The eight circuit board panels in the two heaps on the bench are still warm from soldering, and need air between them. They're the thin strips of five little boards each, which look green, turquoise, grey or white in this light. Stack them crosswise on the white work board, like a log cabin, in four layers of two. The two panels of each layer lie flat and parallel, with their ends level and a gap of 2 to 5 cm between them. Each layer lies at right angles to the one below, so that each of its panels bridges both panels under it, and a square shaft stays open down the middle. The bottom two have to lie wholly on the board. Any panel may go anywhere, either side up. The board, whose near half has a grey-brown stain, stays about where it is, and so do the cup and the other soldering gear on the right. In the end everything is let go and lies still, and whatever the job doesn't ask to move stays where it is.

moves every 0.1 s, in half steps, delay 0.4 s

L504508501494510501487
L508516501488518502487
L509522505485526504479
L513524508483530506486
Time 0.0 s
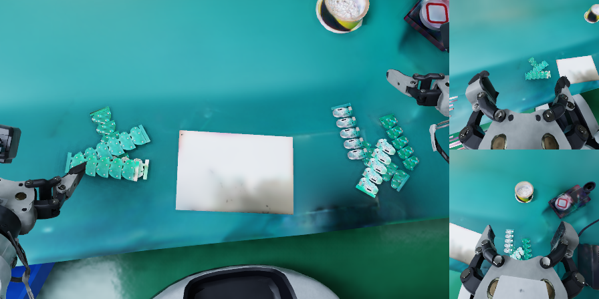C574 R603675334477561576596499529120e637666216 L463668290513558580599499485120e485654171

L513526508481532508480
L515526506481532509486
L511528506483532510479e407458530
L513528508483532510486e403448531
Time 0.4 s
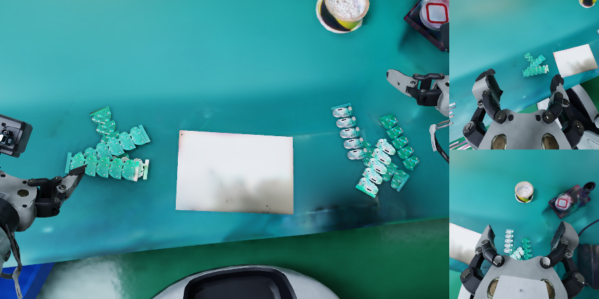C574 R603675334477561576596499529120e637666216 L466672290523565572596498470100e476653174

L510532503482532514479
L514528504482534514486
L513526506484532514479e429446551
L511526508486532514486e430440553
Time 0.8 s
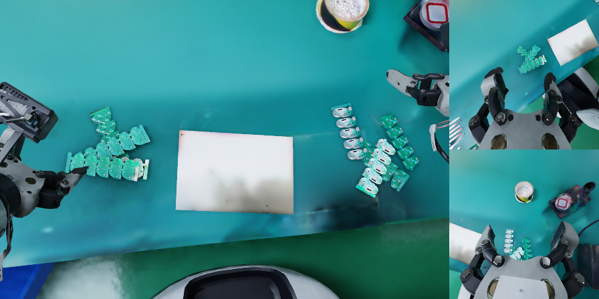C574 R603675334477561576596499529120e637666216 L469676291533574558588498452078e462649180

L510530503486532516492
L511528506486532516500
L513526508488532517500e471468563
L513524510490532517500e474466561
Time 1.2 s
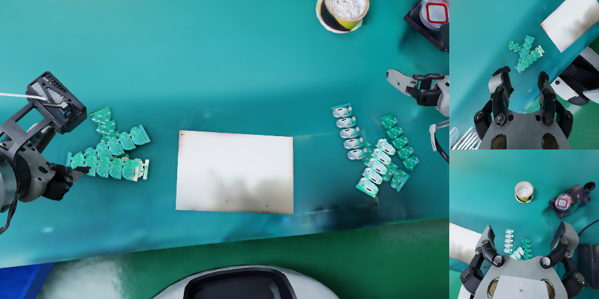C574 R603675334477561576596499529120e637666216 L472683292538585538572499431050e446639190

L509526505491532519500
L511526508491532519500
L515524508493532519500e502494557
L515524510493532519500e501488555
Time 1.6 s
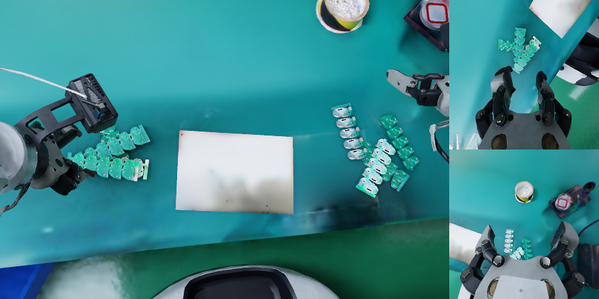C574 R603675334477561576596499529120e637666216 L475689292534592520554498416046e440633202

L509524507495532522500
L513526510497532520500
L515526508498532518500
L513524508498530518500e491460553
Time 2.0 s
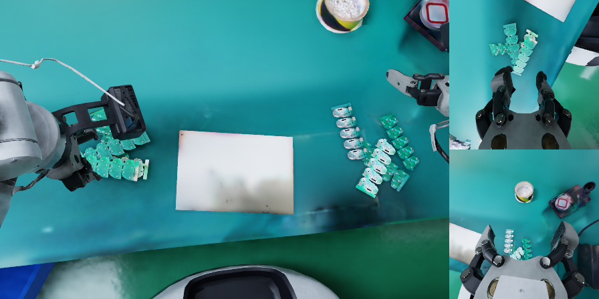C574 R603675334477561576596499529120e637666216 L477695293524597507533499406046e439631213

L501514506498518514500
L499512506500516512500
L501514504500518512500
L504512503500516512500
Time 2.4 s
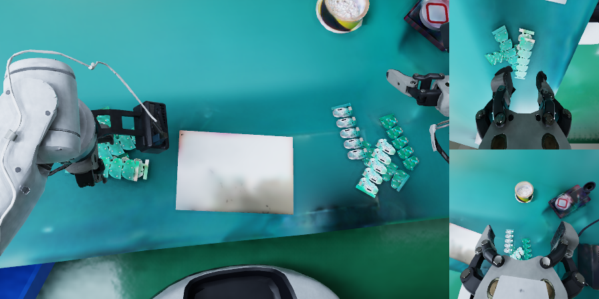C574 R603675334477561576596499529120e637666216 L480701294512599501510500401046e441630222

L499510504501512510500
L504510503499508504500e498482518
L500510502
L494510503
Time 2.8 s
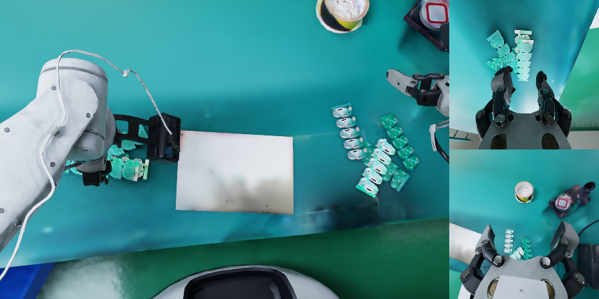C574 R603675334477561576596499529120e637666216 L481704295503600500498500400046e440625228

L496510501
L500508500e497482510
L500504498e495482509
L492498503
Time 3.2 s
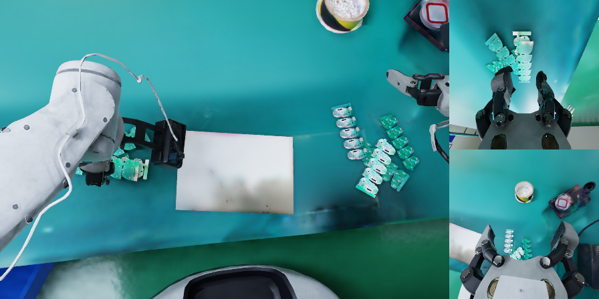C574 R603675334477561576596499529120e637666216 L481706295500600500493500400046e440623231

L496498503
hold
hold
hold
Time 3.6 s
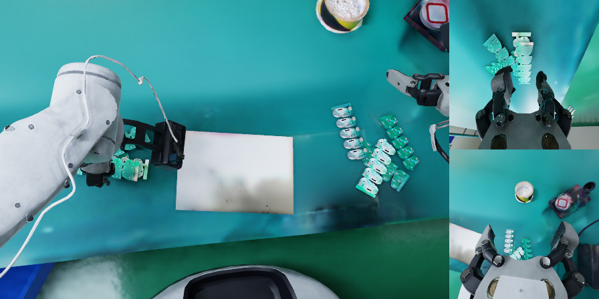C574 R603675334477561576596499529120e637666216 L482707295501600499493499400046e440621232

hold
R498504498496490499487 L498508500501500504500
R495508495494478497487 L496518499503500506500
R501510496493470495480 L499528496505502509500
R501512494491466495487 L499534494505502509500e503498508
R503512496491466493481 L503530492e502490512
R501512496493466493487 L500520498
R500512498493466493480 L500512502
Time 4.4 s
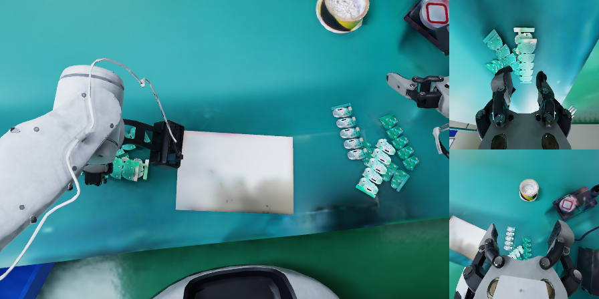C574 R601676332469563571591500540106e640665218 L480709296496600502493502400046e440621233

R503514496491466491487e555468544 L502510500
R499512496493464491481e558462546 L502508498e498486512
R499514494493464489487 L503506496e498480514
R499514496493464489480 L498500500500502500475
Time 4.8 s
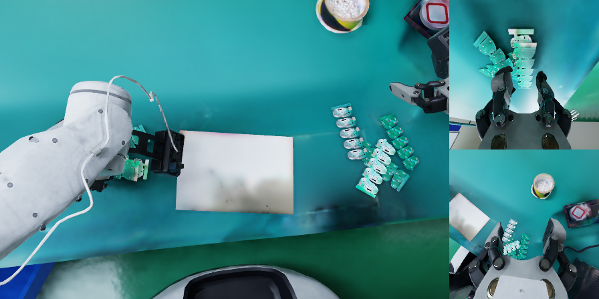C574 R600679330454569556577500563083e648662224 L480714295493600504492503400046e440621234

R497514496493464489486e540458550 L498498500500500500475
R497514496495464489492e544452550 L498500500500500500484
R499514494495464489500 L502500500500500500490
R499514496495464489500 L502490500500500500490e496478512
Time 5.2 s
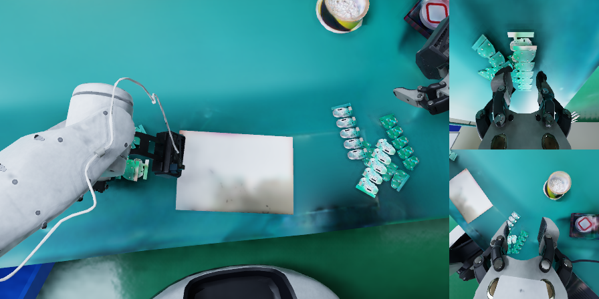C574 R599682328446575539558500582059e657656233 L480715295493600504492503400041e441619236

R497514496498464488500e517460551 L500482500500500500490e494472511
R497512496500464488500e520454549 L504476501
R501512494498464488500 L512478498
R497512496498464488500 L527482496498500498490
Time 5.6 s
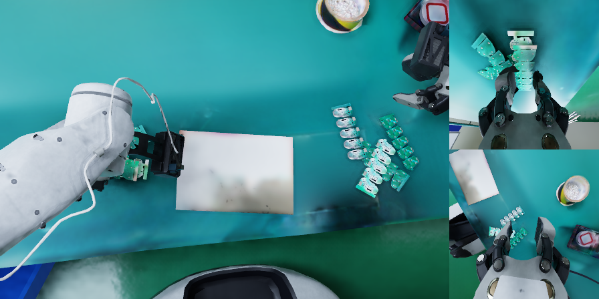C574 R598685326443580520533500594049e663648242 L480715295493600503492503400031e440619236

R494512497500464488500 L535484497
R503514496502464486500e541334584 L541488497
R513516496502460484500e516320589 L543490496500500498490e509492521
R519518494504456482500e486318591 L543492494e511492522
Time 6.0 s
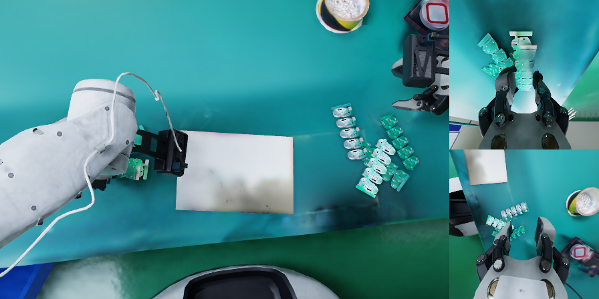C574 R597688324446584504507500600049e665640252 L481711295493600503492502400031e440615238

R529520496505454478500e462326588 L541492495
R536518499507450477500e445344579 L541496493500500498490
R538516501507450477500e434370568 L543496494
R536514503509452477500e435408552 L541498493498500498490
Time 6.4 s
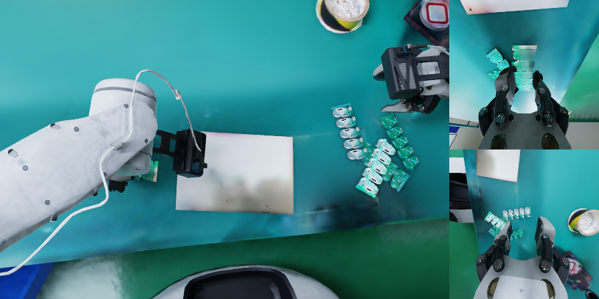C574 R592690322450586493484500599049e668619265 L489709294494600502493502400031e441615241

R521508507511460481500 L543498492
R502512498508462489500 L541498493
R497514494505464491500e459480523 L543498492498498498490
R495514491507464491500e455474522 L543500492
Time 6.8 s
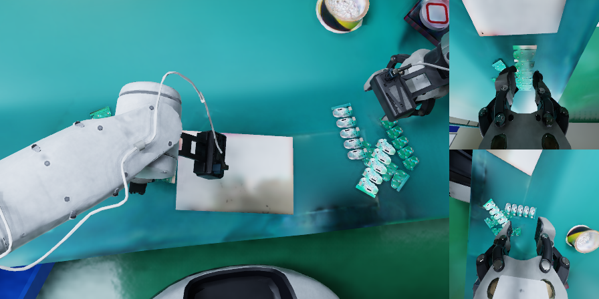C574 R594694320463591482455499589049e660598278 L497708293495600503494502400031e444615244

R499512496510462489500 L543500494e519496525
R497512492507462491500 L543500492e521494525
R495514491507464493500 L539498495500500498490
R495514491509464493500e454470512 L539500493
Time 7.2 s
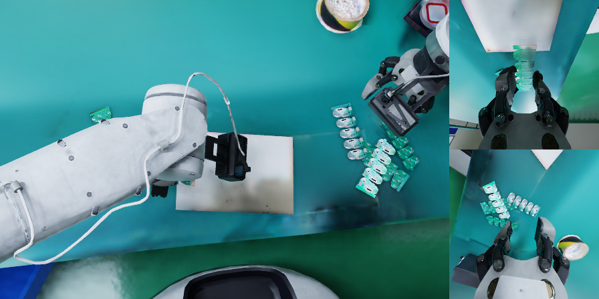C574 R594696320476595479432499573049e651592283 L505707292496600502495502400031e448617247

R495514491509462495500e452466512 L541502493
R501512494511462493500 L543504492
R501514494511464493500 L542504491498500498490e525494524
R495514491509462495500 L540504491e525490526
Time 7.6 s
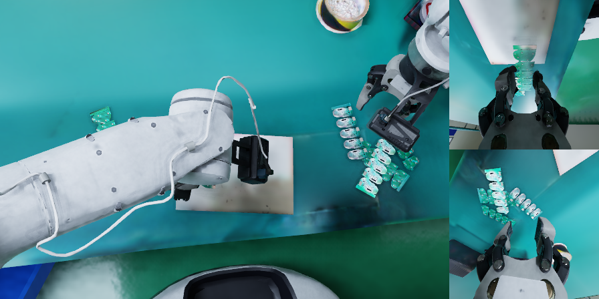C574 R594699319487597480415499552049e644589286 L513707291497600502496502400031e452617252

R495514491508462497500 L537500497498500500490
R495512491510464497500 L539502495
R495512489510464497500e478484501 L539504495500498498490
R495514491510462499500e480486501 L539504493
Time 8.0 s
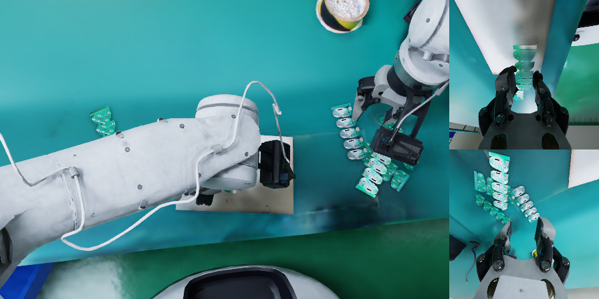C574 R593702318496599485404500527049e637584287 L521708289498600501496501400031e456618255

R499512494510466499500 L538506491e529492522
R501508494506480499500 L525504493e521484521
R499506496504482501500 L516504500
R498508498506480501500 L516506500
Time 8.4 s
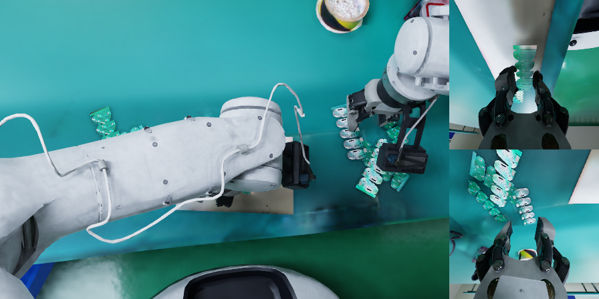C574 R591705317500600493400500499049e633583288 L529708289499600501497501400031e462618259

R501508496506482501500 L519506496498498500490
R501506496504486501500 L515506494
R500504498502492500500 L511506495e511488512
R500506500 L506508497e509484511
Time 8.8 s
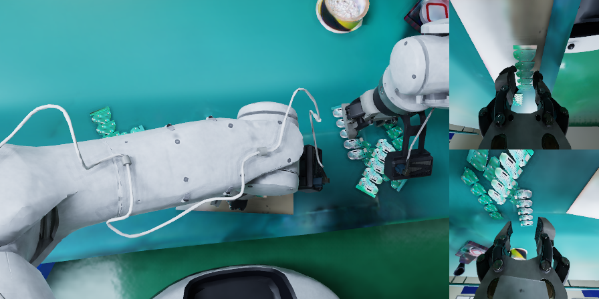C574 R591707316500600498402500482049e631582288 L534709288499600501497501400031e466617262

R500510500 L498510502
R502512500 L498512500
R502512500 L500512500
R502508500 L502508498
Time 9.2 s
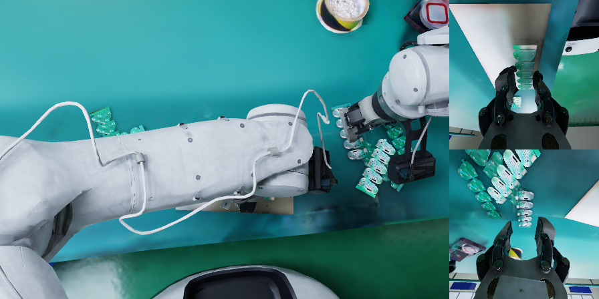C574 R591708315500600500403500474049e631581288 L537710287499600500498500400031e468617264

L500504498
hold
hold
hold
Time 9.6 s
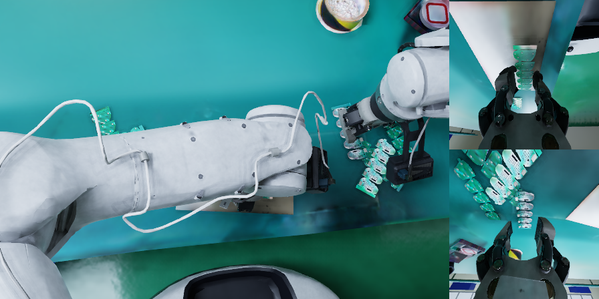C574 R591710315500600500403500474049e630583288 L537712287499600500498500400031e469617264

hold
R498518502499498496500 L501510494
R496536503495498489500 L499518492
R498534500497500492500 L499520494
R500524500 L500518498
R502514498 L502514498
R500510498 L500512498
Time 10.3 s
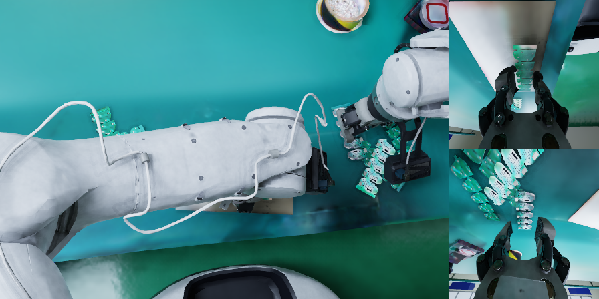C574 R591712316502600499404502473049e629584289 L537713287499600500498500400031e469617264

R500506498 L500508498
L500504500
R500500500500500502475 L502502500500502500515
R500500500500500502475 L502502500500502500515
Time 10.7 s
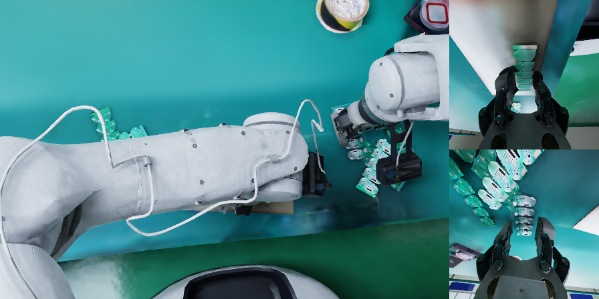C574 R590717316504600499404504473049e626588290 L536716286499600500498500400031e470619264

R502500500500500500485 L502500498500500500511
R500500500498500500490
R500500500498500500490
R500500500500500500490
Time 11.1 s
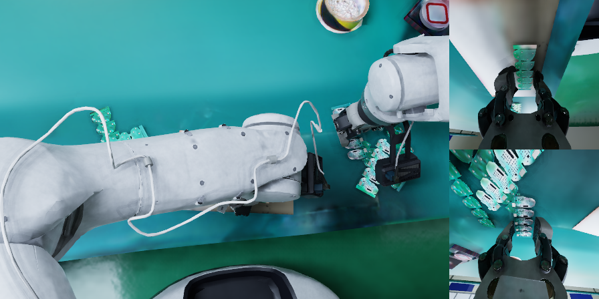C574 R590717316504600499404503473037e625589290 L536717286499600500498500400038e470619264

hold
R500492498 L500490498
R500482500 L500482500
R496474501500512500490 L487474508501494496500
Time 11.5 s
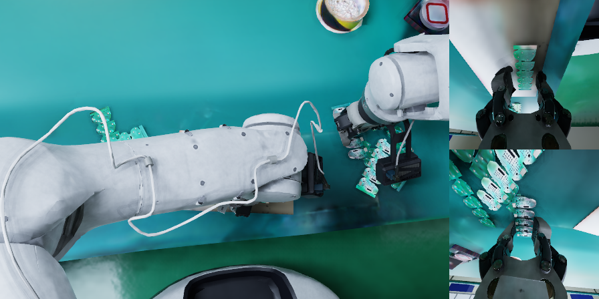C574 R590717316504600498404503473034e626589290 L536717287499600500498500400045e470619264

R490472501500524500490 L474468513501490494500e465472493
R472474498502532502490 L451470516499486492500e448470483
R460476495502536502490 L439474520499484492500
R455480490501538504490 L428480523499482492500
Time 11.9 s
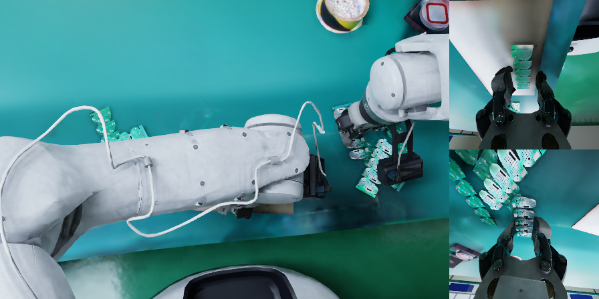C574 R591715315504600498403504475034e626588290 L536715286499600499498499400045e469618263

R453486488501538504490 L433482521501482490500
R453490488500538502490 L431486521501482490500
R451492487500538502490 L431486519501482490500
R453492490500540502490e473502502 L429486521501482490500e448494449
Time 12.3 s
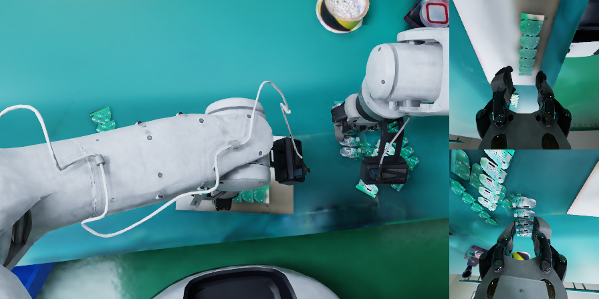C574 R586710315504600498400504499034e628587290 L526710288505600498508498400045e459614259

R453494490499540504490e463492503 L429488521501482490500e453496447
R456494496504536501490 L429494519501482490500
R458494496502536500490 L427494518501482490500
R453496492500538502490 L427494520501482490500
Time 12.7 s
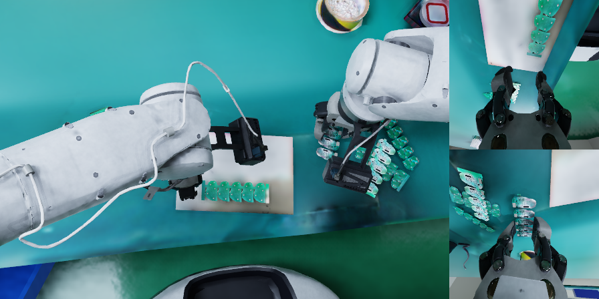C574 R577708312502600498404503529034e628591290 L513708292512599500520497402045e448610251

R453496492502538500490e458494500 L427496520501480490500
R453498490502538500490e456494500 L427498518503480490500
R458498494502538500490 L425498518503482492500
R458498494502538500490 L425502518501482492500
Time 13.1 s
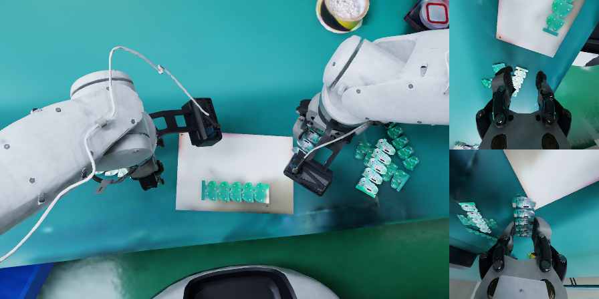C574 R569707310501600498416502555034e622590290 L499706295520598502531496405045e440608241

R453498490502538500490 L427504520503482490500e486508468
R451500489500538500490 L454514512503488496500e495514479
R453500490500538500490 L481522504
R453502492502538502490 L500512500
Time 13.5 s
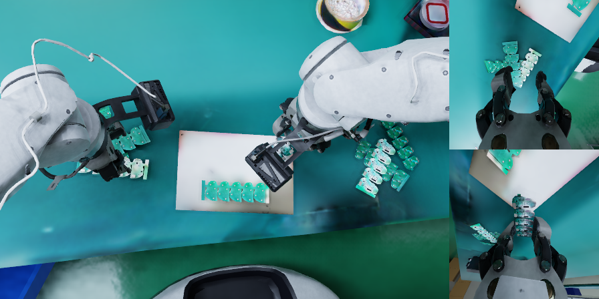C574 R560707308501600499436501577034e615591290 L485706298527596506542494409045e435606234

R453502490502538502490e482528498 L498504502
R455504488500538500490e480532497 L498500502
R455504486498534502490 L498500502
R469502492500522502490
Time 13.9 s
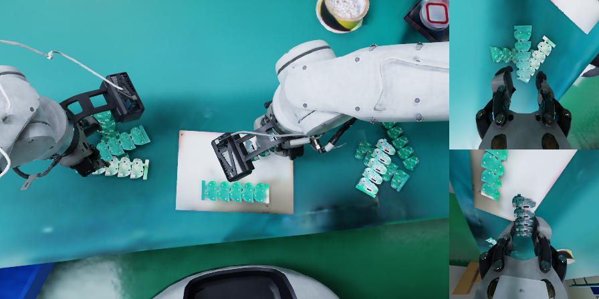C574 R551707306501600499461501592034e608594290 L478708300529595509547494412045e434608231

R475504495500518500490
R476506495500520500490
R476504495500518502490
R482504496500514502490
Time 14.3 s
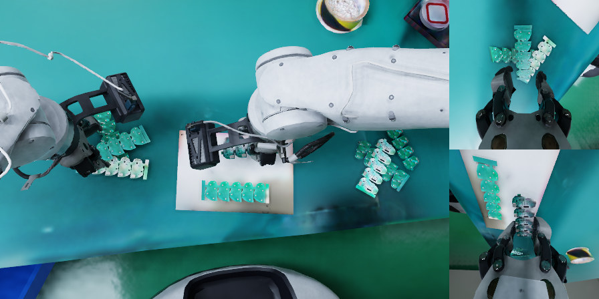C574 R544708305501600500486500599034e604598289 L478709300529595509548494412045e434608231

R484502496500512500490
R490506497
R494508499
R496510499
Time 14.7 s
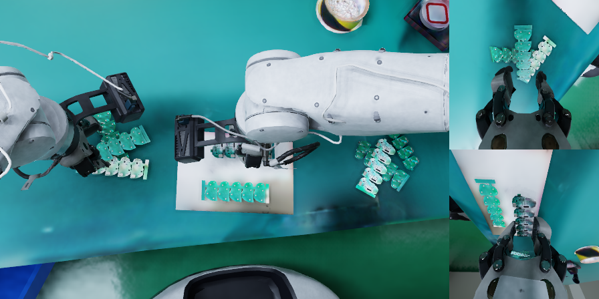C574 R540709304501600500497500600034e602601288 L478709300529595509548494412045e434608231

R498510500
R498508500
hold
hold
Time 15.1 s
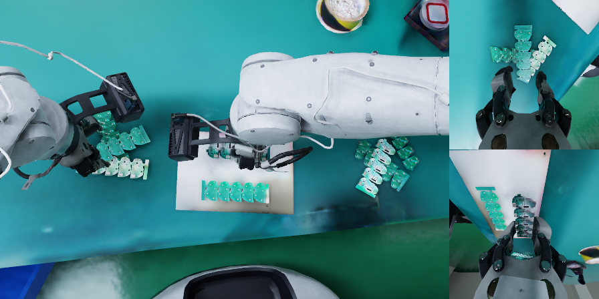C574 R538710303501600500503500600034e600602288 L478709300529595509548494412045e434608231

hold
hold
hold
hold
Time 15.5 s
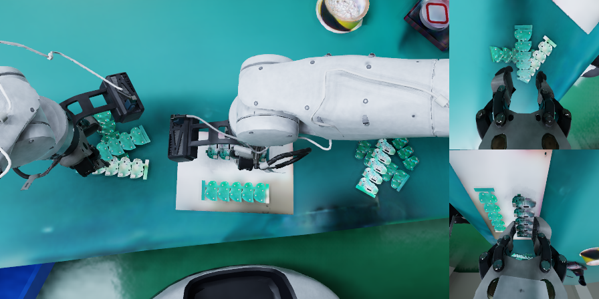C574 R538712303501600500503500600034e600604288 L478709300529595509548494412045e434608231

R500508500500498498490
R502518502501498494490
R502522500
R502520498
R502514498
R500510500
R500506500
R500506500e506512501
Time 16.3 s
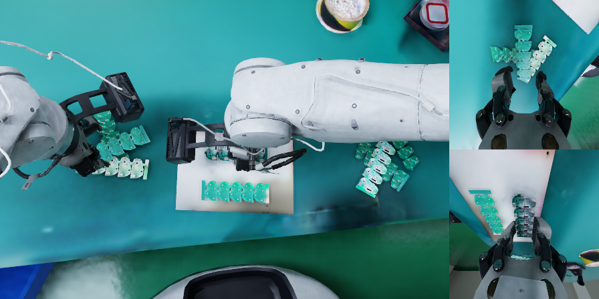C574 R538715304503600500502500600034e598606287 L478709300529595509548494412045e434608231

R500502500500500500515e508510501
R498500498498500502515
R500500500500500502511
hold
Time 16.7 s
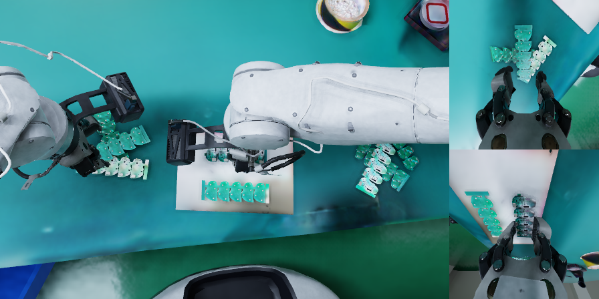C574 R538717304503600501502499600034e597607286 L478709300529595509548494412045e434608231

hold
hold
hold
R500490500
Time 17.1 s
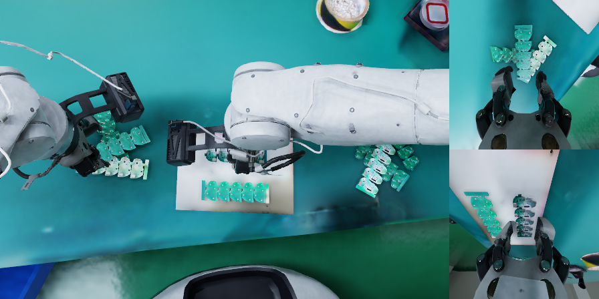C574 R538717303503600500502500600048e598608287 L478709300529595509548494412045e434608231

R500480500
R510474499500490500500 L505502505495500507500
R524474499500482500500 L513504510490502517500
R544478500500476500500 L528506516485504524500
R561482498500472500500 L530508518482504528500
R567486497500470500500 L528516516484504528500
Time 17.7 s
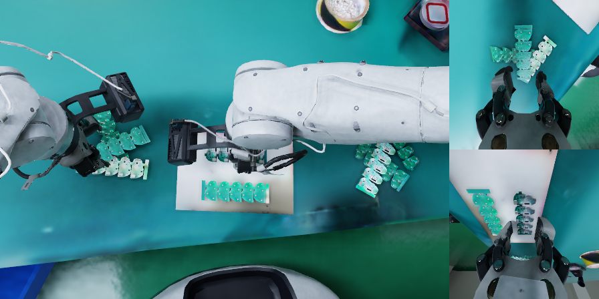C574 R539716303503600500501500600048e599607287 L478709300528595509548494412045e434608231

R567488497500470502500e565478509 L520522513484504530500
R567490495500470502500e568482505 L512524504490504517500
R566492493500472502500 L508520503
R566494493500470500500 L496516497
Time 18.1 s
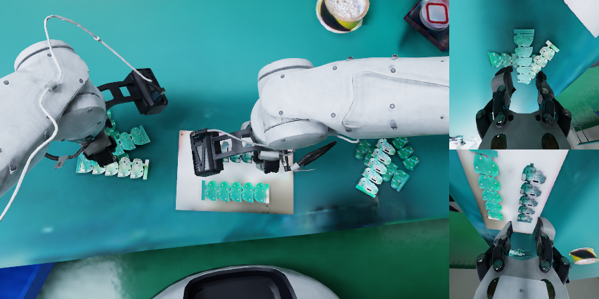C574 R548711303502600501482500598048e608600290 L481711302509600497548493413045e441611243

R569494495500470500500 L501514494
R569496495500470500500 L503508496
R570496493498472500500e566490491 L503504496
R570498493498472500500e568496489 L502502498498500500475
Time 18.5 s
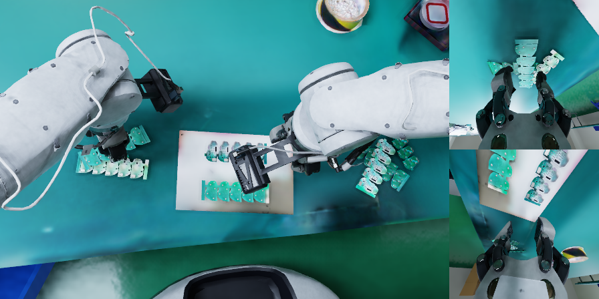C574 R561709302501600502460499592048e620595291 L483715304499600492547493412045e448614250

R566498493500472502500 L502502498498500500475
R566500491498472502500 L503502496498500500484
R568500491498472500500 L500502498500500500490
R569500495500472500500 L500492498500500500490
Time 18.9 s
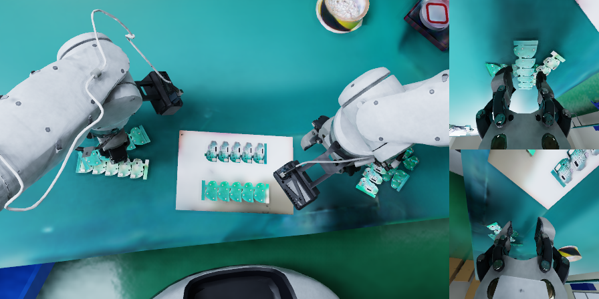C574 R575708302501600502440499580048e632592289 L483716304499600492547493412040e448614250

R563502494498474502500 L500484498500500500490
R543502494498484500500 L500484502
R533502494500488500500 L503484506502506500490
R531504494500484500500 L503486504502512500490
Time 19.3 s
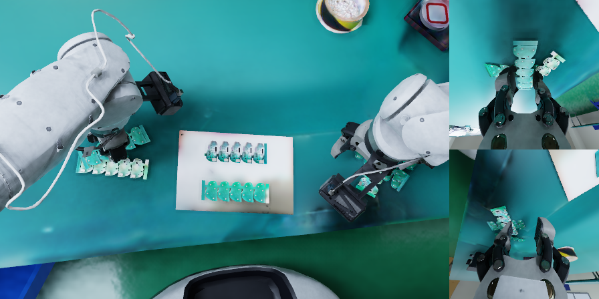C574 R587708301500600502426498567048e642590287 L483716303499600491547493412031e449614250

R533506496498488500500 L503488504502514500490
R525504495498490500500e500482498 L502490502500510500490
R523502497498492500500e494480499 L501490504500508500490
R514504500 L504490503502510500490
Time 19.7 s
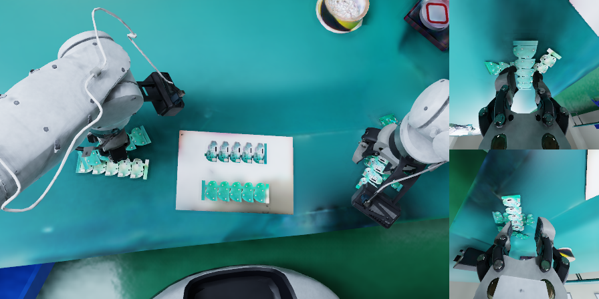C574 R596708300498600502416498555048e650588283 L483714303499600491546492412031e448613250

R504508501 L508490501502514500490
R500510500 L510490501502514498490
R500510498 L510490503502514500490
R500510498 L508492501500514500490
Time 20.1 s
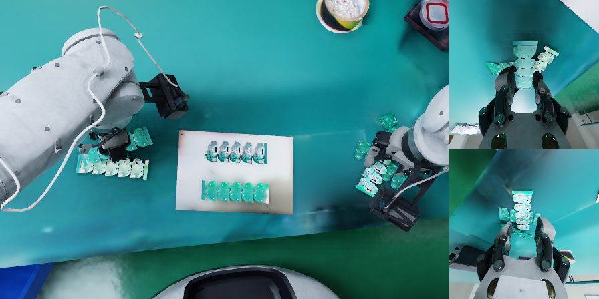C574 R602709299498600500412498548048e651586282 L484712303498600491538492408031e448612250

R500508498 L508492503500512500490
R502504498e489494505 L503494504
Re490494503 L503496504
L502498502
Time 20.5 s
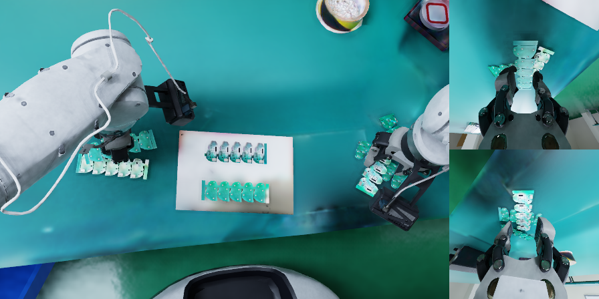C574 R602711300498600500412498548048e650586283 L486711302498600492528493404031e447612250

L502498502
L499498504
L499498504
hold
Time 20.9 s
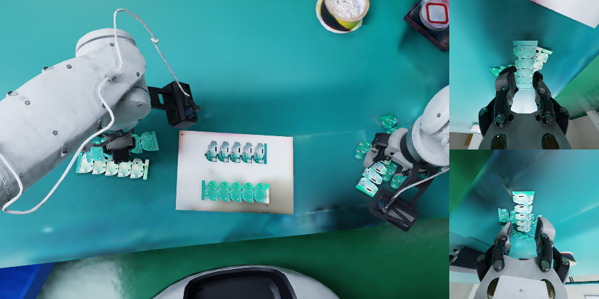C574 R602711300498600501412498547048e649586283 L486710302497600492525493403031e448611251

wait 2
L506492501502510500490
L510486499502522500490
L523486495500532498490
L529488494500538498490
L535492493502540498490
L535494493502540498490
L535496493500538498490
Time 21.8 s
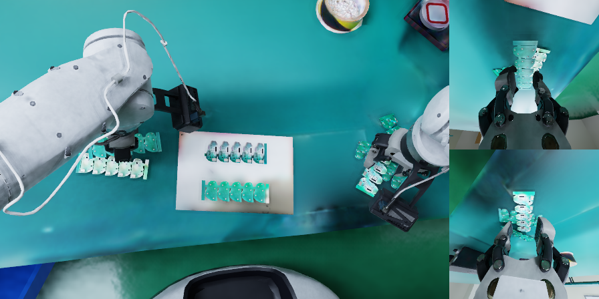C574 R602711299498600500412498547048e649586283 L488709303496600493514494401031e448610251

L535494495500538498490
L535496493500540498490
L535498493500540498490e513480520
L538498491500538498490e519468527
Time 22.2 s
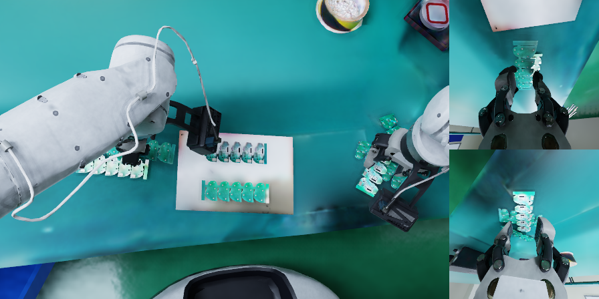C574 R602711299498600500412498547048e649586283 L494707302496600496485495401031e449610252

L531496494502540500490
L531498494500540500490
L531498492500540500490e530456532
L531498494502540500490
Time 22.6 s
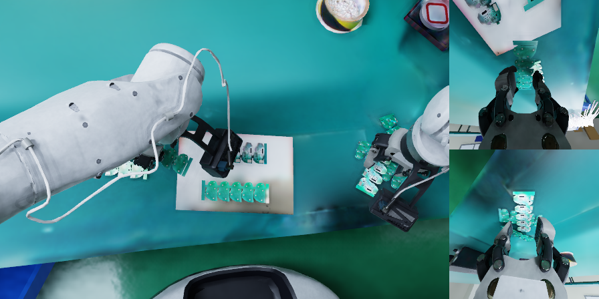C574 R602711299498600500412498547048e649586283 L502707301496600497457496410031e452608255

L531498494500538500490
L533500492498538498490e531470524
L531500494500540498490
L529500494500540500490
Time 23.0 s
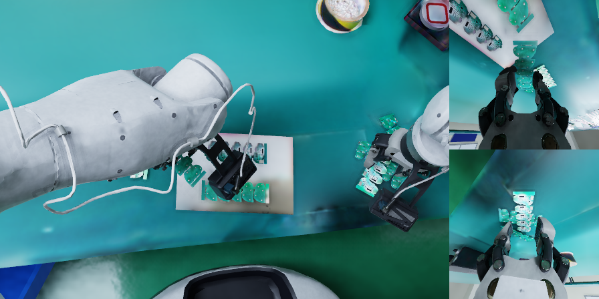C574 R602711299498600500412498547048e649586283 L509706300497600499433497426031e457601261

L533502492500538500490
L533502494500538498490e553456527
L531502492500540498490e561450526
L523500497502542502490
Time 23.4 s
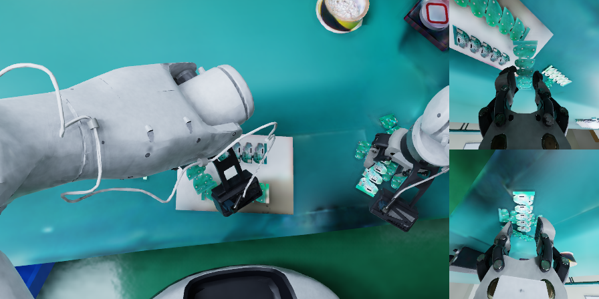C574 R602711299498600500412498547048e649586283 L515706299498600500414498448031e463595266

L527502496500536502490
L519502496498522500490
L514504500500518500490e535482509
L512506500500520500490e537482509
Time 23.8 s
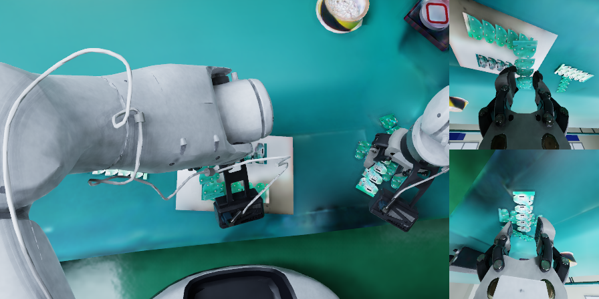C574 R602711299498600500412498547048e649586283 L523707297500600501403500475031e472589270

L512506498500520500490
L508504501500516500490
L504502501500508500490
L502506502
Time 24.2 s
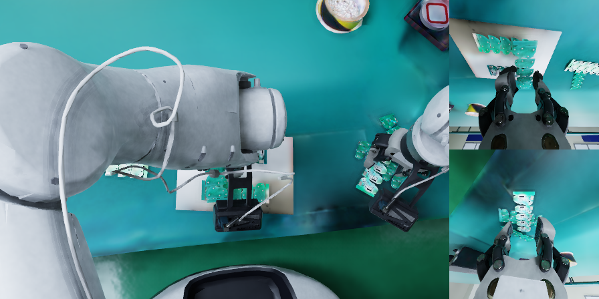C574 R602711299498600500412498547048e649586283 L527708296500600500400500494031e479585272

L500510502
L500514498
L500514498
L500508498
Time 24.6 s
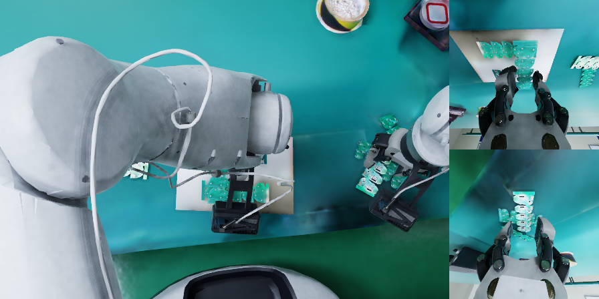C574 R602711299498600500412498547048e649586283 L529708296500600500400500503031e482584273

L500504498
hold
hold
hold
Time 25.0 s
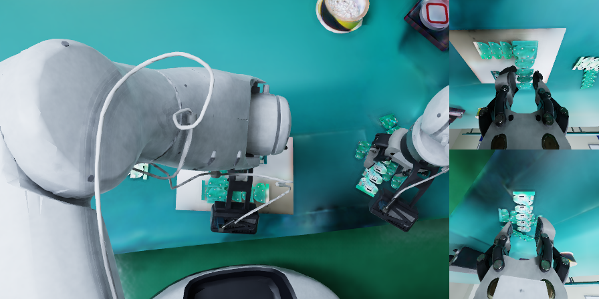C574 R602711299498600500412498547048e649586283 L529710296500600500400500503031e483586273

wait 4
R500510500500500498500 L499512504
R502520500 L497522508
R502524498 L497524504
R502522498 L498520500
R500516498 L500514500
R500512498 L500510500
R500508498 L502506500
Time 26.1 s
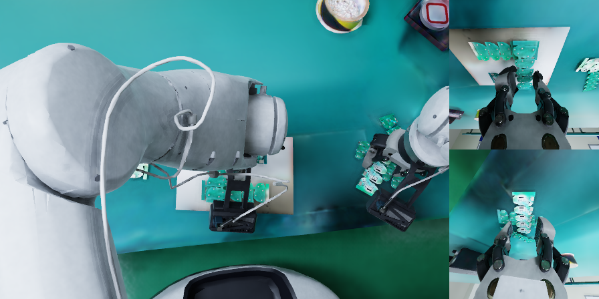C574 R602714300499600501412499548048e648587284 L528713297500600500400500503031e484588274

R500504498 L500504500
R500502498500500498476 L500502502500500500515
R500502498500500498476 L500502502500498500515
R500502498500500500485 L500500502500500502511
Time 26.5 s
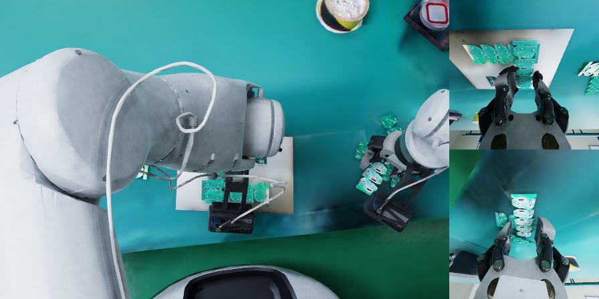C574 R603716300499600501412499548048e647589285 L528716297500600500400500503031e484590274

R498500500500500500490
R498500500500500500491
R498500500500500500491
hold
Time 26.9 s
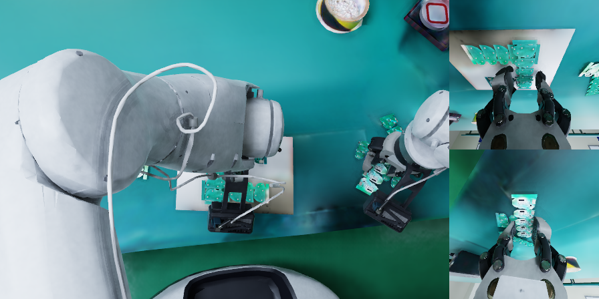C574 R603717300500600501412500548034e647589285 L528716297500600500400500502044e484590274

R498492500 L500490500
R498482500 L500482500
R492474499500496500490 L492476499500488498500
R486470502500492500490 L484476500500476498500
R470470500500490500490 L470480500500468500500
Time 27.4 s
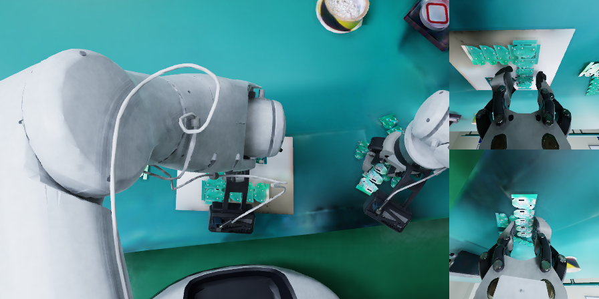C574 R603717300500600501412500548034e647589285 L528716297499600500400499503045e484590274

R458474500502488500490 L460482499498464498500
R450480497502488500490 L454486500500464498500
R450484497500488500490 L452490500500462500500e460488484
R448488497500486500490e452488514 L454492498500462498500e466488485
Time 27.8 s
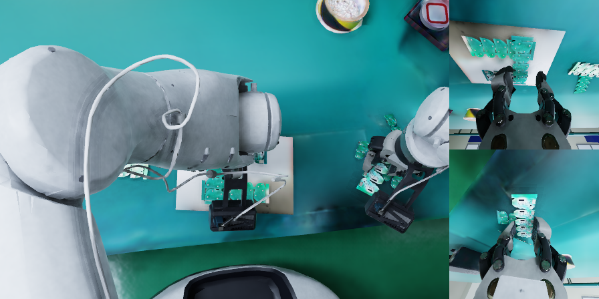C574 R600712299500600500411500545034e646587285 L525712297499600500400499491045e480588273

R448490497500488498490e448488513 L447492501500464500500
R450492499502488498490 L448494499500464500500
R447492501502488500490 L450496499500462500500
R448496495500488500490 L452496498500462500500
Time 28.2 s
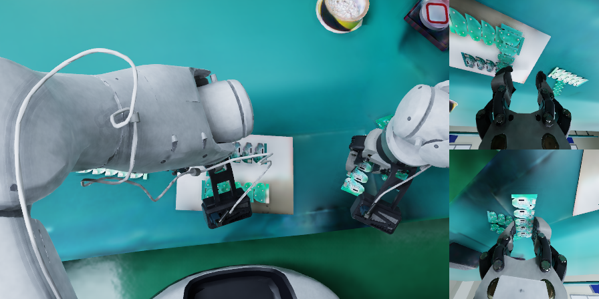C574 R590709298499600500407499537034e640585286 L516710297500600500407500463045e470587269

R448496495500488500490 L452498496500462498500e472490482
R448498495500488498490e441492504 L452500496498464498500e476488483
R448498497500488498490e437490502 L445498501500464502500
R449498501500486498490 L445498501502462500500
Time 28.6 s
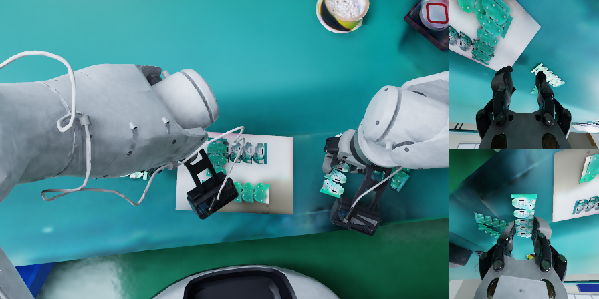C574 R580707298500600501404499529034e630584289 L504708298500600500421500439045e462586265

R451498502500488500490 L447498501500462500500
R448500499500488500490 L448500499500462500500
R448502497500488500490e442498494 L449500503502462500500
R448502497502488500490e441496492 L448502499500462500500
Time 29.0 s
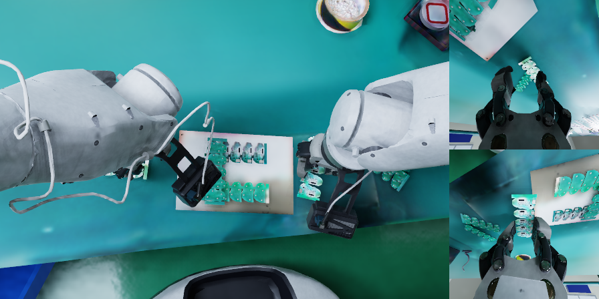C574 R569707296500600500402500520034e620584289 L494708297501600500440500420045e456585261

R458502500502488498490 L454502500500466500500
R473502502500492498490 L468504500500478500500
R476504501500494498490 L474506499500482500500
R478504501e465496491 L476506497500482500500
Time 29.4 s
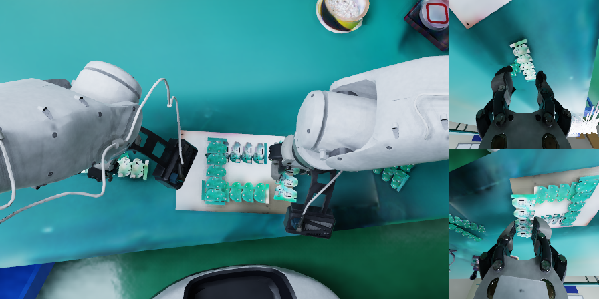C574 R557707295499600500401499511034e610585289 L484708297501600501465501406045e450585256

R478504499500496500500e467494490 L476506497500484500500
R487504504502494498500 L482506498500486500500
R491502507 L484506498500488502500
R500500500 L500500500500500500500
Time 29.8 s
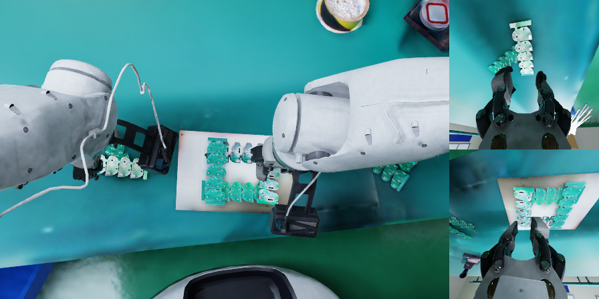C574 R551708295500600500400500506025e603585288 L477708297501600501481501402045e447586253

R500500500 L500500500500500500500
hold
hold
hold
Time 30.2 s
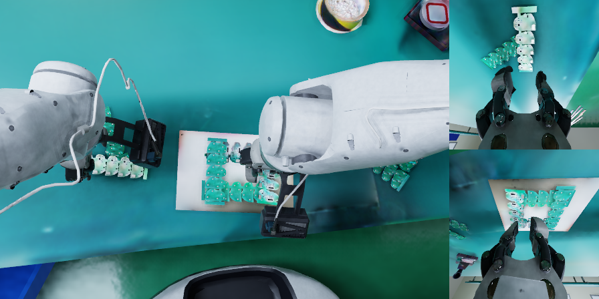C574 R547709295500600500400500503024e598585287 L474709297500600501489501401045e446586252

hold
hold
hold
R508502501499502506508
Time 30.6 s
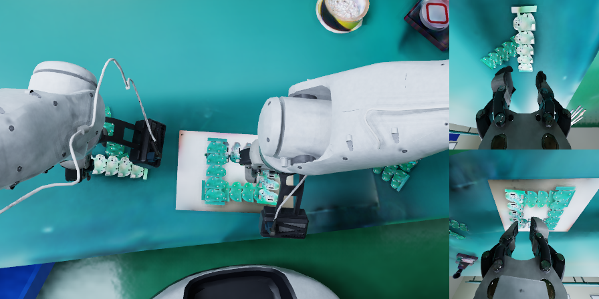C574 R547709295500600501400500503024e599585287 L474709297500600501490501401045e446586252

R516504500499502510508
R526508501500504512514
R528512502500504512510
R526520500500504512514
R520526501500506514510
R515528496497504508506
R508524497
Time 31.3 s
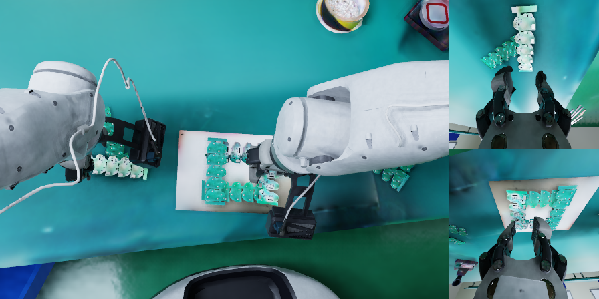C574 R550710295492600500400492505037e604585288 L474709297500600501490501401045e446586252

R500516498
R500512500
R502508500
R502504500
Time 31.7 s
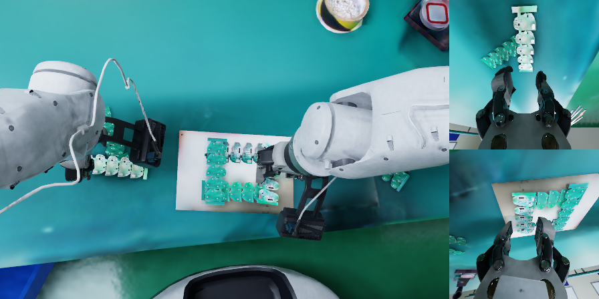C574 R553714295485599500401485508048e609588290 L474709297500600501490501401045e446586252

R502504500500500500475
R502502500500500500475
R502502498500500500485
R500500500500500500491
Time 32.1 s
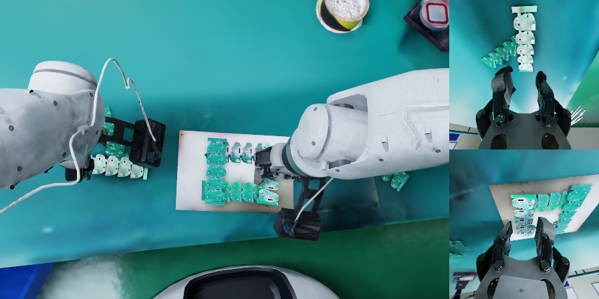C574 R552716295485599500401485508048e609590290 L474709297500600501490501401045e446586252

R502500500500500500491
R502500500500500500491
R500492500
R500482500
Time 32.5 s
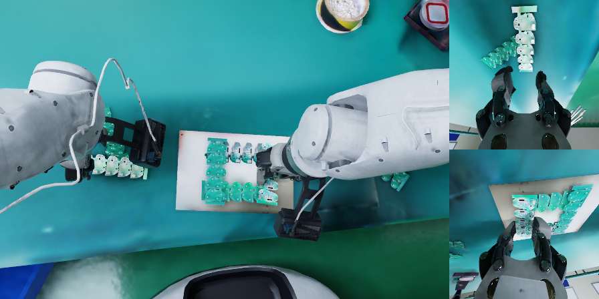C574 R552716295485599500401485508034e609590290 L474709297500600501490501401045e446586252

R494474501501498492490
R486472502502496486490
R469470504502492484490
R463468505501492480490
R471484506502496488490
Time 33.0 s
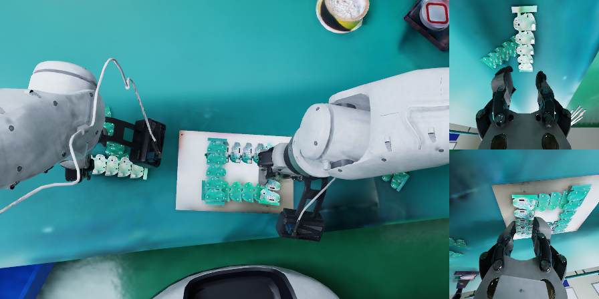C574 R553714295487599500401487508034e608588289 L474709297500600501490501401045e446586252

R483502506
R498514502
R500510500
hold
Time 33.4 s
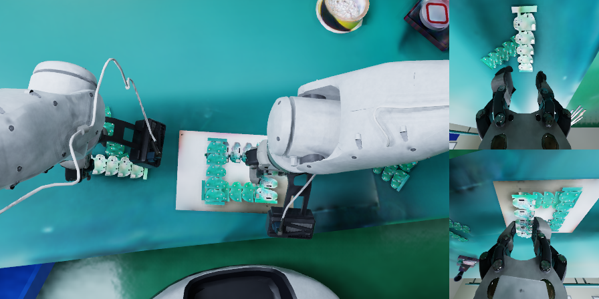C574 R549709295500600500400500503034e600586287 L474709297500600501490501401045e446586252

hold
hold
hold
R494510501497500494490 L498508500
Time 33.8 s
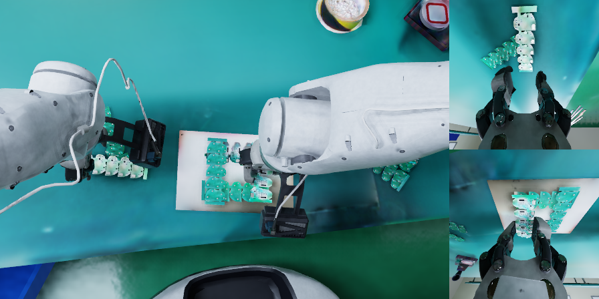C574 R548711295500600500400500503034e598587287 L474709297500600501490501401045e446586252

R490518501494500487490 L498516498
R492520499497500494490 L496524497500498502500
R498520500 L496530497
R502516500 L498528500
R500512500 L500522500
R500506498 L500514502
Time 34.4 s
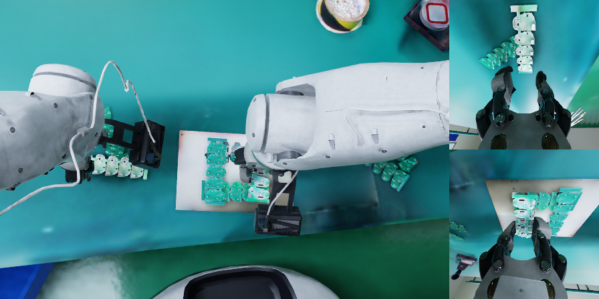C574 R547713295505600498400505503034e595590286 L474711297500600501491501400045e446588252

R500504498 L500510502
R500502500500498500516 L500504502
R500502500500500500516 L500502502
R500500498500500500511 L500500502500500500475
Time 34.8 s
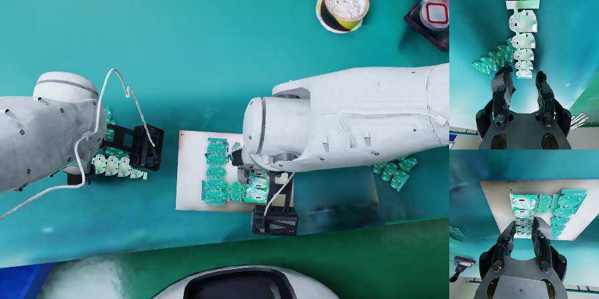C574 R547716295505600498400505503034e594592286 L473716297500600501491501400045e447591254

L500500502500500500475
L502500502500500500485
L502500502500500500490
L500500500498500500490
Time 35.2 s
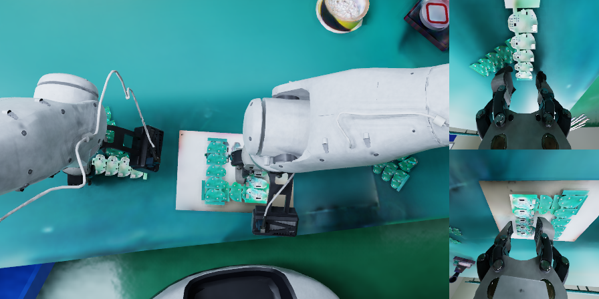C574 R547716296505600498400505503047e594592286 L473717297500600501491501400040e448591254

L500500500498500500490
R500490502
R500482502
R514476504500498500500 L500492500
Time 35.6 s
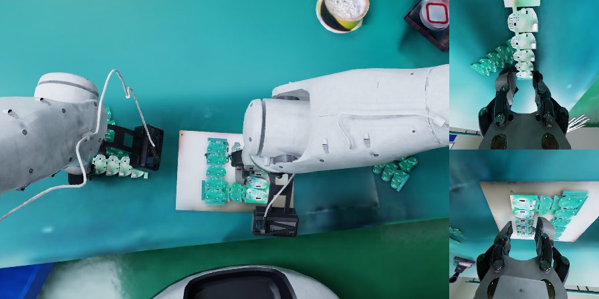C574 R547716295505600498400505503048e594592286 L473717297500600501491501400031e448591254

R527474506500494500500 L500482500
R547478512500490500500 L508470503
R562482516500488500500 L518466504
R572486518500490500500 L537468509e498492498
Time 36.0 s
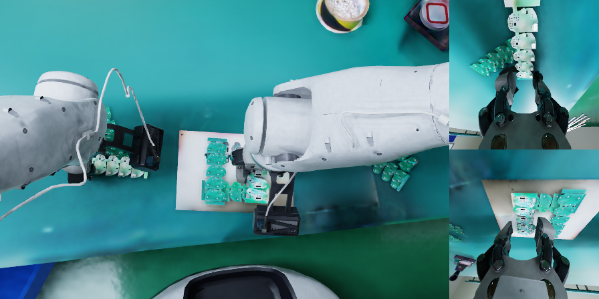C574 R547714296505600498400505502048e595590286 L473717297500600500491500400031e448591254

R572488518500490502500 L551470511502498500490e505498505
R574492518500488500500 L563478509
R574494518502490500500 L566484507
R572494518502490500500 L565486513
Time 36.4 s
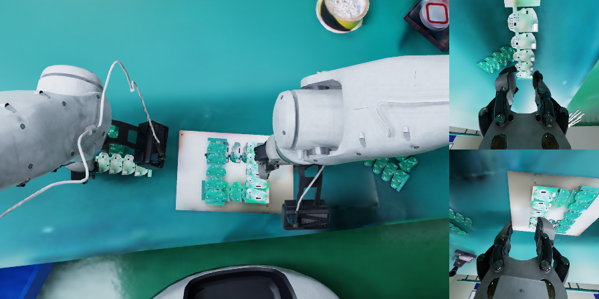C574 R557710298504600499400504494048e601584287 L476712297499600500492500400031e448589254

R573494516500490500500 L563488513500500500490
R573496516500490500500 L563492513
R574496518500490500500 L561494510500498500490e526518520
R575496516500490500500 L561496510e524522517
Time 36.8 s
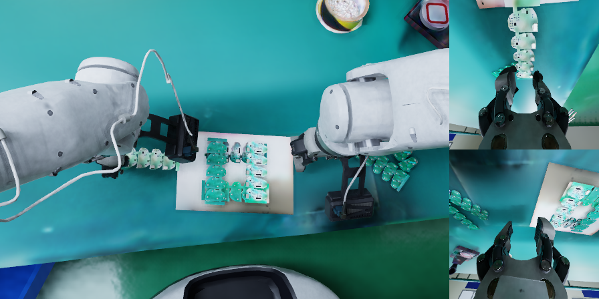C574 R569708301503600500401503487048e609579288 L486708298499600500494500400031e450589256

R574498518500490500500 L565498509
R573500516500490500500e545492496 L565498511
R574500518500490500500e547494496 L563500511500498500490
R569500515500490502500 L559502510
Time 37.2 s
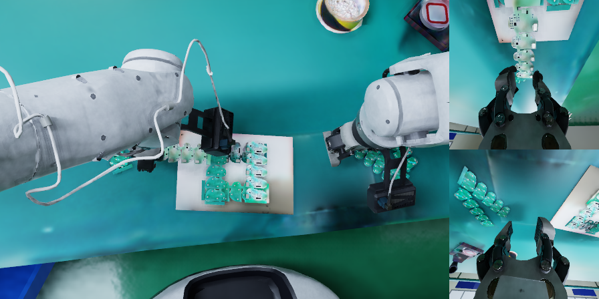C574 R585708305502600500403502477048e617574287 L500706301499600500495500400031e457590262

R563500514500492502500 L553502509
R547500508500494500500 L537502507
R539502509500496500500 L529504506e515520506
R533504509500496500500 L525506505e514522504
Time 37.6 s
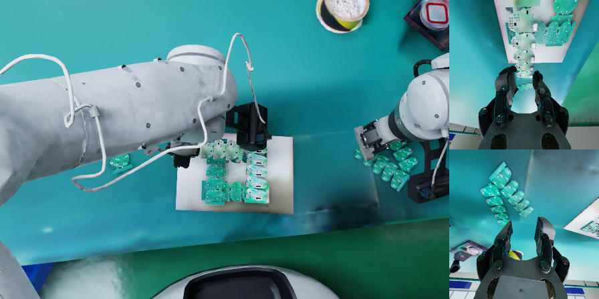C574 R599707308501600500405501468048e625573286 L514706303500600500496500400031e464593266

R531504508500496500500 L526506503498498500490
R523504507 L520504503
R521502507 L516504504
R518502504500498498500 L512504504
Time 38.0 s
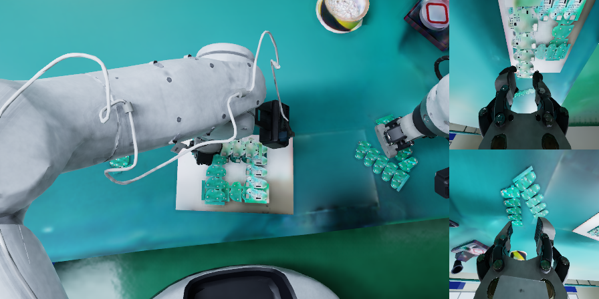C574 R608708310500600500407500463048e629572285 L521707304499600500496500400031e469595269

R512502502 L508502501
R506506503 L502506500
R502510500 L500510500
R502514498 L500512502
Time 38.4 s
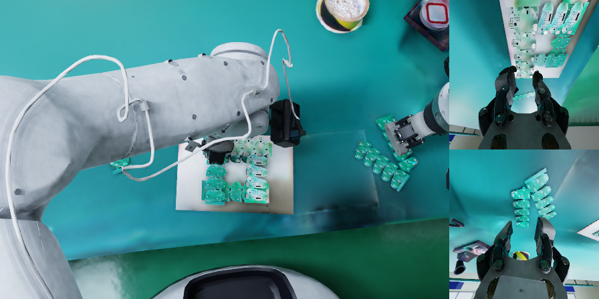C574 R612708311500600500408500461048e631572285 L525708305500600500497500400031e472598270

R502514500 L498512502
R502508500 L498506500
R500502500 L498502500
hold
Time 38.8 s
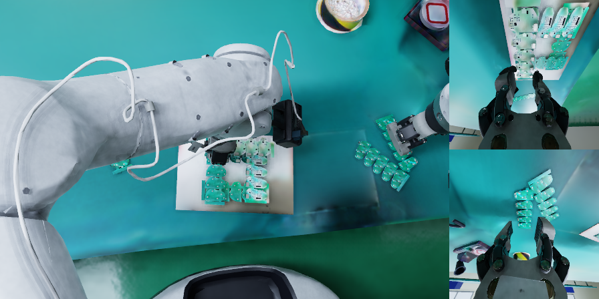C574 R613709312500600500408500460048e631573286 L526708305500600499497499400031e473599270

hold
R500516500495500505500 L498512500501502504490
R502530502491498509500 L498522498501502508490
R506530501494500503500 L499522496
R504524501 L498520500
R500516498 L498516502
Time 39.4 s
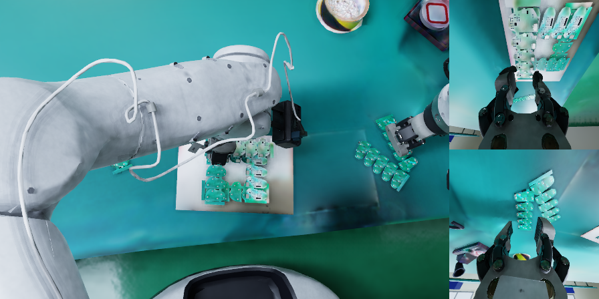C574 R613711312499600500408499460048e631575286 L526710305499600500497500400031e474600270

R498510500 L500512500
R500506500 L500506500
L498504500
R500502502500500500476 L498504500500500500515
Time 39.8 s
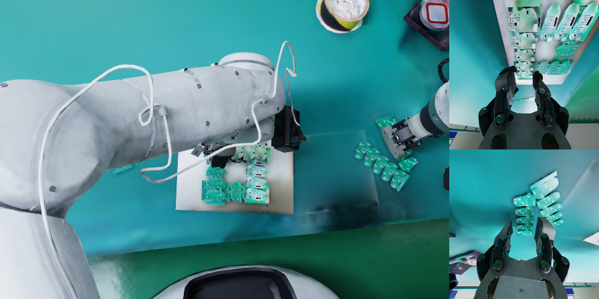C574 R613716312497600496408496460048e631579287 L526714305496600500497500400031e476602271

R500500502502500500476 L498502500500500500515
R498500500500500500485 L498500502500500500511
R500500500500500500491
R500500502500500500491
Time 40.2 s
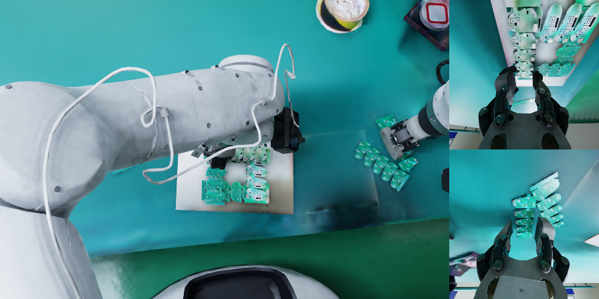C574 R613717312497600496408496460043e631580288 L526715304496600500496500400032e477603271

R498500500500500500490
hold
R500492500 L500492500
R500482500 L500482500
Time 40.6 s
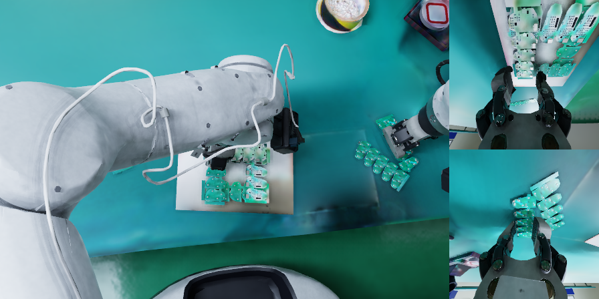C574 R613717312497600496408496460034e631580288 L526715304496600500496500400045e477603271

R492474499500512500490 L496478501500506498500
R484470496500524500490 L491478505501512496500
R465472489502532500490 L481482506501518494500
R452476485502538500490 L473484506501522494500
R442482480500538502490 L467488506499522494500
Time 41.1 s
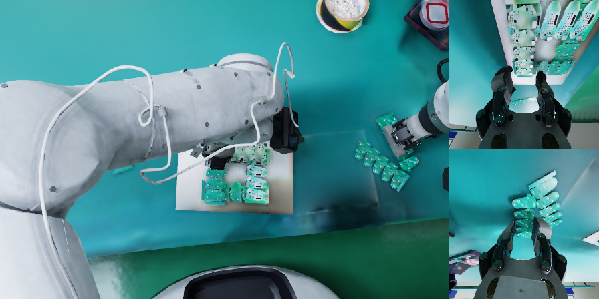C574 R613715312497600496408496461034e631579287 L525714304496600500496499400045e476602271

R442486482500538500490 L467488506499520494500e464496485
R442488482500538500490 L467490508499520494500e466498483
R440490478500536502490 L471492504499520492500
R442492478500536500490 L469494504497520494500
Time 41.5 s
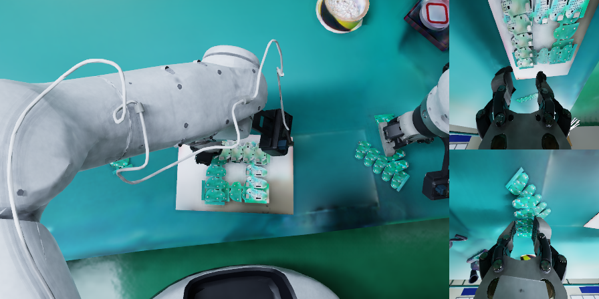C574 R606710309497600498401497486034e632575286 L521711305501600500482500402045e471598269

R442494478500538500490 L467494506497522496500
R440496478500536500490e503526506 L466494512499520494500
R443496476498536500490e499528508 L464494509499520494500
R439496476498538502490 L464496509499520496500e500472502
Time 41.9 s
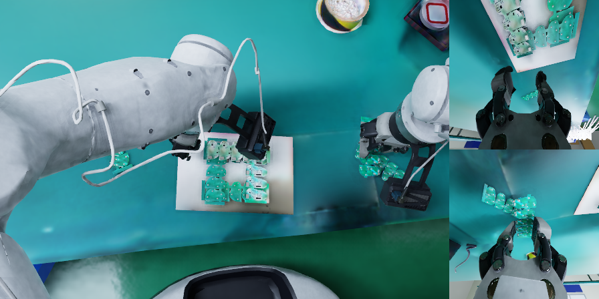C574 R595708306497600499401497515034e632576287 L515709307505600498466500406045e464597266

R440498478500538500490 L467496508497520496500e509466507
R442498480500538500490 L460494513498522498500
R442498480500536500490 L460494511499520496500
R442498482500536500490 L462496509497520496500
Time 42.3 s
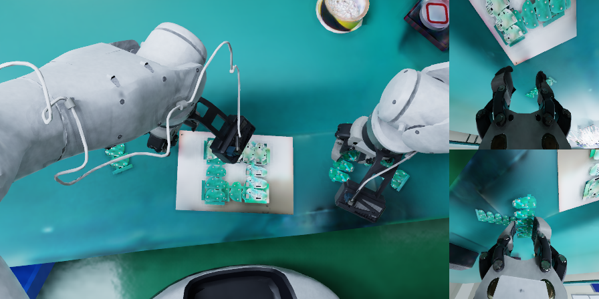C574 R583707302498600500410498543034e631581288 L508708308510599495451500413045e461596264

R442500480500538500490 L464496511497520496500e521476511
R444500482500538500490e471528506 L466496512497520496500e526476514
R442500480498536500490e473532504 L460496513496522499500
R440500478498538500490 L460498511496522497500
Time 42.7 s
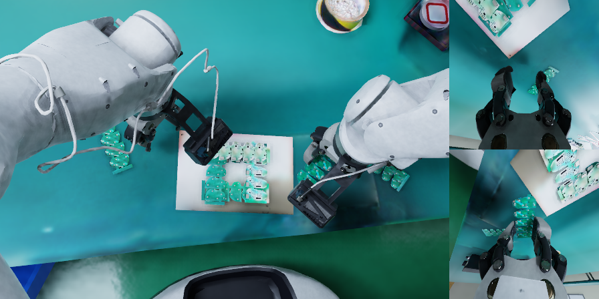C574 R572706298498600501426498567034e625584289 L501708309512599491437501422045e462592265

R440502478498538500490 L464498511497522496500
R442502480498538500490 L462498509496520497500
R444502482500538500490 L464500509496520497500
R444502480500536500490 L467504508494522497500
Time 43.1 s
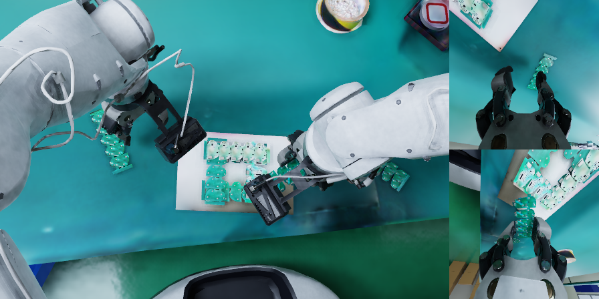C574 R561706294499600501448499586034e618589290 L494707310514598485426501433045e465589267

R448504481498532500490e474538497 L469504506496518499500
R463504487498522500490e484532498 L479504505498512500500
R472506486498518502490 L485504504498510498500
R475506489500518500490 L488506502496510497500
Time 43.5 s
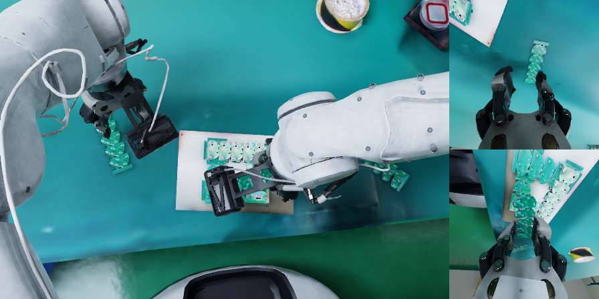C574 R549706290500600501475499597034e611594290 L487707312514597480416501446045e467590268

R477504491500516500490 L486506502496510499500
R479504493500514500490 L490506503498508500500
R484504496498510500490 L492504501500506500500
R489504494498508500490 L494504499
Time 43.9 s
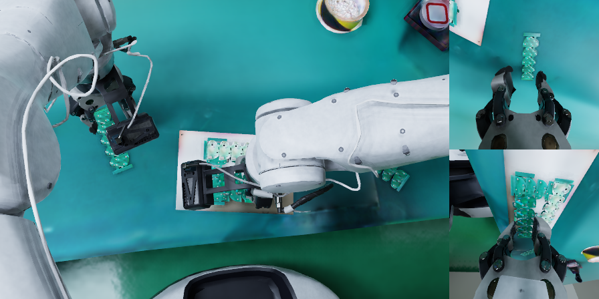C574 R542707288500600500492500600034e607599290 L483707313514596476411501454045e469593269

R494506497 L498506500
R498510498 L500510500
R500512500 L502514498
R500512500 L504512499
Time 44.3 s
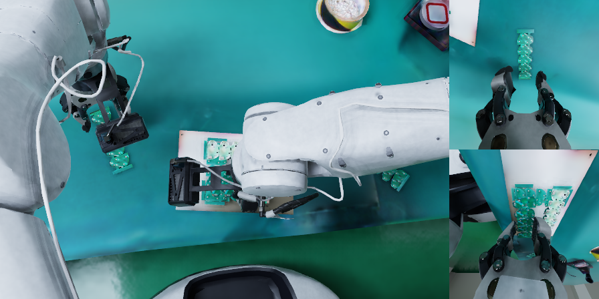C574 R538707286500600500501500600034e604601289 L481708313512596475409501459045e470595269

R500508500 L504508501
R502504500 L504504501
L504502501
L504500501
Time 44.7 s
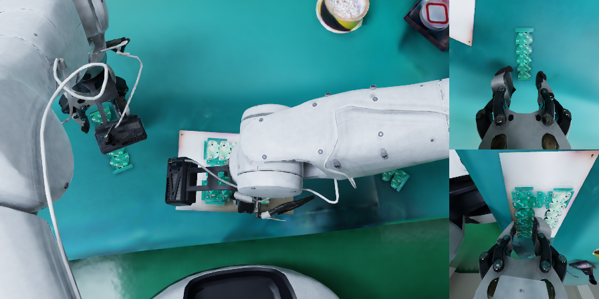C574 R538709286500600500503500600034e603603289 L480710313512596475409501459045e471596270

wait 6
R498510498506498501490
R496518497512498500490
R499520494508498499490
R499518496
R500514500
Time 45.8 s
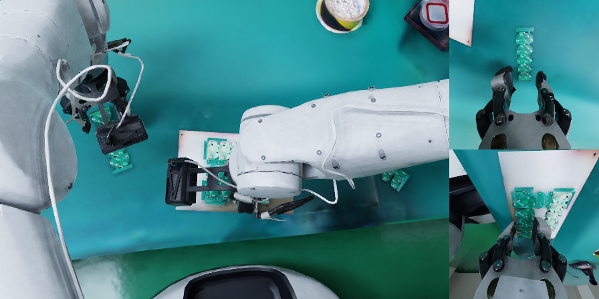C574 R538710286500600501503499600034e603603288 L480711313512596475409501459045e471597270

R498510500
R498506500
R500504502
R500502502500500500516
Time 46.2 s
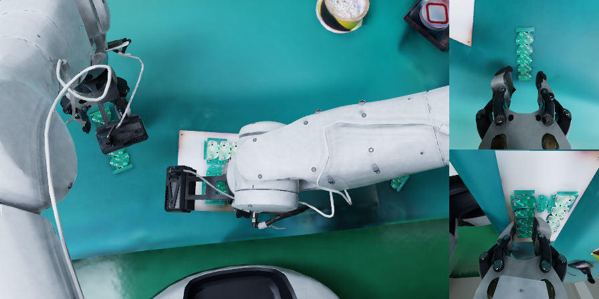C574 R537714286500600505502495600034e601605288 L480711313512596475409501459045e471597270

R500502502500500500516
R498500500500500500511
R500500500
hold
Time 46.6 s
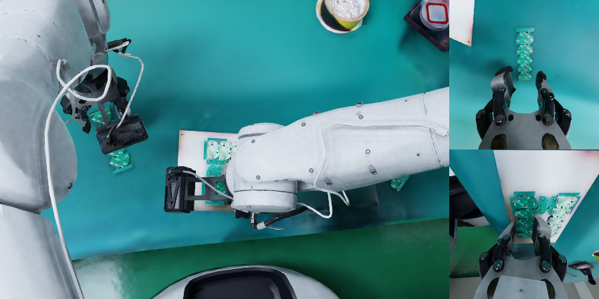C574 R537715286500600505502495600035e601606288 L480711313512596475409501459045e471597270

hold
hold
R500490500 L503502492508502503500
R500482500 L506504485515500506500
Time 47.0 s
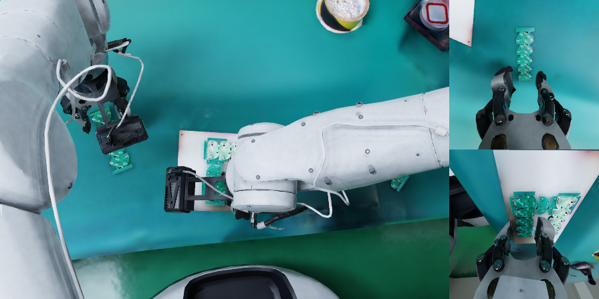C574 R537715286500600505502495600048e601606288 L480711313512596475409501459045e471597270

R505478505500504500500 L509502477519500509500
R513480506500508500500 L511504475523500509500
R527482508500510500500 L511512477525500509500
R537484509500510502500 L509518481525500509500
R541488512500512502500e549498509 L506520489514500504500
R541492510498512500500e548502506 L503518494
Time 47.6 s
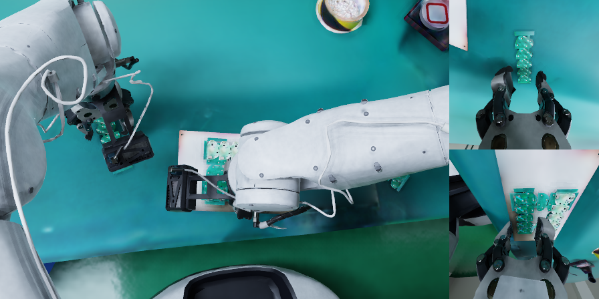C574 R538712286500600505503495600048e602604288 L481712311507599487409501459045e466591267

R539494507498512500500 L498514502
R541494508498512500500 L498510502
R541494510498512502500 L498506502
R543494512500512500500 L498504502
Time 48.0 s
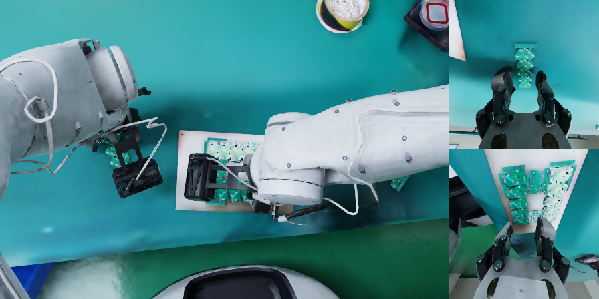C574 R546710288501600505511495599048e610602290 L483716308502600500409502460045e461588265

R543496510500512500500 L497502504502500502475
R543496510500512500500 L496502503502500502475
R545498510500512500500 L500502502500500500484
R543496510498512500500e549506495 L500502500500500500490
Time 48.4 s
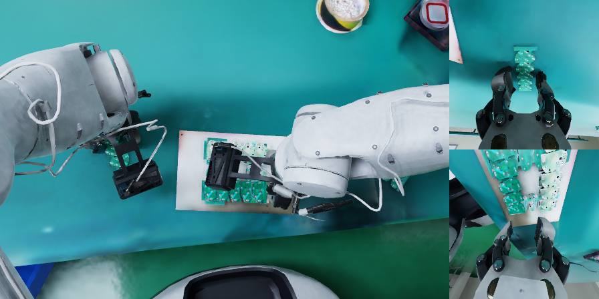C574 R554709290501600503519496598048e618601291 L483718307502600500409502460045e462590265

R543496510498512500500e549506493 L500492500500500500490
R539498507498514502500 L500484500500500500490
R539498507500512502500 L506470499500506500490
R543498510500512500500 L510462499502510502490
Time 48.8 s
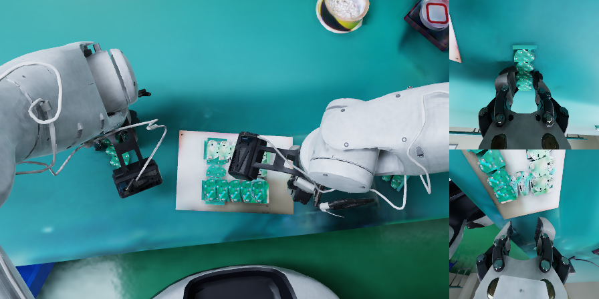C574 R563708292501600503527497596048e627600290 L483718308502600500409501459031e462590265

R543498510500512500500 L529464494502512502490
R543498512500512500500 L544466490502514502490
R543500510498512500500 L558472488500518500490
R543500510498512502500e545504484 L560476490502518500490e511490506
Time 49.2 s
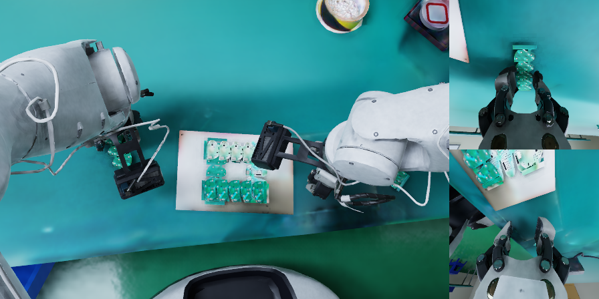C574 R572708293501600502536498593048e636601289 L485714307502600500408502462031e462587265

R543500510500512502500e547506482 L558482488502516502490e511496506
R541500508500512500500 L562486486500516500490
R541500508498512500500 L562490486500518500490
R543500510498512500500 L560490488502516502490
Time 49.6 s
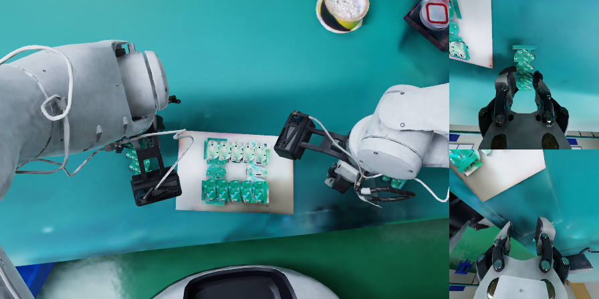C574 R580708295501600501544498590048e643600286 L494709304501600500404501472031e464582266

R543500510500512502500 L560490488502516502490
R541500510500512502500 L562492486502516500490
R543500510500512500500 L558494488502516500490
R537500509500510500500 L552496487500514502490
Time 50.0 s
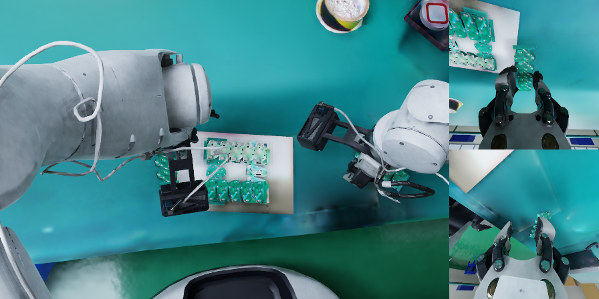C574 R589709297501600500551499586048e651600283 L507707301501600499401501483031e468582268

R525500505500508500500 L538498491500510502490
R520502505500506500500e520510487 L529502492500508500490
R517504506500506502500e518510486 L525504493500508500490
R516504504498506502500 L523504495502506500490
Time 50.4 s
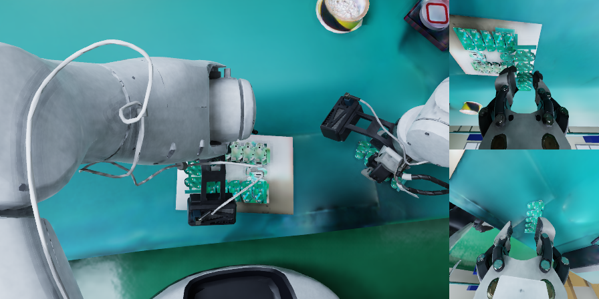C574 R596709299500600500557500582048e657600280 L518706298501600500400501493031e474582270

R514502504 L518504498502504502490
R512502502500504500500 L514502498500504502490
R510502503 L512502500
R506500503 L504500503
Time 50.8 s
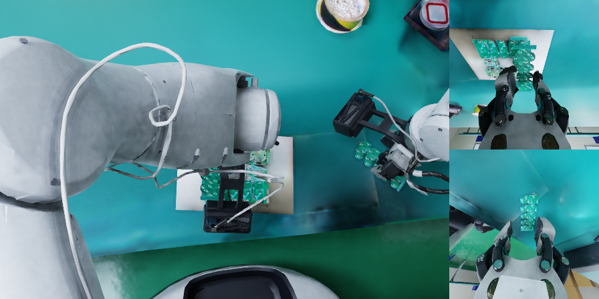C574 R602709300500600500561500579048e661601277 L526706296501600500400501500031e479583272

R502504500 L500504502
R502510500 L497508504e512498502
R502512500 L497510504e514498504
R500512500 L493508507
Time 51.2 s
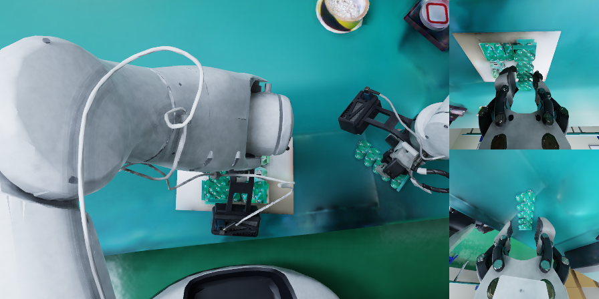C574 R604710300500600499563501578048e662601276 L529707295500600499400500503031e481584273

R500506500 L495504507
L495502505
L496500503
L496500503
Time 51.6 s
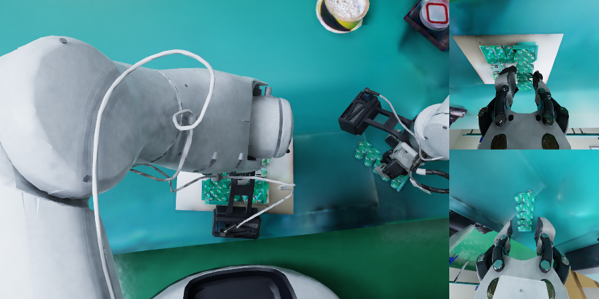C574 R604711300500600500563500577048e662602276 L529709294500600499400501503031e483584273

L496500503
L496500503
L497500504
hold
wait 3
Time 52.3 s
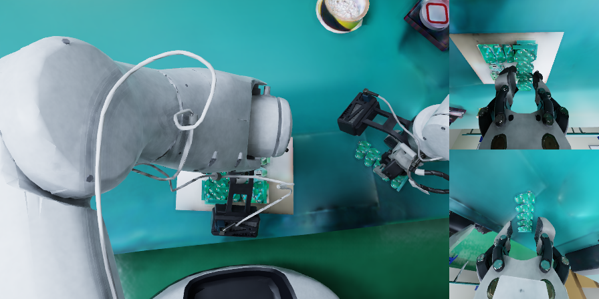C574 R604712300500600500563500577048e662602276 L529709295500600500400500503031e483584273

R502512500 L498508500
R504524499498500498500 L496518501
R504526497 L496522499
R501522496 L498520498
R498516498 L500516498
R498512498 L502512498
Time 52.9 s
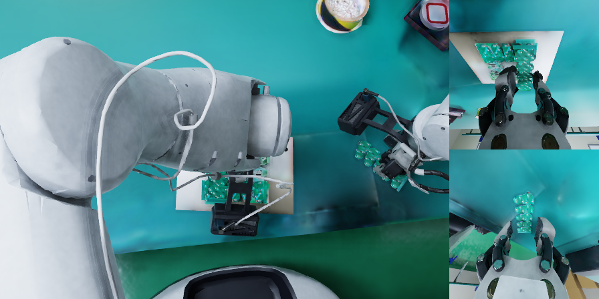C574 R604713301500600500563500577048e662602276 L528710295500600500400500503031e483585273

R498506500 L502508500
L502504500
R500502498500500500475 L500502500498500500515
R500502498500500500475 L500502500498502500515
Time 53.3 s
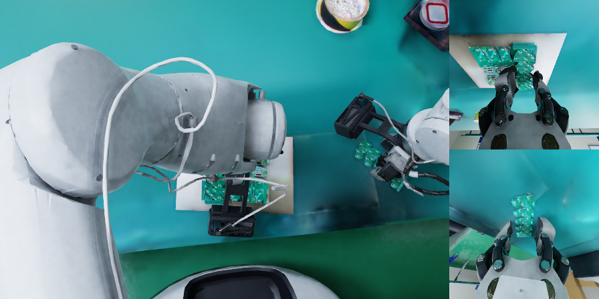C574 R605717300501600499563500577048e660604277 L528714295500600500400500502031e484587274

R502502500500502500485 L500502500500502500511
R502502500500502500490
R502502500500500500490
R502502500500500500490
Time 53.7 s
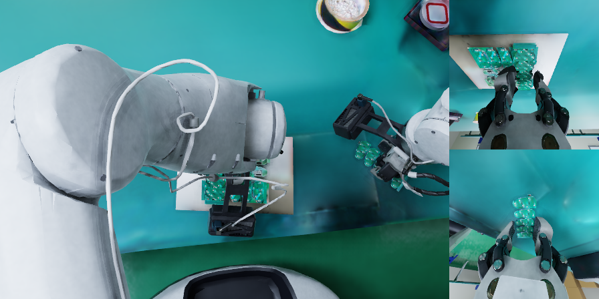C574 R604718300500600499563501578037e660605277 L528714295500600499400500503038e484588274

hold
R502492500 L500490498
R502484500 L500482498
R496476499500488500490 L497476504
R490474499500478500490 L495476505
R478474499500468500490 L487476506
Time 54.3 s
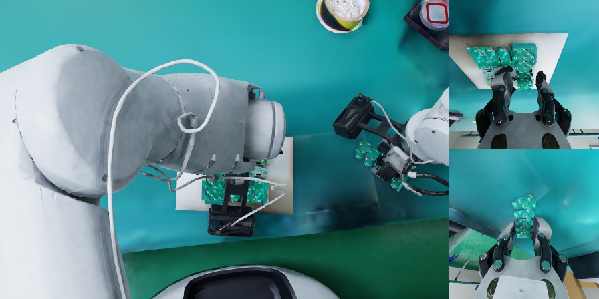C574 R604717300500600499563501577034e660604277 L528714295500600499400500503045e484588274

R470476498502462500490 L481474506
R464478497502462500490e485496510 L475476507
R464482495500462500490e485500510 L473480506
R458484496500462502490 L471482506
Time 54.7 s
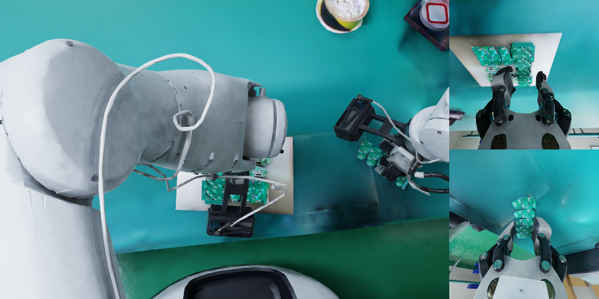C574 R604714300501600499555501584034e660602278 L527711295500600499400500503045e483585273

R458486496500460502490 L471482506
R458486498500460502490 L471482506
R460488499500462500490 L471484506
R460490499502462500490 L469484506
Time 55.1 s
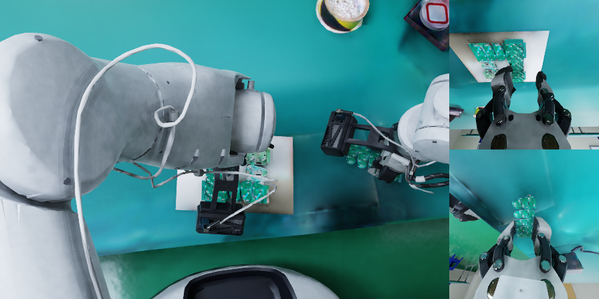C574 R597710299501600499529500596034e657601280 L523707295500600499400500503045e479581272

R460490499502462500490 L469484506
R462492497500462500490e474504511 L469486508
R462492499500462500490e476506511 L469486508
R458494496500462502490 L469486506
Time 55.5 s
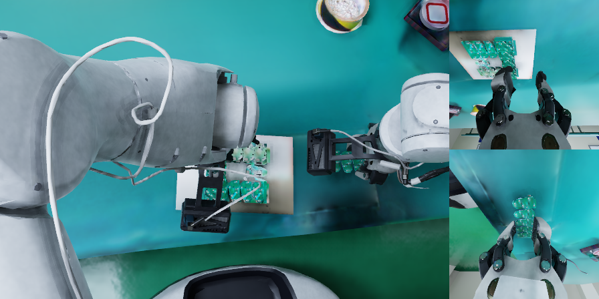C574 R589708299501600499501501600034e651600283 L517704296500600499400500503045e476577270

R456494496500462502490 L469486506
R458492496500462502490 L469488506
R458492498502462502490 L469488506
R458492498502462500490 L469486506e474492484
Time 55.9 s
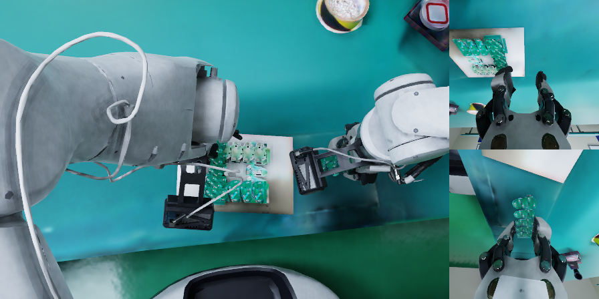C574 R582707298501600500473500596034e645600286 L511702296500600499400500503045e472575268

R458494496500462500490 L469486506e474492484
R458494498500462502490e471508506 L471488506
R458494500500462502490e473508506 L469488506
R456496496500462502490 L467488506
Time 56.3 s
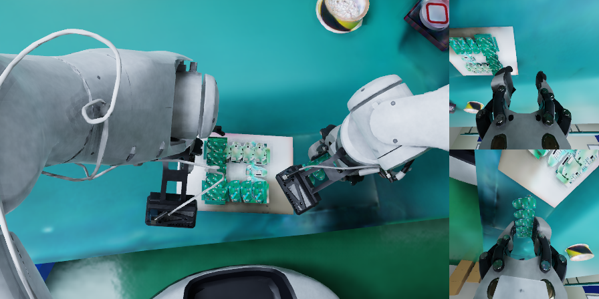C574 R574707297501600500447500585034e638599288 L505700297500600499400500504045e469572266

R458496494500462500490 L469488506
R458496494500462500490 L469488506
R456496496500462502490 L469488506
R458498494500462502490e451478503 L467488506
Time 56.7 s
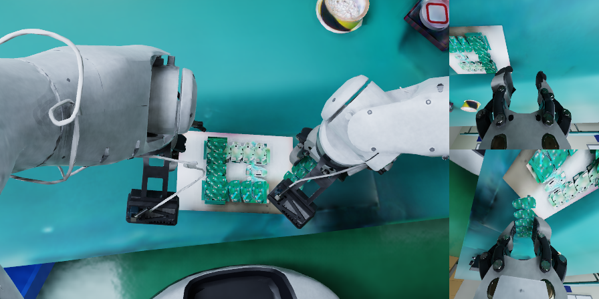C574 R567706297501600500425500566034e632600289 L499698297500600499400500503045e465571263

R458498494500462502490e445470503 L467488506
R464496501502462498490 L467488506504500501500
R466498501502464498490 L469490508
R476500499500478500490 L481494506
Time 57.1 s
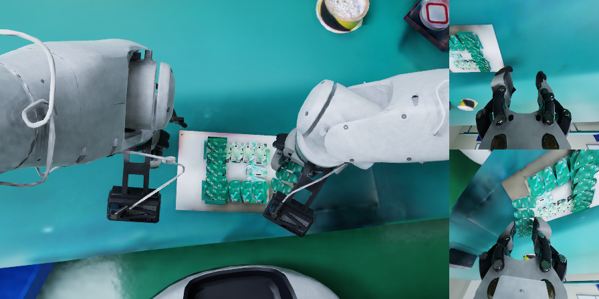C574 R558706296500600500410500543034e625601290 L493696298500600499400500503045e462569261

R478502495500482500490e458470496 L483494504
R478504497500478500490e448460495 L481492506
R483500504502478498490 L481492508
R489500507502486500490 L485492508
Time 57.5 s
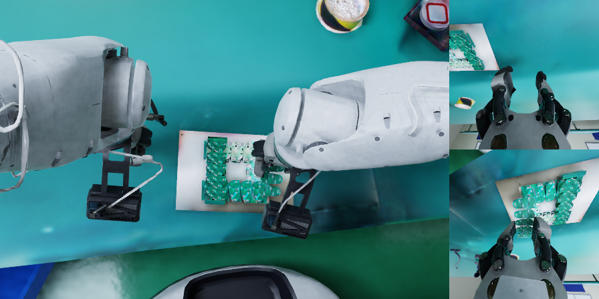C574 R551706296500600501402500518034e616597291 L487694298500600500400500504045e460567259

R494502501500494500490e471476494 L487494506
R500506502e467470491 L487494506
R503504506 L485494506
R501506504 L485494506
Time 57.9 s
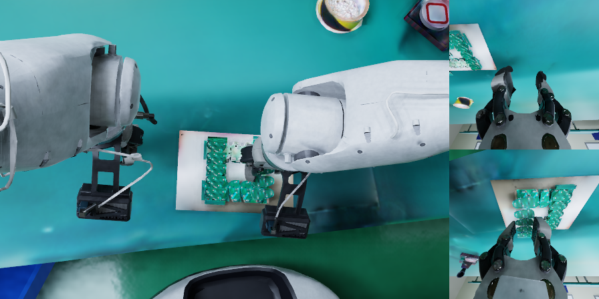C574 R547707295500600500400500504034e608593290 L484694298500600500400500504045e459567258

R498506500e477484493 L485494506
R500506498e473478490 L489494507
R503500504 L493496505
R501498504 L497496506
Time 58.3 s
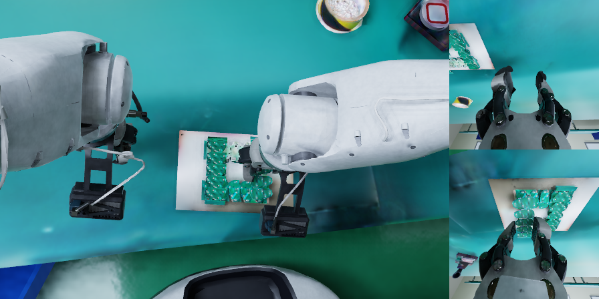C574 R547708295500600500400500503034e603590289 L482693299500600500400500504045e458566257

L497496504
L497496504
L497498504
hold
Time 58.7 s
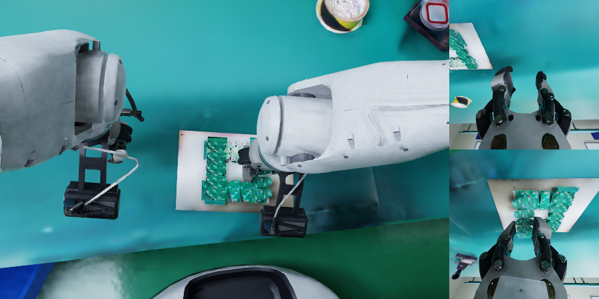C574 R547709295500600500400500503034e600588288 L481693299500600500400500504045e457566256

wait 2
R498510498
R498520498
R500524498
R502522500
R502516500e486504496
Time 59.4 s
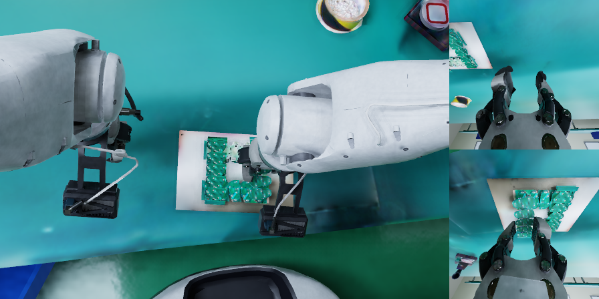C574 R547709295500600500400500503034e600588288 L480692299500600500400500504045e457566256

R502512500e486500496
R502506502
R502504502
R500504500500500500515
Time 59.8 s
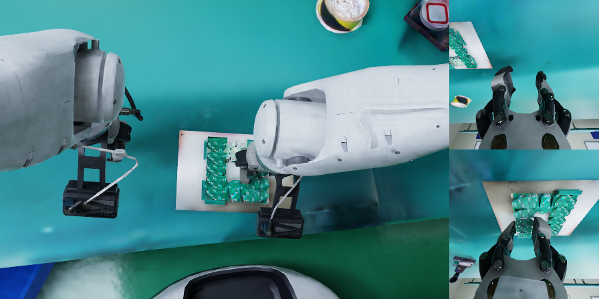C574 R547713295500600500400500503034e599590288 L480692299500600500400500504045e457566256

R500504500500500500516
R500502500500500500511
hold
hold
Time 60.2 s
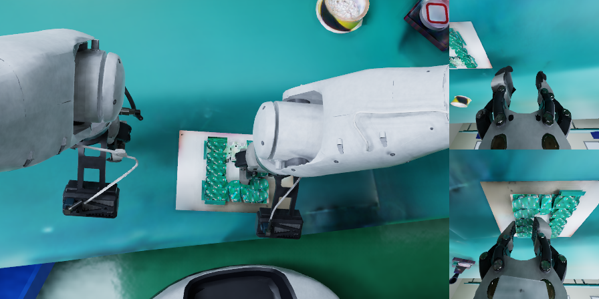C574 R547714295500600500400500503035e597590287 L480692299500600500400500504045e457566256

hold
hold
R502492500
R502482500
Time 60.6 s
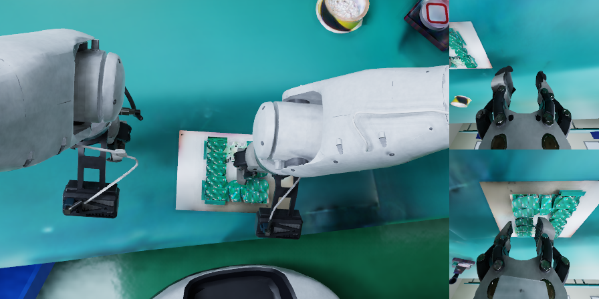C574 R547714295500600500400500503048e597590287 L480692299500600500400500504045e457566256

R504470501
R504462503
R512454504
R516446502
R522444503e517440490
R522444503e516438486
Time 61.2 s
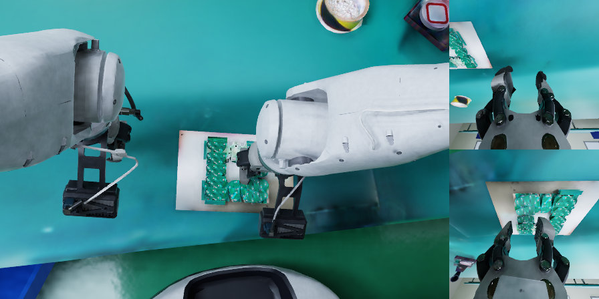C574 R548711295500600500400500503048e599587287 L480692299500600500400500504045e457566256

R527444506
R528446504
R528446504
R528446504
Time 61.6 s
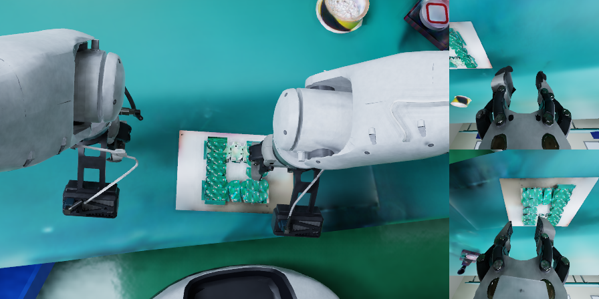C574 R550702295500600499400500503048e602579286 L480692299500600500400500504045e457566256

R516466504e508462483
R504486503e493480489
hold
hold
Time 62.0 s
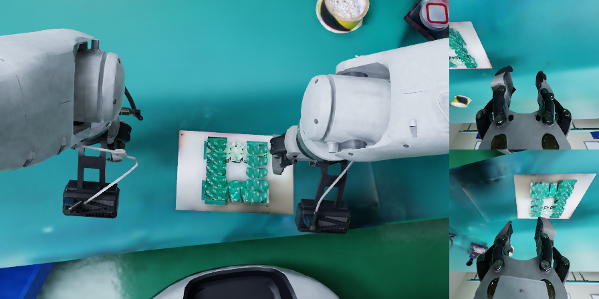C574 R557691295500600500400500503048e607569284 L480692299500600500400500504045e457566256

hold
hold
hold
hold
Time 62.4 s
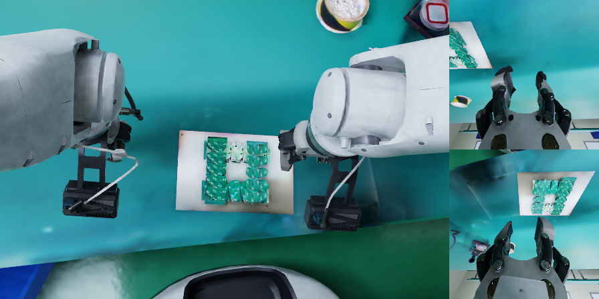C574 R558688296500600500400500503048e608564282 L480692299500600500400500504045e457566256

hold
hold
hold
hold
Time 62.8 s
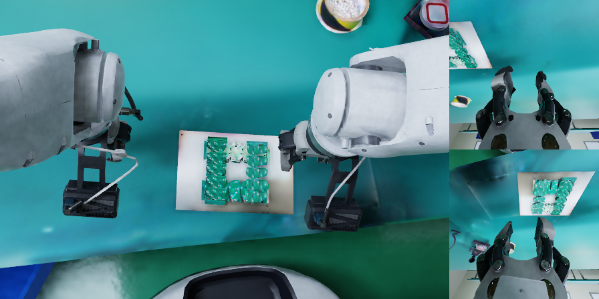C574 R558688296500600500400500503048e608564282 L480692299500600500400500504045e457566256

hold
hold
hold
hold
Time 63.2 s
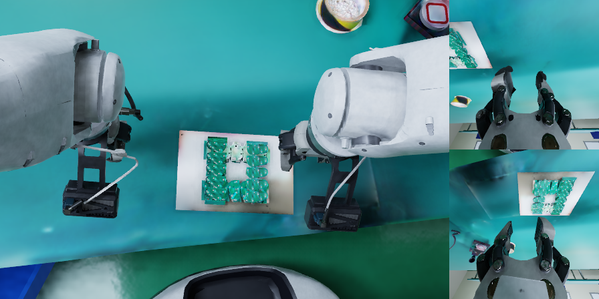C574 R558688296500600500400500503048e608564282 L480692299500600500400500504045e457566256

hold
hold
hold
hold
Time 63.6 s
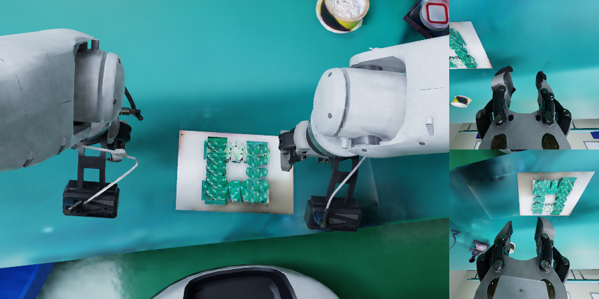C574 R558688296500600500400500503048e608564282 L480692299500600500400500504045e457566256

done
